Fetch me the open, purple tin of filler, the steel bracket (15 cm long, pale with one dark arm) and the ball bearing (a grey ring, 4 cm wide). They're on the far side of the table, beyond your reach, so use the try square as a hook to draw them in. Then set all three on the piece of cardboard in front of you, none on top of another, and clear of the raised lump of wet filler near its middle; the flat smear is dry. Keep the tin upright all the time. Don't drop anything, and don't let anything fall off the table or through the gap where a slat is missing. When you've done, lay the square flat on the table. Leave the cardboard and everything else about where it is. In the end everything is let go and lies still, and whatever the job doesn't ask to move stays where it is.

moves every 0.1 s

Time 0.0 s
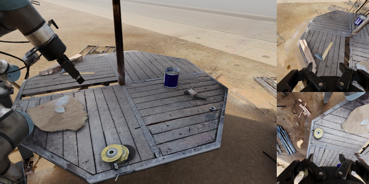C531 R447580408538589526445499584087 L313580617539589525554500416088

R500507507502503504478 L502508502501506502476
R501514514503506507478 L504516505502511503476
R502528527506512514478 L508532510503522506476
R503539537509516520490 L512545514504531509490
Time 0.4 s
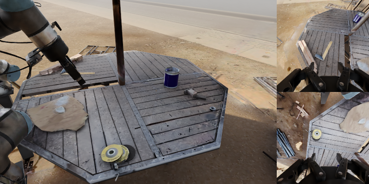C531 R447583411534590527450494586069 L314583618539589523546502411072

R503550549511521526492 L515557518505539511485
R503558557512524531500 L517566520506545513500
R502563563513527534500 L517571522506548513500
R502565567513528535500 L517573522507550514500
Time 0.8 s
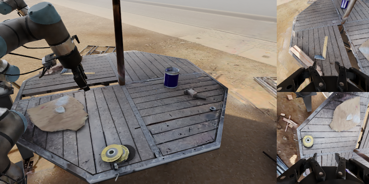C531 R448596424517594531471475592065 L317598623536592513512510401064

R502566569513529536500 L517574523506552514500
R502566570512529537500 L517575523506552514500
R502565571512529537500 L517575523506552514500
R502565571512529538500 L517575523506552513500
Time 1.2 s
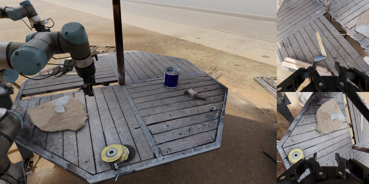C531 R449612441497592540503461592065 L321616629529596504468514406064

R502564571511529538500 L517575523506553513500
R503564571511529538500 L516575523506553513500
R503563571510529538500 L516575523506553513500
R503563572510529537500 L516575523506553513500
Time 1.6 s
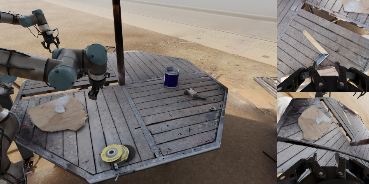C531 R449627458480584551538459583065 L325634635518598498429512430064

R503562571510530537500 L515575523506553513500
R503562571509530537500 L515574523506553513500
R503557566508528535500 L513570521506550512500
R503553561508526532500 L512566519505547511500
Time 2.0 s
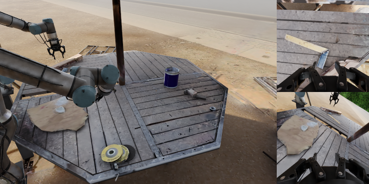C531 R450642475471572563568469567065 L328652640507600498406506467064

R502543549506521526500 L508556514504536508500
R502534539505517521500 L506547509503526506500
R501523526503511514500 L503533505502516503500
R500514516502507509500 L501522502501509502500
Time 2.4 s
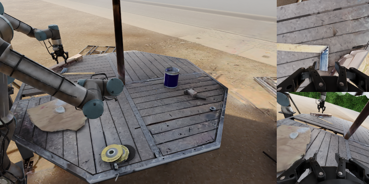C531 R451650485468563571582481554065 L330663643501600500400501492064

R500508508501503505500 L500512500500505501500
R500505504 L500506500
R500503502 L500503500
hold
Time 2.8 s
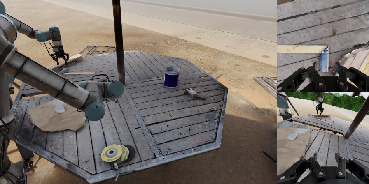C531 R451652486467562572583483552065 L330665643500600500400500495064

hold
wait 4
L500505501
L501511501
L501515502
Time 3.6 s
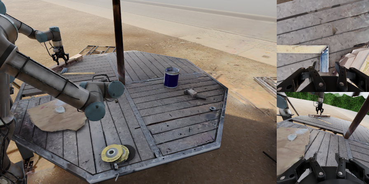C531 R451652486467562572584483552065 L330667643500600500400500495064

L500518501
L500518501
L499518500
L499517500
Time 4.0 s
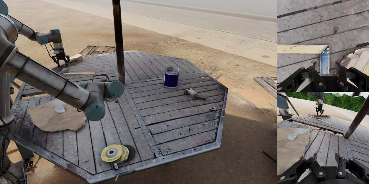C531 R451652486467562572583483552065 L331671644500600500400500495064

L499516500
L499514500
L499513500
L499512500
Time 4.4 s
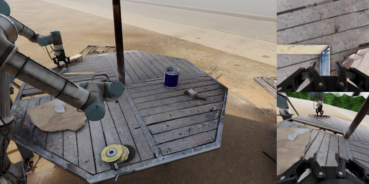C531 R451652486467562572583483552065 L331674644500600500400500495064

L499511500
L499509500
L499508500
L499508500
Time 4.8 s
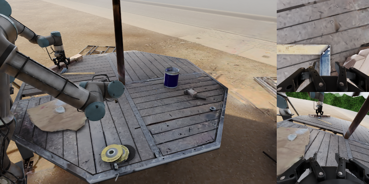C531 R451652486467562572583483552065 L331676644500600500400500495064

L499507500
L499507500
L499506500
L499506500
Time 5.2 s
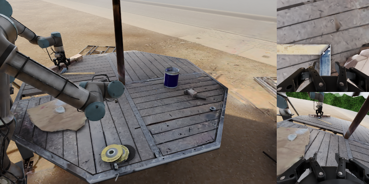C531 R451652486467562572583483552065 L331678644500600500400500495064

L499505500
L499505499
L499505499
L499505499
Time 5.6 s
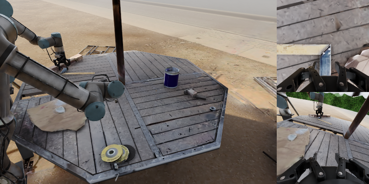C531 R451652486467562572583483552065 L331679644500600500400500495064

L499505499
L499505500
L499505500
L499505500
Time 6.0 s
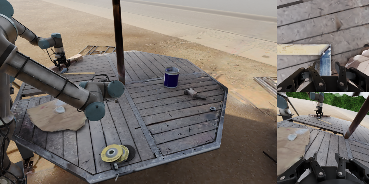C531 R451652486467562572583483552065 L331680644500600500400500495064

L499505499
L499504499
L499503499
L499502499
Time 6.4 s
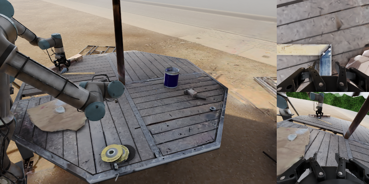C531 R451652486467562572583483552065 L331680644500600500400500495064

hold
hold
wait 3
L500499500500500500460
L500499500500500500460
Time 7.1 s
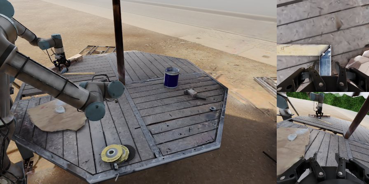C531 R451652486467562572583483552065 L330681644500600500400500495064

L500499500500500500460
hold
L500499500500500500460
L500499501501500500460
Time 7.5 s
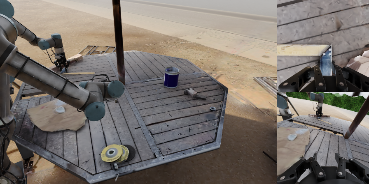C531 R451652486467562572583483552065 L330681644500600500400500495039

L500499501501500500461
L500499501501500500461
L501500501500500500461
L501500500
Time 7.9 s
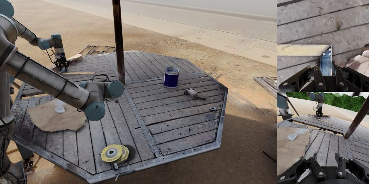C531 R451652486467562572583483552065 L330681644500600500400500495039

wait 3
L501488500
L501475500500501500490
L517466485501507499490
L533459471502513498490
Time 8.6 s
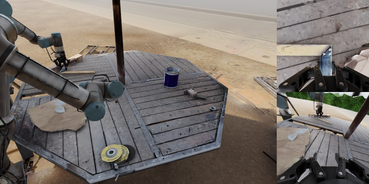C531 R451652486467562572583483552065 L332676643500600500400500497039

L551465452502519497490
L565473439502523496490
L574481429502525496490
L579487424502526496490
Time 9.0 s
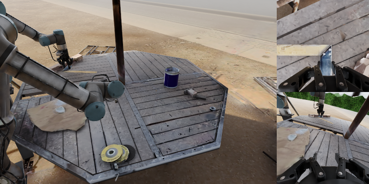C531 R451652486467562572583483552065 L346669630503600501401503514039

L581491421503526496490
L581493419503526496490
L582495418503526496490
L582495418503526496490
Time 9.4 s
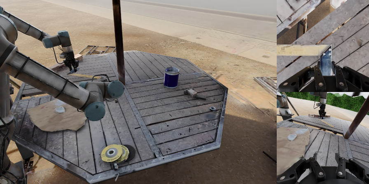C531 R451652486467562572583483552065 L366667611507600502407505535039

L582494418503526496490
L582494417503526496490
L582493417503525496490
L581493417503525496490
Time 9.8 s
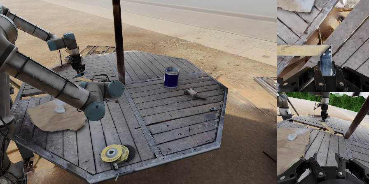C531 R451652486467562572583483552065 L387665591511599503417507555039

L581494417503525496490
L581494417503525496490
L581495417503525496490
L581495417503524496490
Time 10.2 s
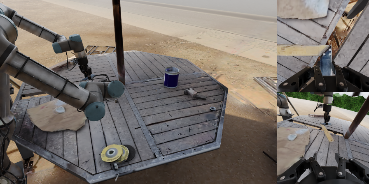C531 R451652486467562572583483552065 L407664572515599503430508571039

L576494421503523496490
L572494425503521496490
L553488442502517497490
L537483458502512498490
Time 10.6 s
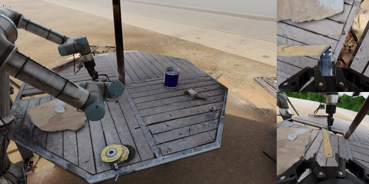C531 R451652486467562572583483552065 L424662554518598502444509582039

L521485475501508499490
L511489486501504500490
L505494493
L502498497
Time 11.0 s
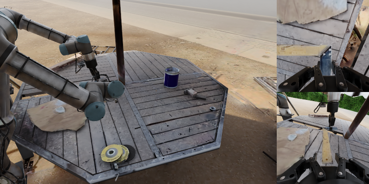C531 R451652486467562572583483552065 L428658549519598502448508585039

hold
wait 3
R499504504
R498507508
R497510511
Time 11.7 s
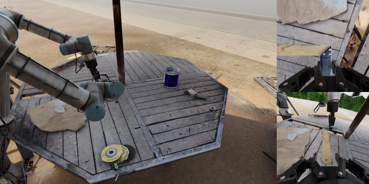C531 R451653487468562572583483552065 L428658549519598502448508585039

R496511512
R495511513
R495511512
R495510511
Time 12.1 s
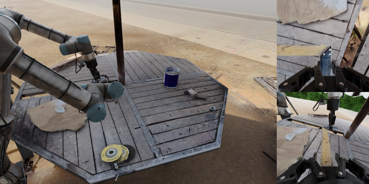C531 R450655490468562572583483552065 L428658549519598502448508585039

R496509510
R496508510
R497507509
R497507508
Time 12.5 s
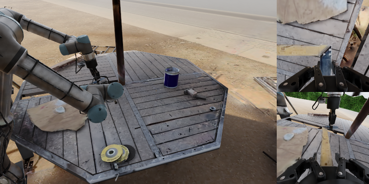C531 R449657492468562572583483552065 L428659549519598502448508585039

R497506507499500500500
R497505506
R498505506
R498504505
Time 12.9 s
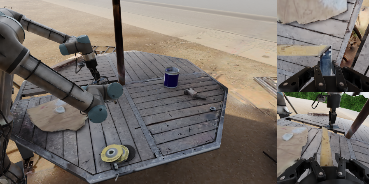C531 R449659494468562571584483552065 L428659549519598502448508585039

R498504505
R498503505
R499503504
R499503504
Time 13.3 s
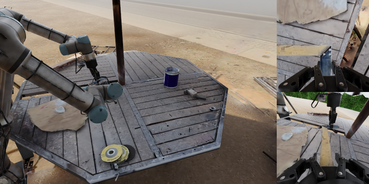C531 R449660495468562571584484552065 L428659549519598502448508585039

R499503504
R499503504
R499503504
R499502504
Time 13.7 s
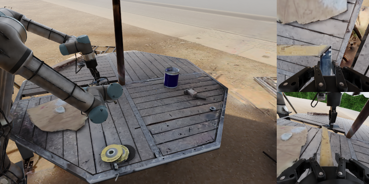C531 R448661495468562571584484552065 L428659549519598502448508585039

R499502504
R498502504
R498502504
R498502503
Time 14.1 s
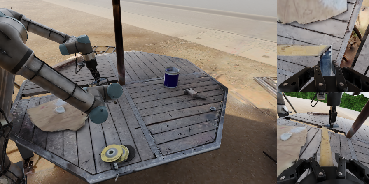C531 R448661496468562571584484552065 L428659549519598502448508585039

R499502503
R499501502
R499501501
hold
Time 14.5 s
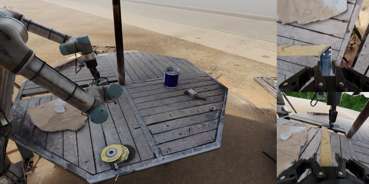C531 R448661496468562571584484552065 L428659549519598502448508585039

hold
R499500501500500499460
R499500501500500499460
R499500501500500500460
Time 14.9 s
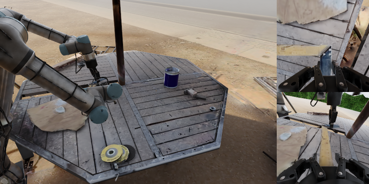C531 R448661497468563571583483552059 L428659549519598502448508585039

hold
R500500500500500500460
R500500499500500500460
R500500499500500500460
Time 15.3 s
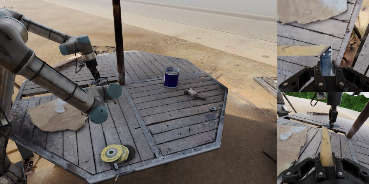C531 R448662497468563571583483553040 L428659549519598502448508585040

R500500499500500500460
hold
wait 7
L500500501500500500521
L500500501500500500521
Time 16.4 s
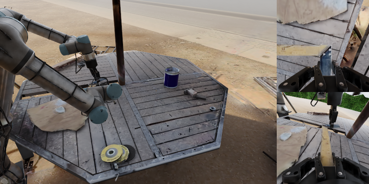C531 R448662497468563571583483553039 L428659549519598502448508585040

L500500501500500500521
L500500501500500500521
L500500501500500500521
L500500500500500500506
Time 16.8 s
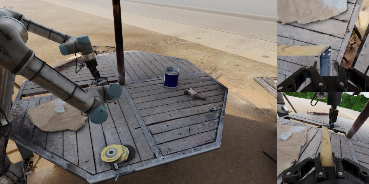C531 R448662496468563571583483553039 L428659549519598502448508585060

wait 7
L497487500
L495475499499499500500
L490464500495488502500
L486457502490476503500
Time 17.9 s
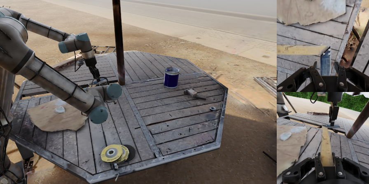C531 R448661497468563571583483553039 L427654549518598501446509584060

R514500500500505500490 L478457508485464505500
R527500499500509500490 L470459512481456506500
R554500497499518501490 L463465517479452506500
R576500495499526502490 L458470521478449507500
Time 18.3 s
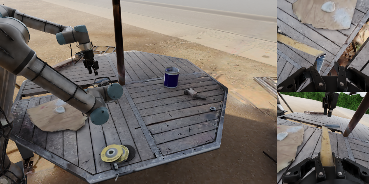C531 R454661497473563573587483546039 L421644552516599493421517559060

R596500494499533502490 L454476523478448508500
R609500493500538503490 L453479525478448508500
R617500493500541503490 L452480526478447508500
R621500493501543504490 L452481526478447508500
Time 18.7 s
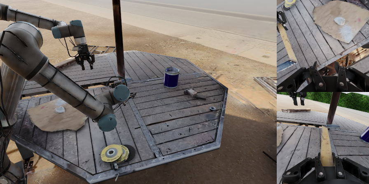C531 R479661496495563577597485519039 L409638558515597481403519516060

R623501493501544504490 L452481525478447508500
R624502494502545504490 L452480525478447508500
R624504494502546504490 L455480523479450508500
R624505495502547505490 L457481522480452508500
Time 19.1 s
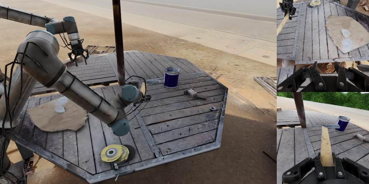C531 R509661495521563575598488482039 L398633564520594472405511470060

R624508495503548505490 L465485519484460507500
R623510496503548505490 L471488515487468506500
R622513497503549506490 L480493510491478504500
R622516497503549506490 L488496506494487502500
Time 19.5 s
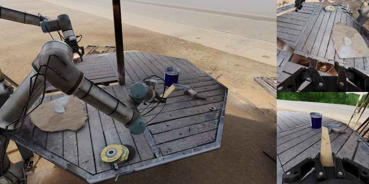C531 R539663494546563562583493445039 L391629567524591467417502444060

R615519497503548506490 L493499503497493501500
R609522498503547506490 L496500502498496501500
R589521498503539505490 L498500501
R571520499502532505490
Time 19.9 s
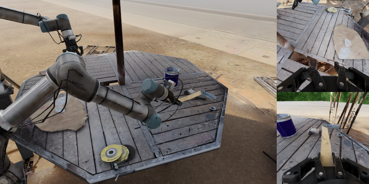C531 R565667494563565542557498418039 L390629568525591466420500440060

R547515499502521503490
R528511499501513502490
R515508499501507501490
R507506499500504501490
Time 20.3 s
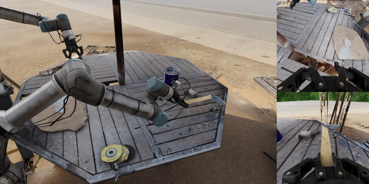C531 R574669494567565534545500411039 L390629568525591466420500440060

R503505499
R501504499
R500503499
R500502499
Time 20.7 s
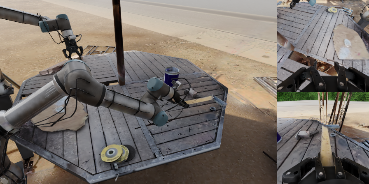C531 R575670494568566533543501410039 L390629568525591466420500440060

hold
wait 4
R502505500
R505510500499499501490
R508515500
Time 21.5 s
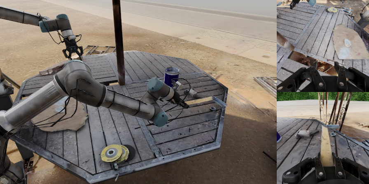C531 R575672494567566533544500410039 L390629568525591466420500440060

R505518497499500502490
R500520495499500503490
R496519494498500503490
R491515491499500503490
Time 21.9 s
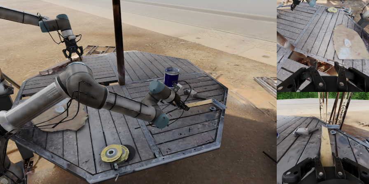C531 R575676493566568533544500410039 L390629568525591466420500440060

R486511489
R483506488
R483499488
R482497487
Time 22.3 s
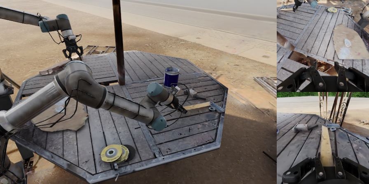C531 R572679491564569532544501410039 L390629568525591466420500440060

R481497487
R481496487
R480496487
R480496487
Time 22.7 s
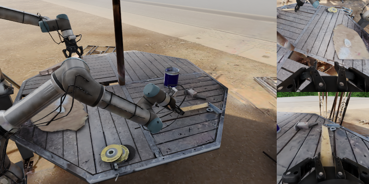C531 R567679487564570532544501410039 L390629568525591466420500440060

R480496487
R480496486
R480496486
R480496486
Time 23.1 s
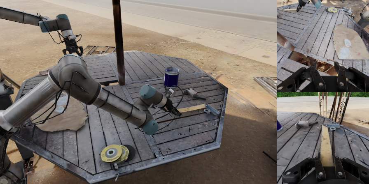C531 R562679484564570532544501410039 L390629568525591466420500440060

R480496486
R480496487
R480496487
R482496488
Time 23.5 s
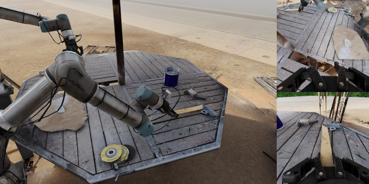C531 R557679481564570532544501410039 L390629568525591466420500440060

R482496487
R482496487
R481496487
R480496487
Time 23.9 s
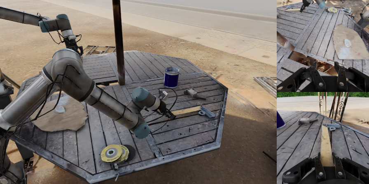C531 R552679478564570532544501410039 L390629568525591466420500440060

R480496487
R480497486
R481497487
R481497487
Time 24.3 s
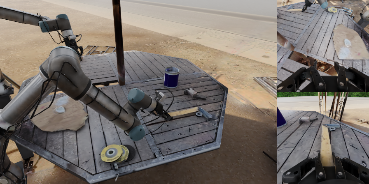C531 R547679475564569532544501410039 L390629568525591466420500440060

R481497487
R481496487
R481496487
R480496487
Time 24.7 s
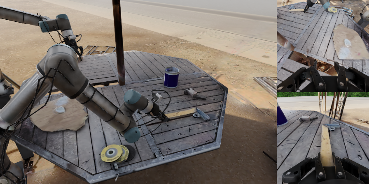C531 R542679472564569532544501410039 L390629568525591466420500440060

R480496487
R481497487
R481497487
R481497487
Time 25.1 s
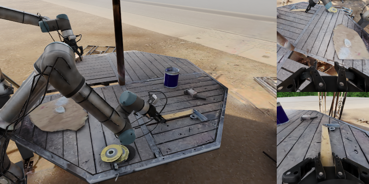C531 R537679469564569532544501410039 L390629568525591466420500440060

R481497487
R481497487
R481497487
R480497486
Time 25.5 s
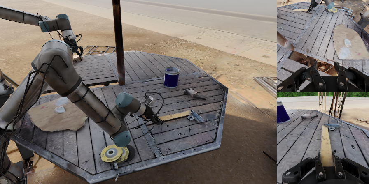C531 R533679466564569532544501410039 L390629568525591466420500440060

R481496487
R481496487
R481496487
R481497487
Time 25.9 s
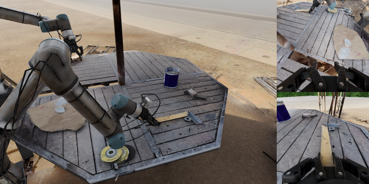C531 R528679462564569532544501410039 L390629568525591466420500440060

R481497487
R480497487
R480497487
R481497487
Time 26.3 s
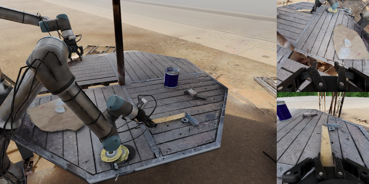C531 R523679459564569532544501410039 L390629568525591466420500440060

R482497487
R482497487
R481497487
R480497487
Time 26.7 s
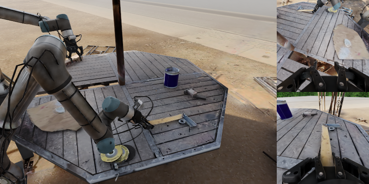C531 R518679456564569532544501410039 L390629568525591466420500440060

R480497487
R481497487
R482497488
R483497489
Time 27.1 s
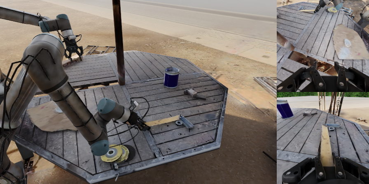C531 R513679453564569532544501410039 L390629568525591466420500440060

R485498489
R486498490
R488498491
R489497492
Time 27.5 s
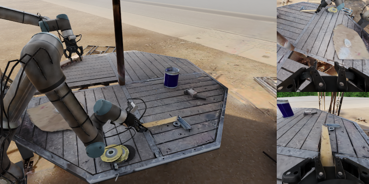C531 R510679451564569532544501410039 L390629568525591466420500440060

R490497493
R491497494
R492497494
R493497495
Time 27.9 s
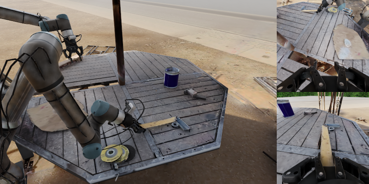C531 R507679449564569532544501410039 L390629568525591466420500440060

R494498495
R495498496
R495498496
R496498497
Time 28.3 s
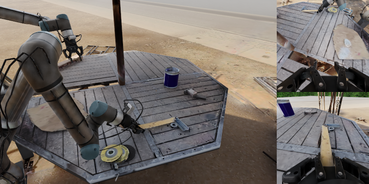C531 R506679448564569532544501410039 L390629568525591466420500440060

R496497497
R497497497
R497497497
R497498497
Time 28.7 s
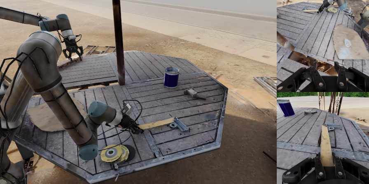C531 R504679448564569532544501410039 L390629568525591466420500440060

R497498497
R497498497
R497498497
R497498498
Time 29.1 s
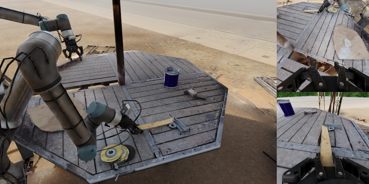C531 R504679447564569532544501410039 L390629568525591466420500440060

R497498498
R498498498
R498498497
R498498498
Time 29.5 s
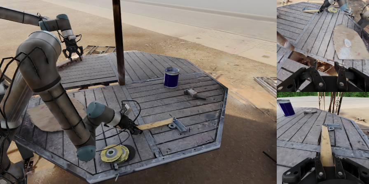C531 R503679447564569532544501410039 L390629568525591466420500440060

R499497498
R499497499
R500497499
R501498499
R501498499
R501498500
hold
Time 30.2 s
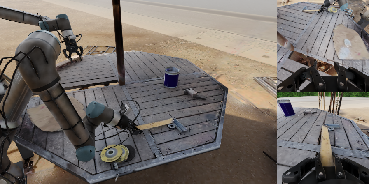C531 R503679446565569532544501410039 L390629568525591466420500440060

hold
hold
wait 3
R504489505
R508478509501500500490
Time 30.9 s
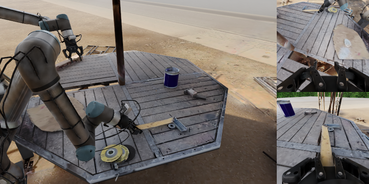C531 R503677446565569532544501410039 L390629568525591466420500440060

R522472530503499500490
R534469548505499499490
R546473568508498499490
R554477583509498500490
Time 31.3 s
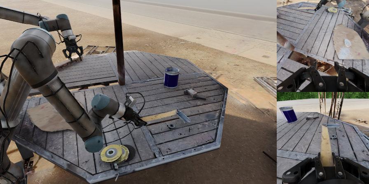C531 R510670457565567535545504411039 L390629568525591466420500440060

R558484591511497501490
R561488596511497502490
R562490599512497502490
R562491600512497502490
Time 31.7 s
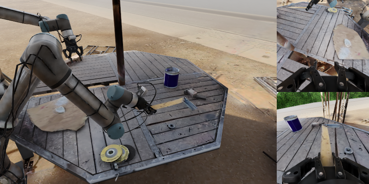C531 R525666479564564543547512412039 L390629568525591466420500440060

R562491600512498503490
R562492600513498504490
R562492601513498504490
R561492601513498505490
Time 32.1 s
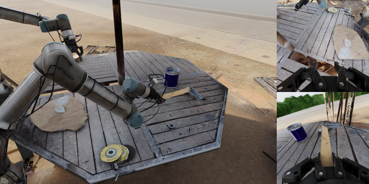C531 R541663504562560551548523415039 L390629568525591466420500440060

R558492597513498505490
R554493592513498505490
R544495576511498505490
R535497562509498504490
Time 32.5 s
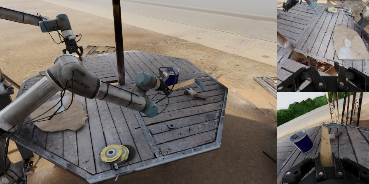C531 R554660526559556558548533419039 L390629568525591466420500440060

R522500541506499503490
R513502525503499502490
R506504513
R503505506
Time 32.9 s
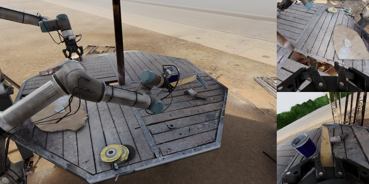C531 R558659533558555561548537421039 L390629568525591466420500440060

R501505503
R500505502
R500505501
R500504500
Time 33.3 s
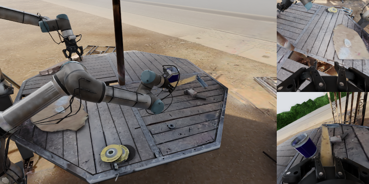C531 R559660534557555561548537421039 L390629568525591466420500440060

R500502500
hold
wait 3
R501505501499500502490
R502510502499500503490
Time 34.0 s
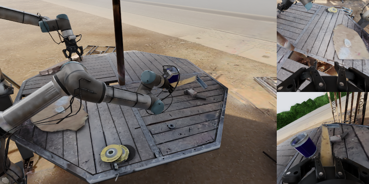C531 R559661534557556561548537421039 L390629568525591466420500440060

R504516504498500504490
R504516504498500504490
R501518502498500504490
R498520500498500504490
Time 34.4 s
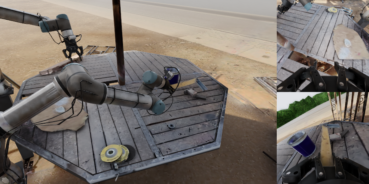C531 R559664535555559560547538420039 L390629568525591466420500440060

R496521498498500505490
R496517498498500504490
R492513495499500503490
R488509492
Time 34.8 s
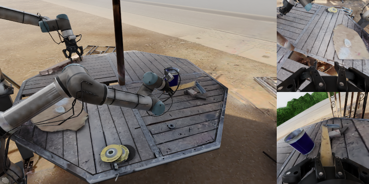C531 R558669534553561559546538419039 L390629568525591466420500440060

R484505489
R484498489
R483495487
R482496487
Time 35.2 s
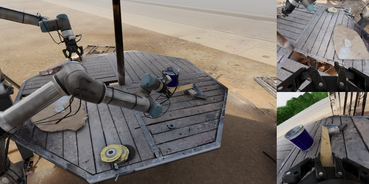C531 R554671532552562559545538419039 L390629568525591466420500440060

R481496486
R481496486
R481496485
R482496486
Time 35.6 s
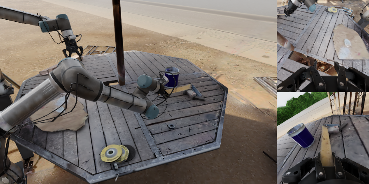C531 R549670529552562559545538419039 L390629568525591466420500440060

R481496486
R481496486
R481496486
R481496486
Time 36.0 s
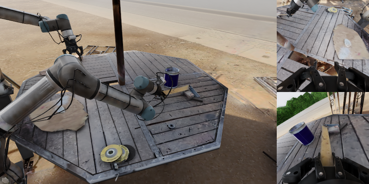C531 R545670525552562559545538419039 L390629568525591466420500440060

R481496486
R480496485
R481496486
R481496486
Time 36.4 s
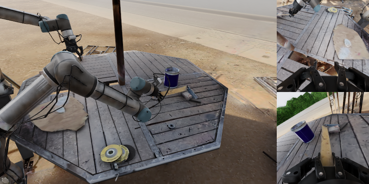C531 R540670522552562559545538419039 L390629568525591466420500440060

R481496486
R480496485
R480496485
R480496485
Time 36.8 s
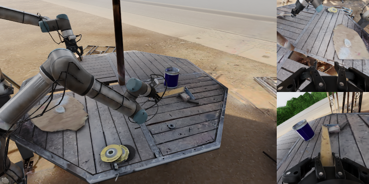C531 R535670519552562559545538419039 L390629568525591466420500440060

R480496485
R481496486
R481497486
R481497486
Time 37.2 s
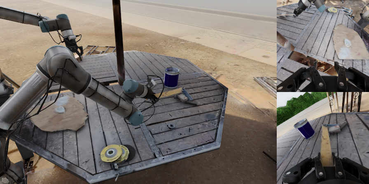C531 R530670515552562559545538419039 L390629568525591466420500440060

R481497486
R480497485
R480497485
R480497485
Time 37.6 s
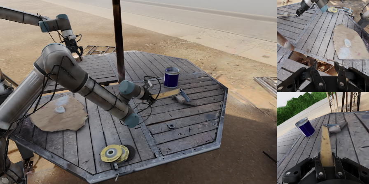C531 R525670512552562559545538419039 L390629568525591466420500440060

R481497486
R481497486
R481497486
R480497486
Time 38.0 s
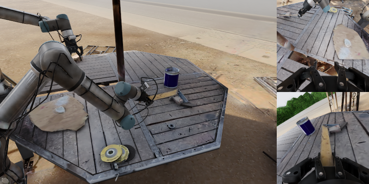C531 R520670509552562559545538419039 L390629568525591466420500440060

R480497485
R480497485
R480497485
R480497486
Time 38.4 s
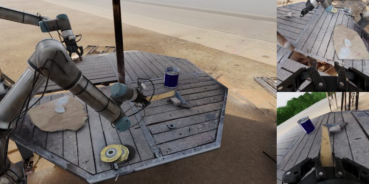C531 R515670505552562559545538419039 L390629568525591466420500440060

R480497486
R480497486
R480497486
R480497485
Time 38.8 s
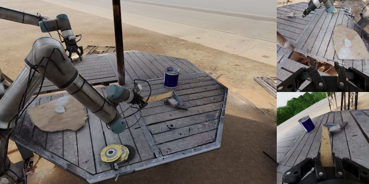C531 R511670502552562559545538419039 L390629568525591466420500440060

R480497485
R480497485
R481497486
R481498486
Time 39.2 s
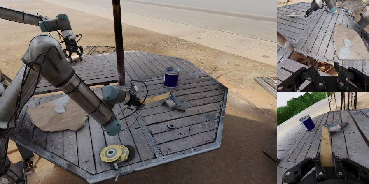C531 R506670498552562559545538419039 L390629568525591466420500440060

R481498486
R481498486
R480498486
R480497485
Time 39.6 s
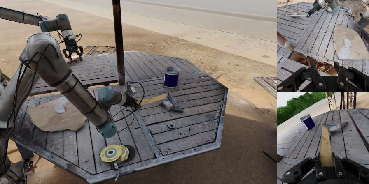C531 R501670495552562559545538419039 L390629568525591466420500440060

R480497485
R480497486
R480498486
R480498486
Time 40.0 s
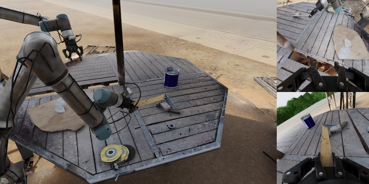C531 R496670492552562559545538419039 L390629568525591466420500440060

R480498486
R480498485
R480498485
R481498486
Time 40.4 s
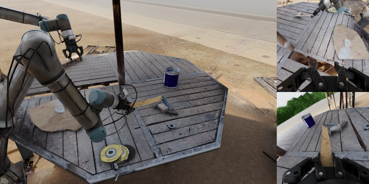C531 R491670488552562559545538419039 L390629568525591466420500440060

R481497486
R486497490
R487497490
R488498491
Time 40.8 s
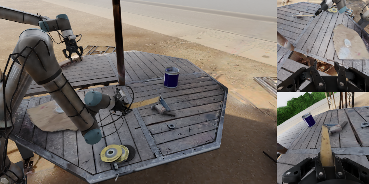C531 R487670485552562559545538419039 L390629568525591466420500440060

R488498491
R488498491
R489498491
R490498492
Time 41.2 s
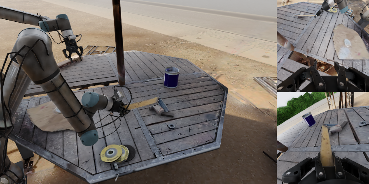C531 R484670483552562559545538419039 L390629568525591466420500440060

R491498493
R491498494
R492498494
R493498495
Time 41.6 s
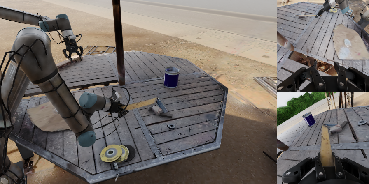C531 R482670482552562559545538419039 L390629568525591466420500440060

R494498495
R495498496
R495498496
R496498496
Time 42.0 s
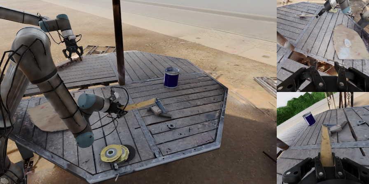C531 R481670481552562559545538419039 L390629568525591466420500440060

R496498496
R497498497
R497498497
R497498497
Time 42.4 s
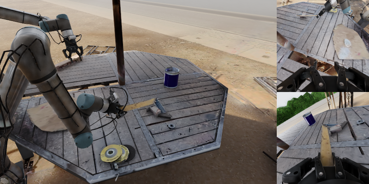C531 R480670480552562559545538419039 L390629568525591466420500440060

R497498497
R497498497
R497498497
R497498497
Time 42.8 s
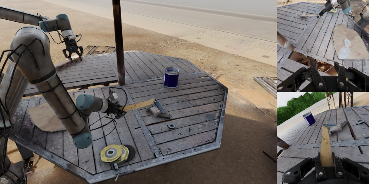C531 R479670480552562559545538419039 L390629568525591466420500440060

R497498497
R497498497
R497498498
R498498498
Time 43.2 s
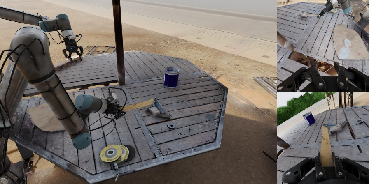C531 R478670479552562559545538419039 L390629568525591466420500440060

R499498499
R499497499
R500497499
R500498499
R500498500
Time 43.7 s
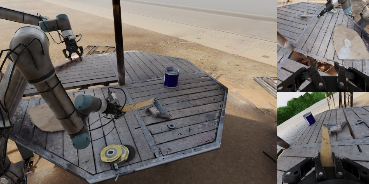C531 R478670479552562559545538419039 L390629568525591466420500440060

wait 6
R504489504499497499490
R507479508499494498490
R518470527498483494490
R528466545497472490490
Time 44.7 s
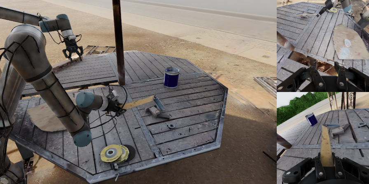C531 R479665482550561561551536422039 L390629568525591466420500440060

R533472570496464487490
R534480589495459485490
R531490602495460484490
R526499611494462484490
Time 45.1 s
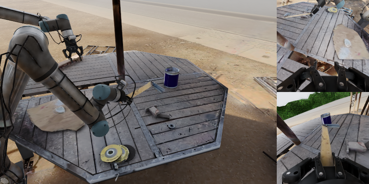C531 R488660501536558573577526441039 L390629568525591466420500440060

R524506615494468485490
R524510617494474486490
R525514617494481488490
R527517616493487490490
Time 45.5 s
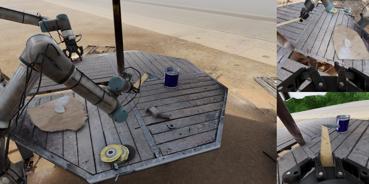C531 R494661529526558577591513460039 L390629568525591466420500440060

R530519615492495492490
R533521614492501494490
R538523611491509496490
R542524610490515498490
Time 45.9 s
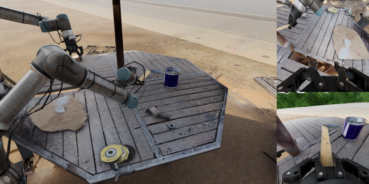C531 R502665557529561573591505460039 L390629568525591466420500440060

R544524601490520500490
R545524593490524502490
R539521575491523502490
R533519558493521503490
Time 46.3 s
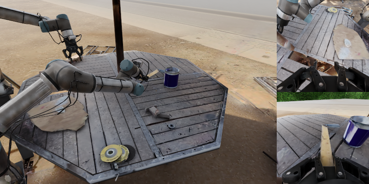C531 R514670580541567562583502444039 L390629568525591466420500440060

R521514537495515502490
R512510521497509502490
R506508510498505501490
R503506504
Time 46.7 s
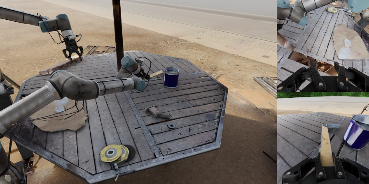C531 R518672587546569556577501436039 L390629568525591466420500440060

R501505502
R500505501
R500504500
R500503500
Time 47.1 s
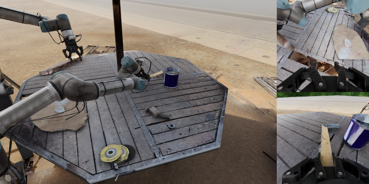C531 R518673587546570555576501435039 L390629568525591466420500440060

R500502499
hold
hold
hold
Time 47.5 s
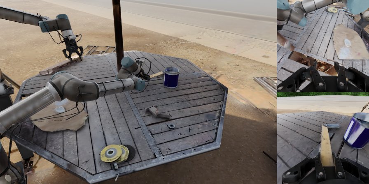C531 R518674587546570555576501435039 L390629568525591466420500440060

hold
R500497500
R501496500
R501495500
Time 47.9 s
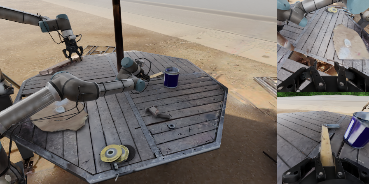C531 R518674587546570555576501435039 L390629568525591466420500440060

R501496500
R501497500
R500499500
hold
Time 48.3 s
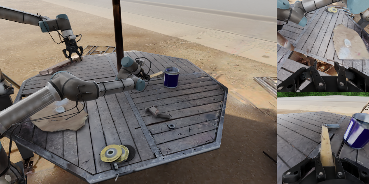C531 R518673587546570555576501435039 L390629568525591466420500440060

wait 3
R504501496500502500490
R509501492499504500490
R513501488499507500490
R513500488499507500490
R514500487499508500490
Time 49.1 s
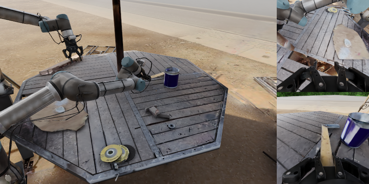C531 R520673585548570552573500432039 L390629568525591466420500440060

R515499485500509499490
R516499484500510499490
R516499484500509499490
R512500482500509500490
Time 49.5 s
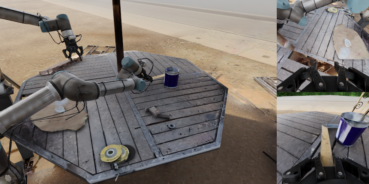C531 R524673581552570548568499427039 L390629568525591466420500440060

R509500480500509500490
R506500478500509500490
R499500478500507500490
R493500479500505500490
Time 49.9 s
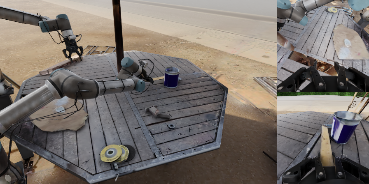C531 R525673577556570544563499422039 L390629568525591466420500440060

R488500480
R485499481
R488499485
R487499485
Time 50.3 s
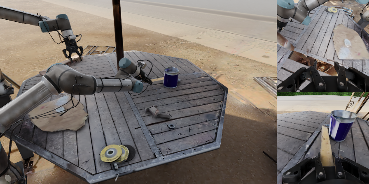C531 R522673572556570543562499421039 L390629568525591466420500440060

R486500485
R485500484
R484500483
R483500483
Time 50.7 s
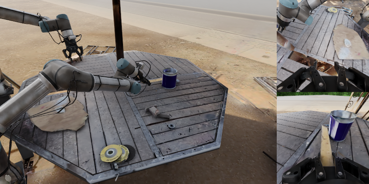C531 R519673568556570543561499421039 L390629568525591466420500440060

R483500483
R485500485
R484501485
R484501484
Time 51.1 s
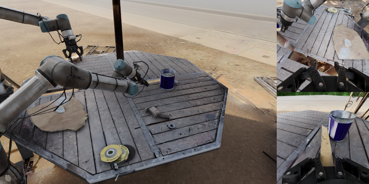C531 R515673565556570543561499421039 L390629568525591466420500440060

R483501484
R483501483
R482500483
R482500483
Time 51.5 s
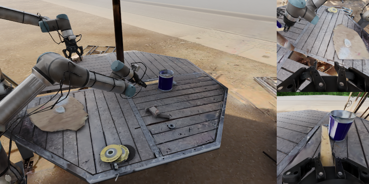C531 R511673561556570543561499421039 L390629568525591466420500440060

R482500483
R486500487
R486500487
R485500487
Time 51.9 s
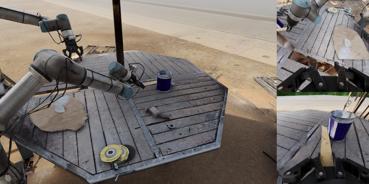C531 R507673557556570543561499421039 L390629568525591466420500440060

R484500485
R483500484
R482501483
R482501483
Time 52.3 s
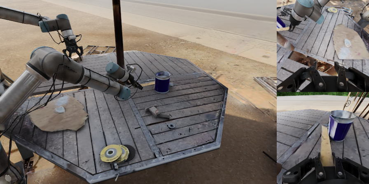C531 R504673553557570543561499421039 L390629568525591466420500440060

R481501483
R486501487
R485500487
R485500487
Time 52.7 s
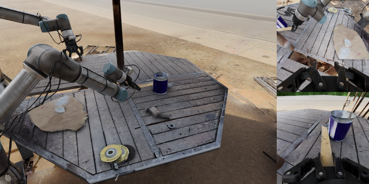C531 R500673549557570543561499421039 L390629568525591466420500440060

R484500486
R483500484
R482501484
R482501483
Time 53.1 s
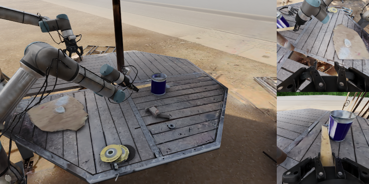C531 R496673546557570543561499421039 L390629568525591466420500440060

R481501483
R486501487
R486500487
R485500487
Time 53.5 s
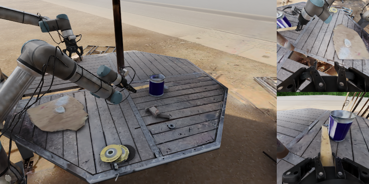C531 R492673542557570543561499421039 L390629568525591466420500440060

R484500486
R483501484
R482501484
R482501483
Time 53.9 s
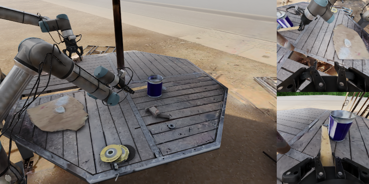C531 R489673538557570543561499421039 L390629568525591466420500440060

R481501483
R485501487
R485500487
R485500487
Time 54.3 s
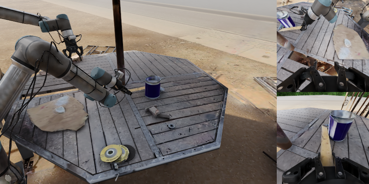C531 R485673535557570543561499421039 L390629568525591466420500440060

R484500485
R483500484
R482501483
R482501483
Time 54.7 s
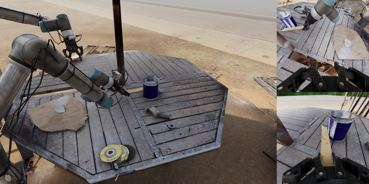C531 R481673531557570543561499421039 L390629568525591466420500440060

R482501483
R486501487
R486501487
R485501487
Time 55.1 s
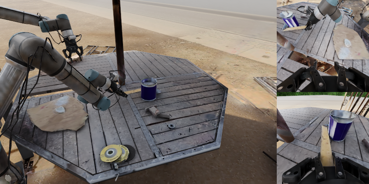C531 R477673527557570543561499421039 L390629568525591466420500440060

R484501486
R483500484
R482500483
R482500483
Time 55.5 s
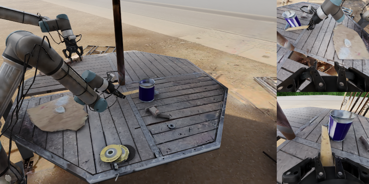C531 R474673524557570543561499421039 L390629568525591466420500440060

R481501483
R486501487
R486501487
R485501487
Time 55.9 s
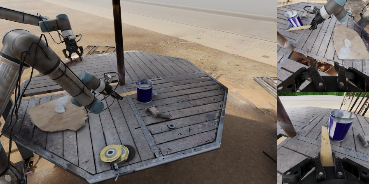C531 R470673520557570543561499421039 L390629568525591466420500440060

R484501485
R483501484
R482500483
R482500483
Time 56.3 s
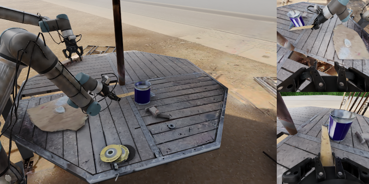C531 R466673516557570543561499421039 L390629568525591466420500440060

R481500483
R486501487
R486501487
R485501487
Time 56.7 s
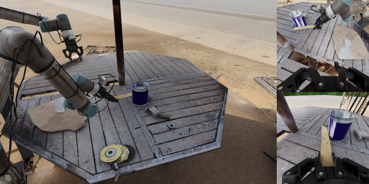C531 R463673513557570543561499421039 L390629568525591466420500440060

R484501485
R483501484
R482501483
R482501483
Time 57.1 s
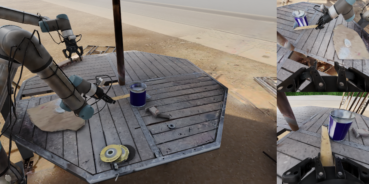C531 R459673509557570543561499421039 L390629568525591466420500440060

R482500483
R486500487
R486500487
R485501487
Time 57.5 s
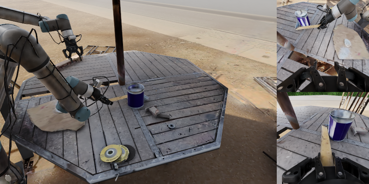C531 R455673505557570543561499421039 L390629568525591466420500440060

R484501485
R483501484
R482501483
R482501483
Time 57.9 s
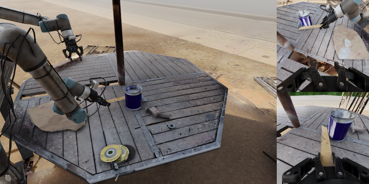C531 R451673501557570543561499421039 L390629568525591466420500440060

R481501483
R486501487
R486501487
R485501486
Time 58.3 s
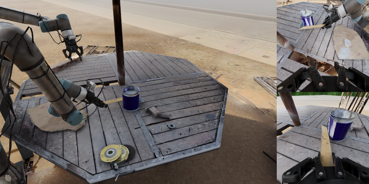C531 R448673498557570543561499421039 L390629568525591466420500440060

R484501485
R483500484
R482500483
R482500483
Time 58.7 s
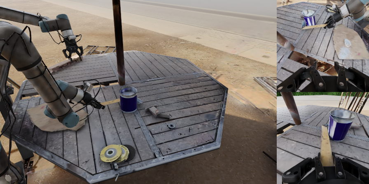C531 R444673494557570543561499421039 L390629568525591466420500440060

R482501484
R486501487
R487501488
R488501489
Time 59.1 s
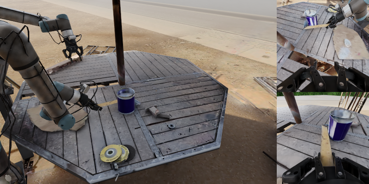C531 R440673491557570543561499421039 L390629568525591466420500440060

R488501489
R488501489
R489501490
R490501490
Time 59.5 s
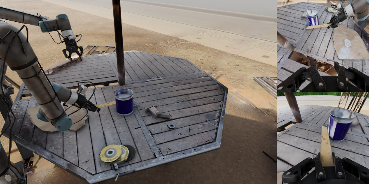C531 R438673488557570543561499421039 L390629568525591466420500440060

R491500491
R492500492
R492500493
R493501494
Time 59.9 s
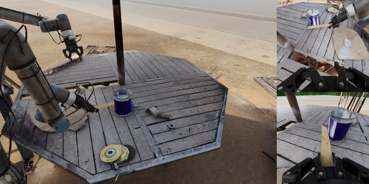C531 R436673486557570543561499421039 L390629568525591466420500440060

R494501495
R494501495
R495501495
R495501496
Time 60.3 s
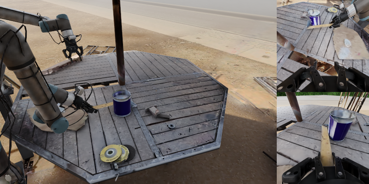C531 R434673485557570543561499421039 L390629568525591466420500440060

R496501496
R496501497
R496501497
R496500497
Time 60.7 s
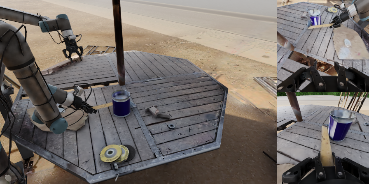C531 R434673484557570543561499421039 L390629568525591466420500440060

R496500497
R496500497
R496501497
R496501497
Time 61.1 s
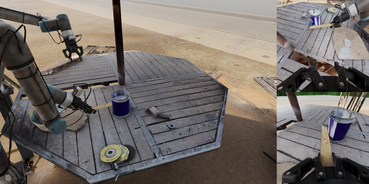C531 R433673483557570543561499421039 L390629568525591466420500440060

R496501497
R496501497
R497501497
R498501498
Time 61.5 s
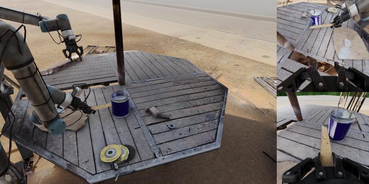C531 R432673483557570543561499421039 L390629568525591466420500440060

R498501498
R499500499
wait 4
R500498513
R500494527
R506488551501500499490
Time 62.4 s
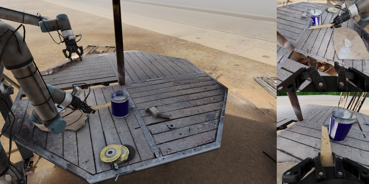C531 R432673485556570543561499421039 L390629568525591466420500440060

R512482571
R516491583
R518503589
R514514577
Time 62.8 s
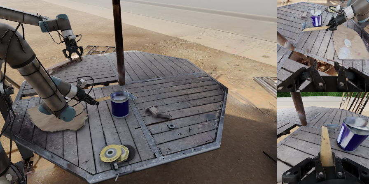C531 R435670503557569544561500421039 L390629568525591466420500440060

R510521564
R505525545
R503528529
R501522517
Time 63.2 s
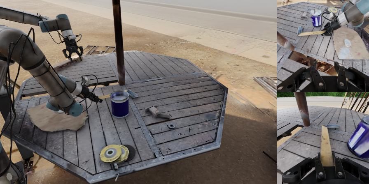C531 R437675515557569544561500421039 L390629568525591466420500440060

R501516509
R500509505
R500505502
R500504501
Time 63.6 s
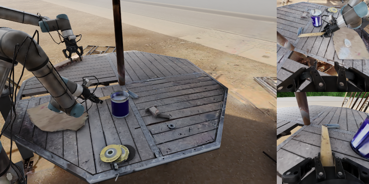C531 R437678517557569544561500421039 L390629568525591466420500440060

R500502501
hold
hold
hold
hold
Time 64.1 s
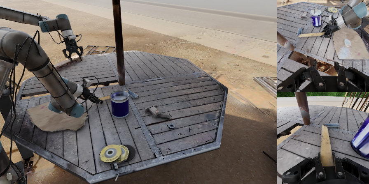C531 R437679517557569544561500421039 L390629568525591466420500440060

R500500499500500499531
R500500499500500499531
R500500499500500499531
R500500500500500499531
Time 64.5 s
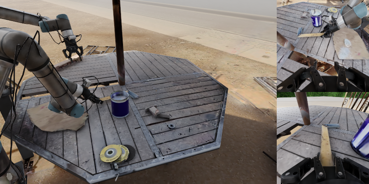C531 R437678517558569544561499421051 L390629568525591466420500440060

R500500500500500500526
R500500500500500500510
hold
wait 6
R500488500499499500500
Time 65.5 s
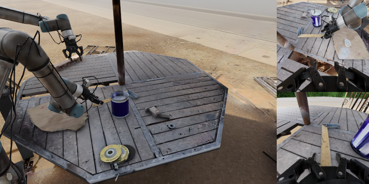C531 R437678517558569544561499421070 L390629568525591466420500440060

R501476501498498500500
R514459514491492499500
R526446526484486498500
R548443537478480498500
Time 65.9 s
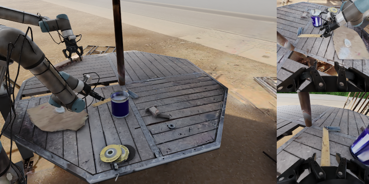C531 R440671520555572542566494425070 L390629568525591466420500440060

R565443542473475498500
R581450538472473500500
R593456532471471501500
R601464518471470503500
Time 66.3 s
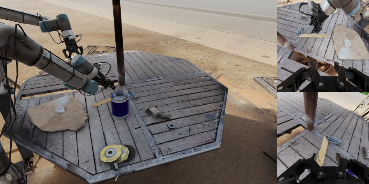C531 R458659530547580536580478444070 L390629568525591466420500440060

R607471506472469505500
R608481490472469507500
R608486477473468508500
R605492463475468509500
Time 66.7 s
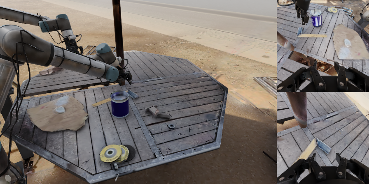C531 R484654529535590526592472473070 L390629568525591466420500440060

R602497451476467511500
R595503439477466512500
R589507429478466513500
R578513419480465514500
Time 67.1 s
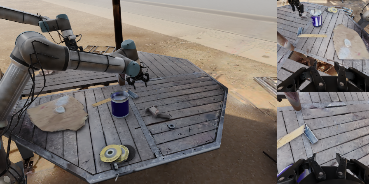C531 R507654516521597515598478505070 L390629568525591466420500440060

R570517412482464514500
R556522411484464514500
R544526412486465514500
R530529431490472511500
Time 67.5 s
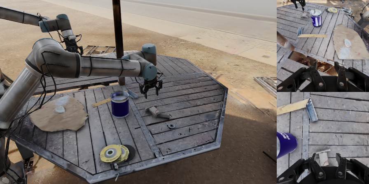C531 R522659495506600505593492536070 L390629568525591466420500440060

R518531450493479508500
R510524469496487505500
R505517483498493503500
R503510491499497502500
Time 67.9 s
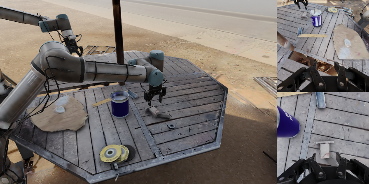C531 R525664486501600501587499548070 L390629568525591466420500440060

R501507496
R500504498
R501502499
hold
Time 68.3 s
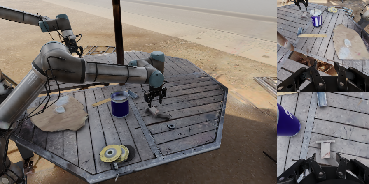C531 R526666485500600500587500549070 L390629568525591466420500440060

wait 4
R499505501500499499500
R499510502
R499515503
R499516503
R499516503
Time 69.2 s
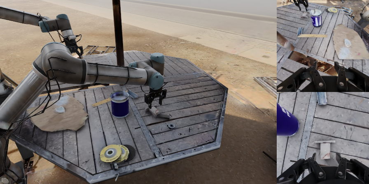C531 R526669486500600500587499549070 L390629568525591466420500440060

R499516503
R499515502
R499514502499499500500
R499513502
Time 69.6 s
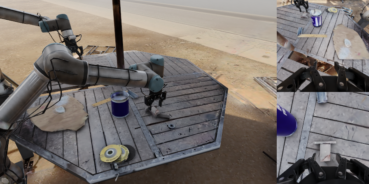C531 R526672486500600500587499550070 L390629568525591466420500440060

R499512501
R499511501
R499510501
R499509501
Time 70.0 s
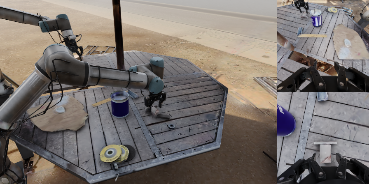C531 R526674486500600500587500550070 L390629568525591466420500440060

R499507501
R499506501
R499506501
R499506501
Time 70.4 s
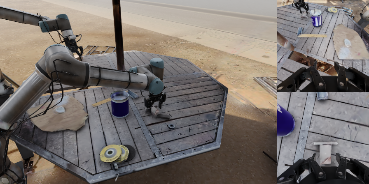C531 R526676486500600500586500550070 L390629568525591466420500440060

R499506501
R499506501
R499505501
R499505500
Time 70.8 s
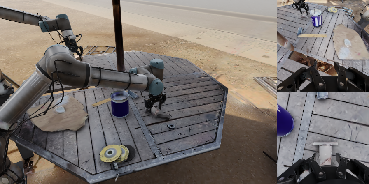C531 R526677486500600500586500550070 L390629568525591466420500440060

R499505500
R499505500
R499505500
R499505500
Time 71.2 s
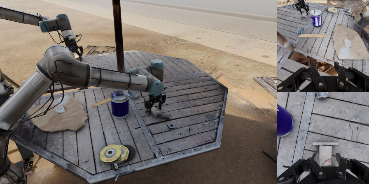C531 R526678486500600500586500550070 L390629568525591466420500440060

R499505500
R499505500
R499505500
R499504501
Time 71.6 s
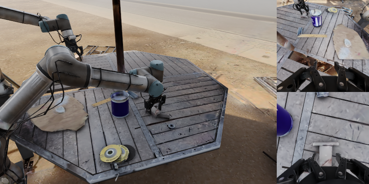C531 R526679486500600500586500550070 L390629568525591466420500440060

R499503501
R499502501
hold
hold
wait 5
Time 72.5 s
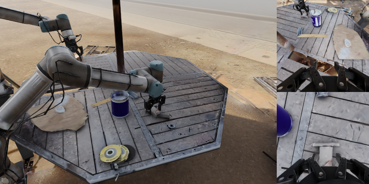C531 R526680487500600500586500550070 L390629568525591466420500440060

R500500499500500500460
R500500499500500500460
R500499499500500500460
hold
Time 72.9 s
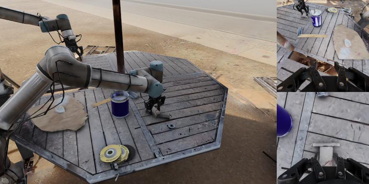C531 R525680487500600500586500550049 L390629568525591466420500440060

R501499500500500500460
R501499500500500500460
R501499500500500500460
R501499500500500500460
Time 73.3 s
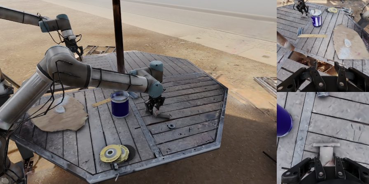C531 R525680487500600499586500550042 L390629568525591466420500440060

hold
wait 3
R500488500
R500476499
R489463482500502500490
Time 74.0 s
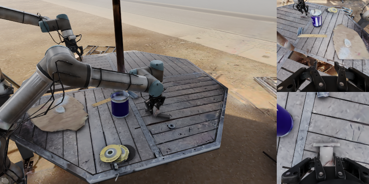C531 R525678486500600499586500550042 L390629568525591466420500440060

R479453464500503499490
R462454445500505499490
R448460430500505500490
R435469425500506500490
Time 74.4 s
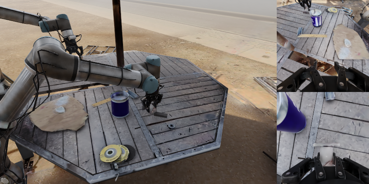C531 R518668475500600499588500547042 L390629568525591466420500440060

R424475423500506500490
R414482429500506500490
R407487435500505500490
R399491446500505500490
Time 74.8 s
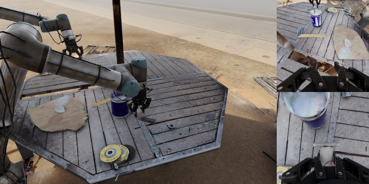C531 R499663457500600499590501543042 L390629568525591466420500440060

R394494455500505499490
R390496467500505499490
R387498477500505499490
R385500489500504500490
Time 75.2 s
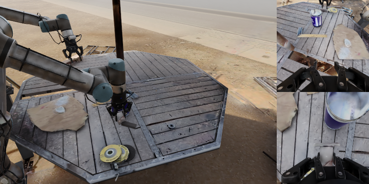C531 R473662448500600499592501539042 L390629568525591466420500440060

R384501498500504500490
R384502507500504500490
R385502514500504500490
R386503521500503499490
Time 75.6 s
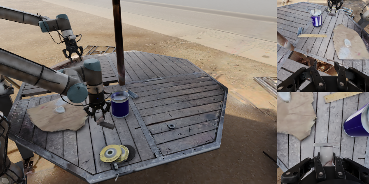C531 R445662449500600499593501536042 L390629568525591466420500440060

R387503526500503499490
R388503531
R389503535500503499490
R391503538
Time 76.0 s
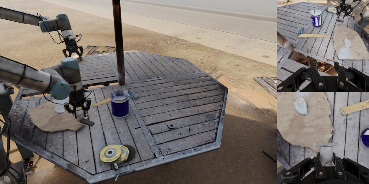C531 R418663457500600499594500534042 L390629568525591466420500440060

R392503541
R392503543501502500490
R393504545
R393504546
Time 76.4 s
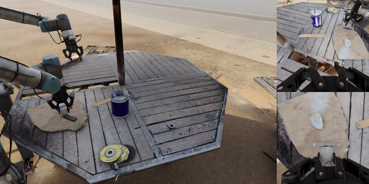C531 R393664467500600499594500533042 L390629568525591466420500440060

R393506547501502500490
R394507549
R394510549
R402515545
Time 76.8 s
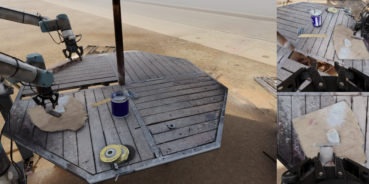C531 R367665479500600499595500532042 L390629568525591466420500440060

R410520541
R433526530
R453530521
R472531512
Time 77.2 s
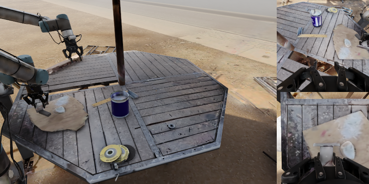C531 R350671486500600499595500531042 L390629568525591466420500440060

R484530506
R492522503
R495515500
R497509500
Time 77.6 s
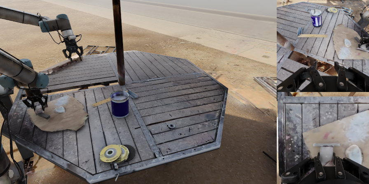C531 R347677488501600500595500531042 L390629568525591466420500440060

R498504499
R498502499
R499501499
hold
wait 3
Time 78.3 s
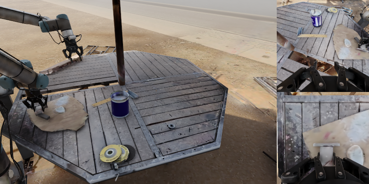C531 R347678488500600500595500531042 L390629568525591466420500440060

R500500500500500500528
R500500500500500500528
R500500500500500500528
R500500500500500500528
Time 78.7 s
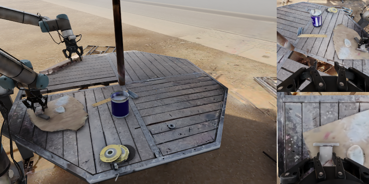C531 R347678488500600500595500531053 L390629568525591466420500440060

R500500500500500500524
R500500500500500500508
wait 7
R501488500
R501476500
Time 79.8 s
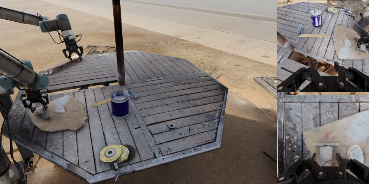C531 R347677487500600499595500531070 L390629568525591466420500440060

R520465491
R540457483
R564461473500501500500
R582467465
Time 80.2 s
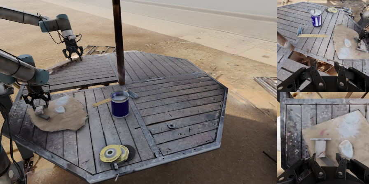C531 R355668484500600500595500531070 L390629568525591466420500440060

R594475461500502500500
R602482459
R606486459
R608490459500502500500
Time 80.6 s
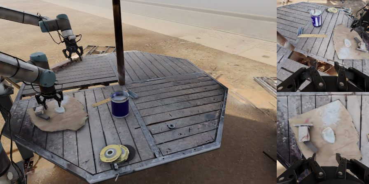C531 R379663475500600500595500530070 L390629568525591466420500440060

R609492461
R610493462
R611494464
R613494466500501500500
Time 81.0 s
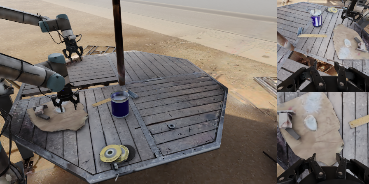C531 R405661467500600500596500529070 L390629568525591466420500440060

R613495469
R614496470500502500500
R614496473
R615497474
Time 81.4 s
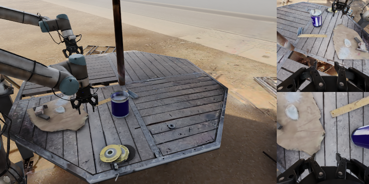C531 R433660460500600500596500527070 L390629568525591466420500440060

R616497477
R616498479
R616498481
R617499483
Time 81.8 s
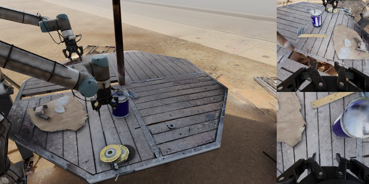C531 R461660456500600500596500527070 L390629568525591466420500440060

R617499486
R617500488
R617501491500501500500
R617501493
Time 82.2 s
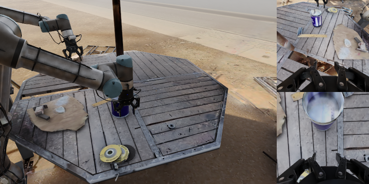C531 R489659454500600500596500527070 L390629568525591466420500440060

R617502496
R617503499
R617505502
R616507504
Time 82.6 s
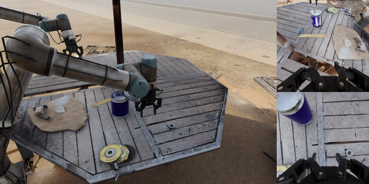C531 R517660454500600500597500526070 L390629568525591466420500440060

R609511507
R602514508
R577519507
R554524505
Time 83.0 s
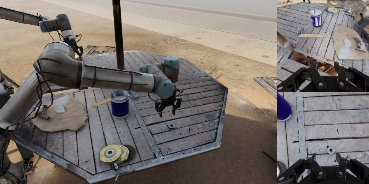C531 R542663456500600500597500526070 L390629568525591466420500440060

R532520503
R517515501
R508509500
R504505499
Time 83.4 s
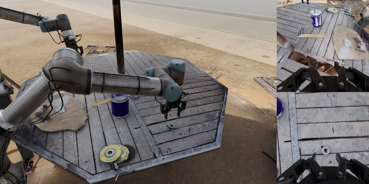C531 R547666457500600500597500526070 L390629568525591466420500440060

R502503499
R501502499
hold
hold
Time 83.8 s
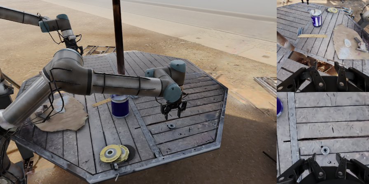C531 R548667457500600500597500526070 L390629568525591466420500440060

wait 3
R500505500
R501510501
R501514501
R501516502
R501516502
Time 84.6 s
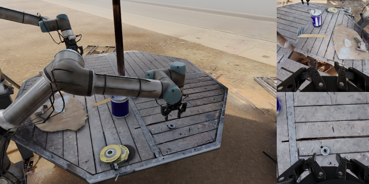C531 R548670457500600500597500526070 L390629568525591466420500440060

R500516502
R500515501
R500514501
R500513501
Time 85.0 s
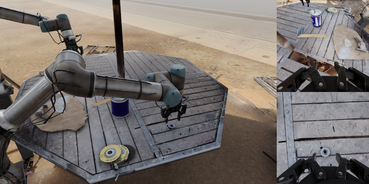C531 R548673457500600500597500526070 L390629568525591466420500440060

R500512501
R500511501
R499510501
R499509501
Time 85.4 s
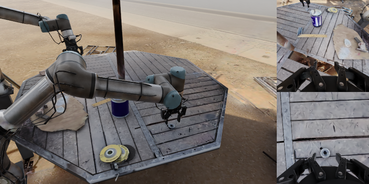C531 R548676457500600500597500526070 L390629568525591466420500440060

R499507501
R499507501
R500506501
R500506501
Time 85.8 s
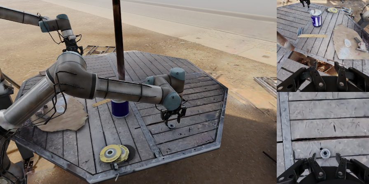C531 R548677457500600500597500526070 L390629568525591466420500440060

R500506501
R499505501
R499505501
R499505501
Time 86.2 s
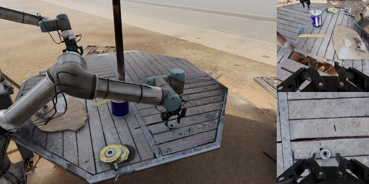C531 R548678457500600500597500526070 L390629568525591466420500440060

R499505501
R500505501
R500505501
R500505501
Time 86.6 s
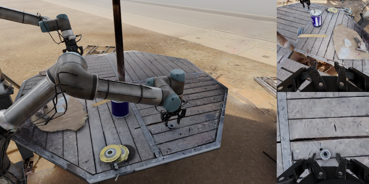C531 R548679457500600500597500526070 L390629568525591466420500440060

R500505501
R499505501
R499505501
R499504501
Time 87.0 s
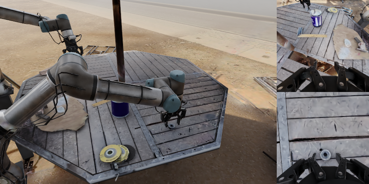C531 R548680457500600500597500526070 L390629568525591466420500440060

R499503501
R499502501
hold
hold
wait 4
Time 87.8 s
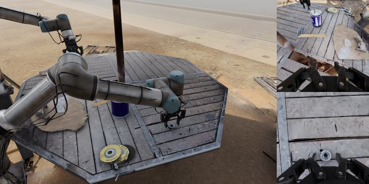C531 R548681457500600500597500526070 L390629568525591466420500440060

R501499500500500500460
R501499500500500500460
R501499500500500500460
hold
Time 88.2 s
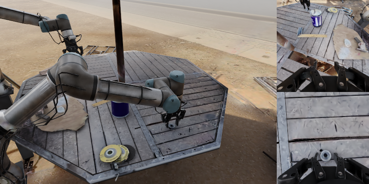C531 R548681457500600500597500526049 L390629568525591466420500440060

R500499500500500500460
R500500500500500500460
R500500500500500500461
R500500500500500500461
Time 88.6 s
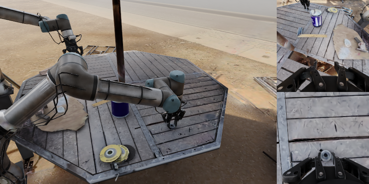C531 R548681457500600500597500526038 L390629568525591466420500440060

R500500500500500500461
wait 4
R499487499
R499473499
R478460495502497499490
R458447492504494498490
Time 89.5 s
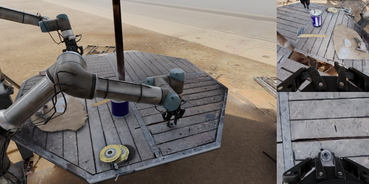C531 R546677457500600500596500527038 L390629568525591466420500440060

R431450488505490498490
R411455485506488497490
R397463485506487497490
R389469485505486497490
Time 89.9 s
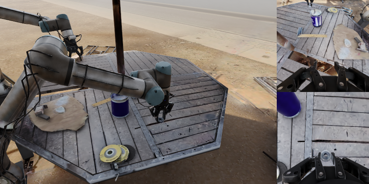C531 R527666454501600505594497535038 L390629568525591466420500440060

R384475488505485497490
R381479491504484497490
R380483496503483497490
R379485499503483497490
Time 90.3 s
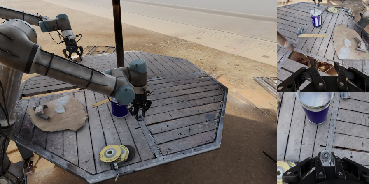C531 R499661451503600508588494547038 L390629568525591466420500440060

R380488506502482497490
R380491511501482498490
R381494519501481498490
R382496525500480498490
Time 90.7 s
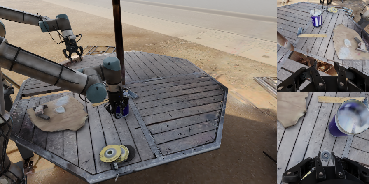C531 R470658454503599510580492560038 L390629568525591466420500440060

R385498534499479498490
R387500540499479498490
R391503549498478498490
R395506555497478498490
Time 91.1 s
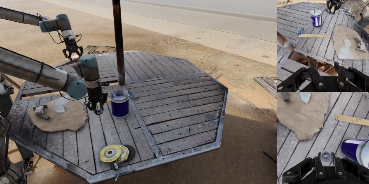C531 R443658463502600509568492573038 L390629568525591466420500440060

R399509562496477498490
R403512567496476498490
R407516573495475499490
R411521577495475500490
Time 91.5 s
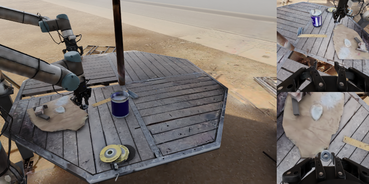C531 R419661479502600506552494585038 L390629568525591466420500440060

R420527576495476500490
R427534573494476500490
R445538556495481500490
R462540541496485500490
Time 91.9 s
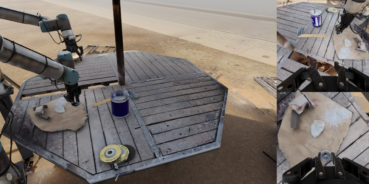C531 R402669496501600502535498594038 L390629568525591466420500440060

R477538525497490500490
R488535514499494500490
R494525507499496500490
R497516503
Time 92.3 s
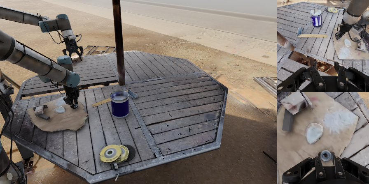C531 R398677501501600500529500596038 L390629568525591466420500440060

R498509501
R499505500
R500502500
hold
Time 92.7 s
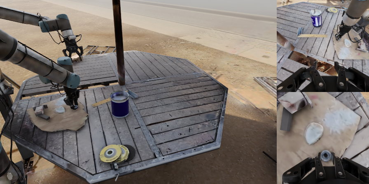C531 R397678501501600500528500596038 L390629568525591466420500440060

hold
hold
R500501499500500500521
R500501499500500500521
R500501499500500500522
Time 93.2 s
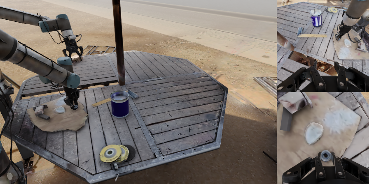C531 R397679501501600500528500596039 L390629568525591466420500440060

R500501500500500500522
R500501500500500500519
R500500500
hold
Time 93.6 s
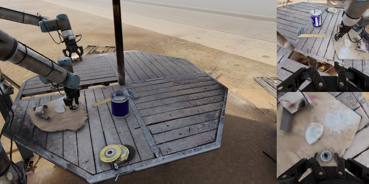C531 R397679501501600500528500596059 L390629568525591466420500440060

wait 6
R500486500 L506503494
R500473500501501500500 L512505488
R515454496504503503500 L524510477499499499500
R530438493507506505500 L534513468499498499500
R551432487509509507500 L544518458498497499500
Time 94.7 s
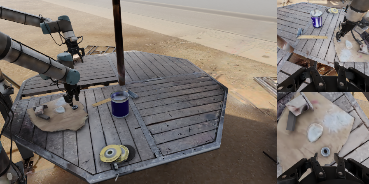C531 R400670500499600502530498595059 L394631563526590466421500439060

R568429482511510509500 L551521450498496498500
R581433478511511510500 L557524444498495498500
R590437475512511511500 L560525441498495498500
R596443473511510512500 L561525439497494497500
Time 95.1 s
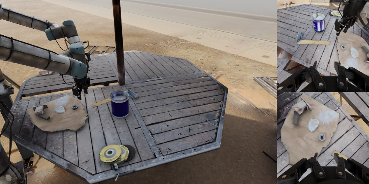C531 R418654495491599512539493592059 L408637551528590466423500436060

R600447471511510513500 L562526438497494497500
R603452470510509514500 L562525438497494497500
R605456469510509514500 L562525437497494497500
R607464468509509515500 L562525437497493497500
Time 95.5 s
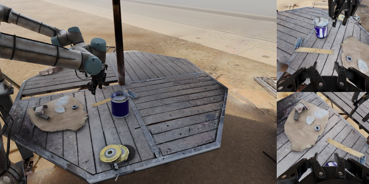C531 R443642489481596521547490588059 L423643536532588465426500432060

R609470467508509515500 L562525437496493496500
R610481466507508516500 L562525437496492496500
R611490466507508516500 L562525436496492496500
R605513467506508517500 L561525437496491496500
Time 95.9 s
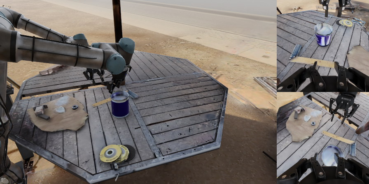C531 R469636481470591529554491584059 L438648521537586465431500428060

R599532470505507517500 L560525438496491495500
R573554479504507517500 L554526444496492496500
R550571487503506517500 L549527450496492496500
R524568496502505513500 L537526462497494497500
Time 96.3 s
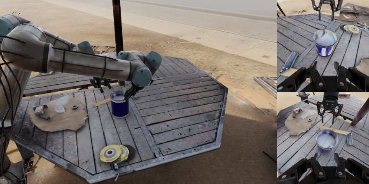C531 R489647476460585534560497580059 L451655508543583465436500423060

R506559503501503510500 L528525472498496498500
R499541504501502506500 L518518482
R497526504500501503500 L511512490
R497515503 L506507495
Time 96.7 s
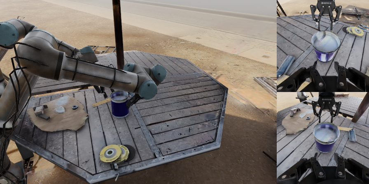C531 R490658477455582535562500579059 L456659503545582465438500421060

R498508502 L503504497
R499504501 L502502499
R499503501 L501501499
R500502500
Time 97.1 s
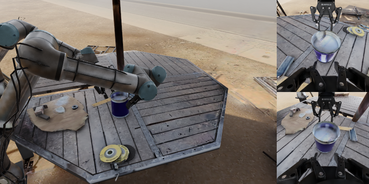C531 R489659477455582535562500579059 L457660502545582465438500421060

hold
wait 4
R497500502 L502501499
R495501504 L504502497
R493502506 L505503496
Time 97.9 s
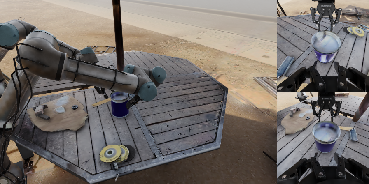C531 R489660477455582535562500579059 L458660502545582465438500421060

R492503507 L506504495
R493502506 L505504496
R494501506 L505504496
R494500505 L505504496
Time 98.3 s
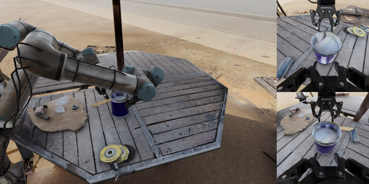C531 R487661479455582535562501579059 L459661501545582465438500421060

R494500505 L505504496
R494500505 L505504496
R494500505 L504504496
R495500505 L504503496
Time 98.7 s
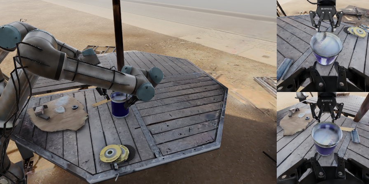C531 R486662480455582535562501579059 L460661500545582465438500421060

R495500505 L504503497
R496499504 L503502497
R497499503 L502502498
R497499503 L502502498
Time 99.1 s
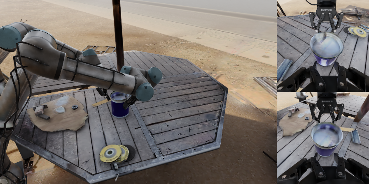C531 R485662480455582535562501579059 L461662500545582465438500421060

R497499503 L502503498
R497499503 L502503498
R497499503 L502502498
R497499503 L502502498
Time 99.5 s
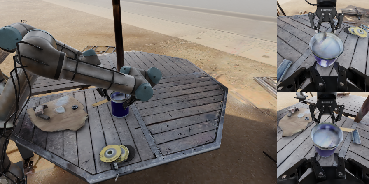C531 R484663481455582535562501579059 L461662499545582465438500421060

R497499503 L502502498
R497499503 L502502498
R497499503 L502501498
R497499503 L502501498
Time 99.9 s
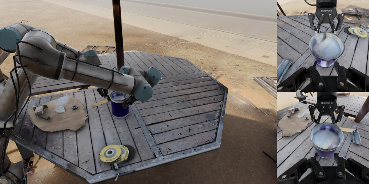C531 R483663482455582535562501579059 L462663499545582465438500421060

R496498503 L502501498
R497498503 L502501499
R498498502
R499498502
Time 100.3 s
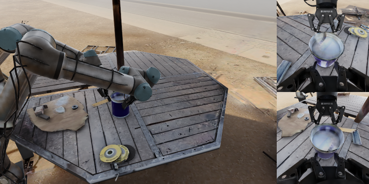C531 R483663482455582535562500579059 L462663498545582465438500421060

R499498501
R498498501
R498498501
R498498501
R498498501
R498498501
R498498501
R498498501
R498498501
R498498502 L500501500
R497498502
R497498502 L501501499
R496491502 L501494499
R496483503 L501487499
R492475502 L498478498
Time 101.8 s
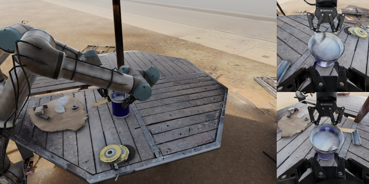C531 R483662482455582535562500579060 L462663498544583465438500421061

R489468501 L495470498
R484471499 L490469497
R480477498 L486472496
R476483497 L482479496
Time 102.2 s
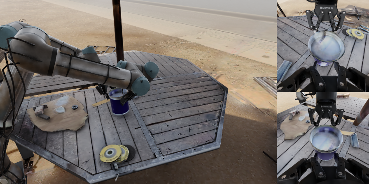C531 R480656482456583535562500579060 L460658497544583465438499421061

R474488496 L480483495
R474490497 L480485496
R474493497 L480488496
R473495497 L479490495
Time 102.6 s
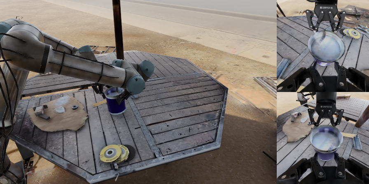C531 R475654480455582535562500579060 L455656496544583465438499422061

R472496496 L479491495
R472497496 L478492495
R472497496 L478492495
R476497497 L483492496
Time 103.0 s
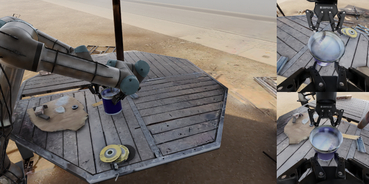C531 R470653479456582535562500579060 L449655494543583465438499422061

R476498497 L483493496
R476498497 L482493496
R474498496 L481493496
R473498496 L479493495
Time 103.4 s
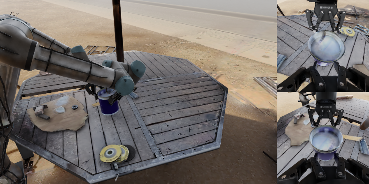C531 R465653478456582535562500579060 L444655493543583465438499422061

R472498496 L478492495
R476498497 L483493496
R476498497 L483493496
R476498496 L482493496
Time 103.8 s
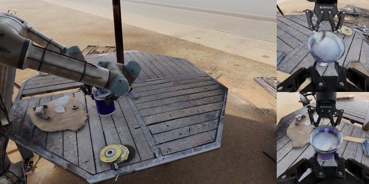C531 R460653477456583535562500579060 L439655491543583465438499422061

R474498496 L481493496
R473498496 L479493496
R472498496 L479493496
R476498497 L483493497
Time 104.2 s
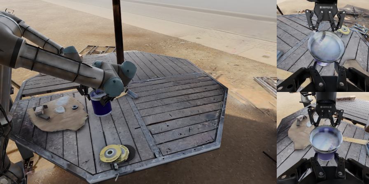C531 R454653475456582535562500579060 L434655490543583465438499422061

R476498496 L483493496
R476498496 L482493496
R474499496 L481493496
R473499496 L479493496
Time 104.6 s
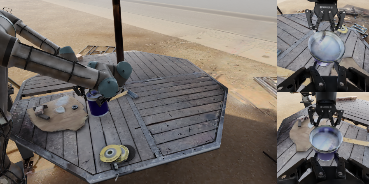C531 R449653474456582535562500579060 L429655489543583465438499422061

R472499495 L479493495
R477499496 L483493496
R476498496 L483493496
R476498496 L482493496
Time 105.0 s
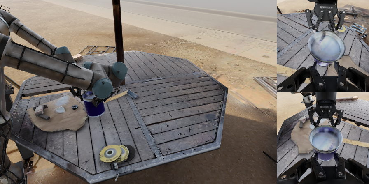C531 R444653473456582535562500579060 L424655487543583465438499422061

R474498496 L481493496
R473499496 L480493496
R472499496 L479493495
R477499497 L483493496
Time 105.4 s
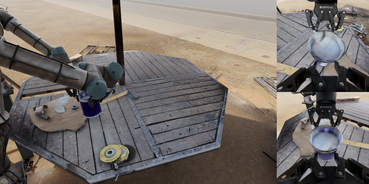C531 R439653471456583535562500579060 L418655486543583465438499422061

R476499496 L483493496
R476499496 L482493496
R474499495 L481493496
R473499495 L480493495
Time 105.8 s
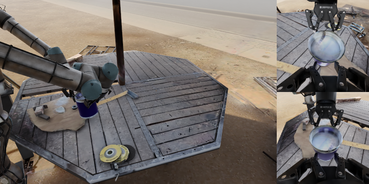C531 R434652470456582535562500579060 L414655485543583465438499422061

R472499495 L479493495
R477499496 L483493496
R476499496 L483493496
R476499496 L483493496
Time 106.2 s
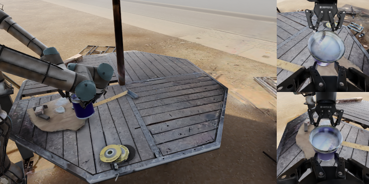C531 R429652469456583535562500579060 L408655484543583465438499422061

R474499496 L481493496
R473499495 L480493496
R472499495 L479493495
R477499496 L483493496
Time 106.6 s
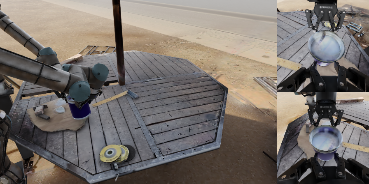C531 R424652468456583535562500579060 L403654482543583465438499422061

R476499496 L483494496
R476500496 L483494496
R475500495 L481494496
R474500495 L480494496
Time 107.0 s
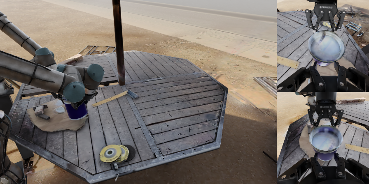C531 R419652466456583535562500579060 L398654481543583465438499422061

R474500495 L481494496
R477500496 L484494496
R480502497 L486497497
R482505497 L489499497
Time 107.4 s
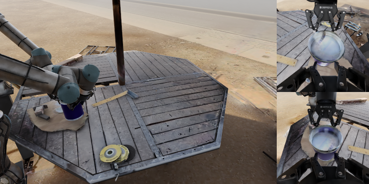C531 R414653465456583535562500579060 L394655480543583465438499422061

R483506498 L490501498
R485507498 L491502498
R486507498 L492502499
R487507499 L493502499
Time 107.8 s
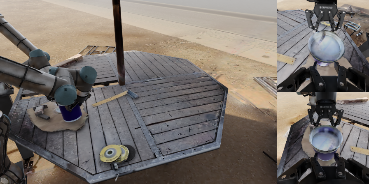C531 R411654464456583535562500579060 L391656479544583465438499422061

R488506499 L495500499
R490506499 L497501500
R492506500 L499501500
R493506500 L500501500
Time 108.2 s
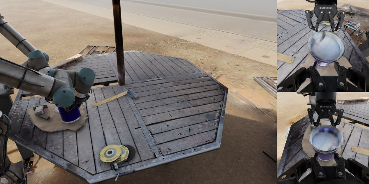C531 R410656464456583535562500579060 L389657479544583465438499422061

R494506500 L501502500
R494506500 L501502500
R494507500 L501502501
R494506500 L501502501
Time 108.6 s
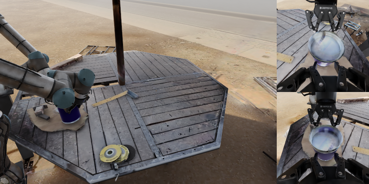C531 R410657464456583535562500579060 L389659479544583465438499422061

R495505500
R495505500 L501500501
R495504501 L501500501
R495505501 L502500501
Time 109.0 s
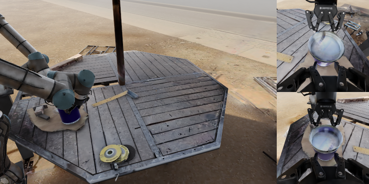C531 R409658464456583535562500579060 L389660479544583465438500422061

R495505501 L502501501
R496505501 L502501501
R496505501 L502501501
R496504500 L502501501
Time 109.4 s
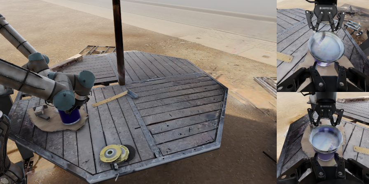C531 R409659464456583535562500579060 L389661479544583465438500422061

R496504500 L502500501
R496504500 L502500501
R496504500 L502500501
R496503500 L502499501
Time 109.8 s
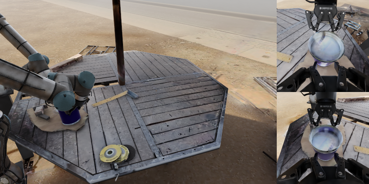C531 R409660464456583535562500579060 L389662479544583465438500422061

R496503500 L502499501
R496502500 L502498501
R496502500 L501498501
R496501500 L501498501
R496501500 L501498501
R496501500 L501498501
R496501500 L501498501
R496501500 L501498501
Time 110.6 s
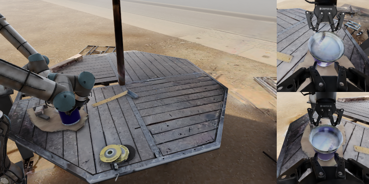C531 R409660464456583535562500579060 L389662479544582465438500422061

R496501500 L502498501
R496501500 L502498501
R496501500 L502498501
R500499497500500501527 L497497505500500499527
R504498494500500501527 L492496509500500499527
R509497490500500500527 L487496513500500499527
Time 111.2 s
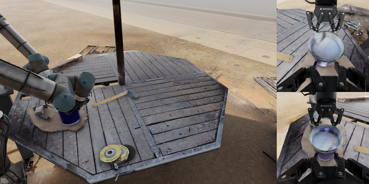C531 R409660464455582535562500579066 L388662480545582465438500421065

R513496488500500500527 L484495515500500500527
R516496488500500499514 L483496514500500500519
R524480482 L475480520500500500505
R531465476 L468465526
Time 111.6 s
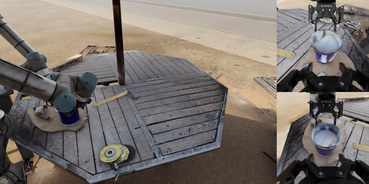C531 R413659460455582535562500579087 L384660483545582465438500421087

R535448472 L464448529
R537435470 L462436530
R536428470 L462429530
R535424470 L462426529
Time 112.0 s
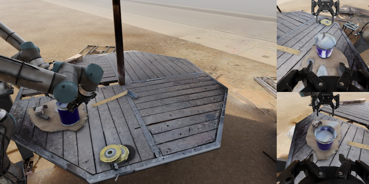C531 R422645454455582535562500579087 L376645490545582465438500421087

R530432474 L467434526
R525440478 L471443522
R517458484 L480461515
R511473490 L487475510
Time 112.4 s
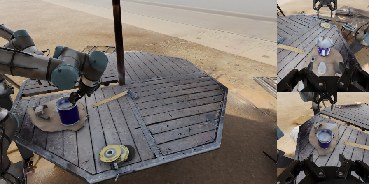C531 R428631448455582535562500579087 L369632495544582465438500421087

R506485494 L492486505
R503492497 L496492503
R501496499 L498496501
R501497499 L499497501
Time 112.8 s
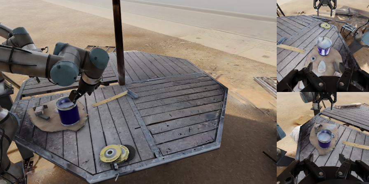C531 R429628447455582535562500579087 L367629496544582465438500421087

hold
hold
hold
hold
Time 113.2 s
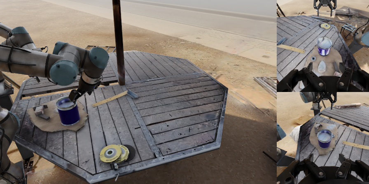C531 R430628447456583535562500579087 L367629496545582465438500421087

hold
hold
hold
hold
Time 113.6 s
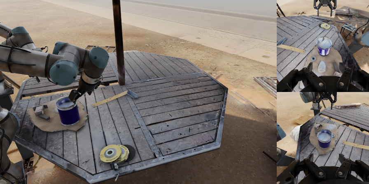C531 R430628447456583535562500579087 L367629496545582465438500421087

hold
hold
hold
hold
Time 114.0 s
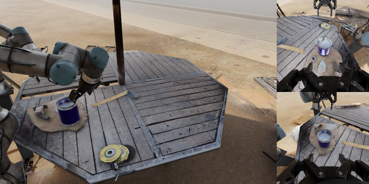C531 R430628447456583535562500579087 L367629496545582465438500421087

hold
hold
hold
hold
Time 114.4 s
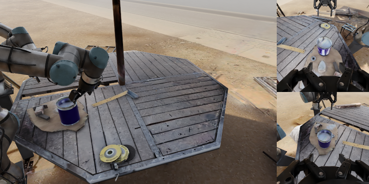C531 R430628447456583535562500579087 L367629497545582465438500421087

done
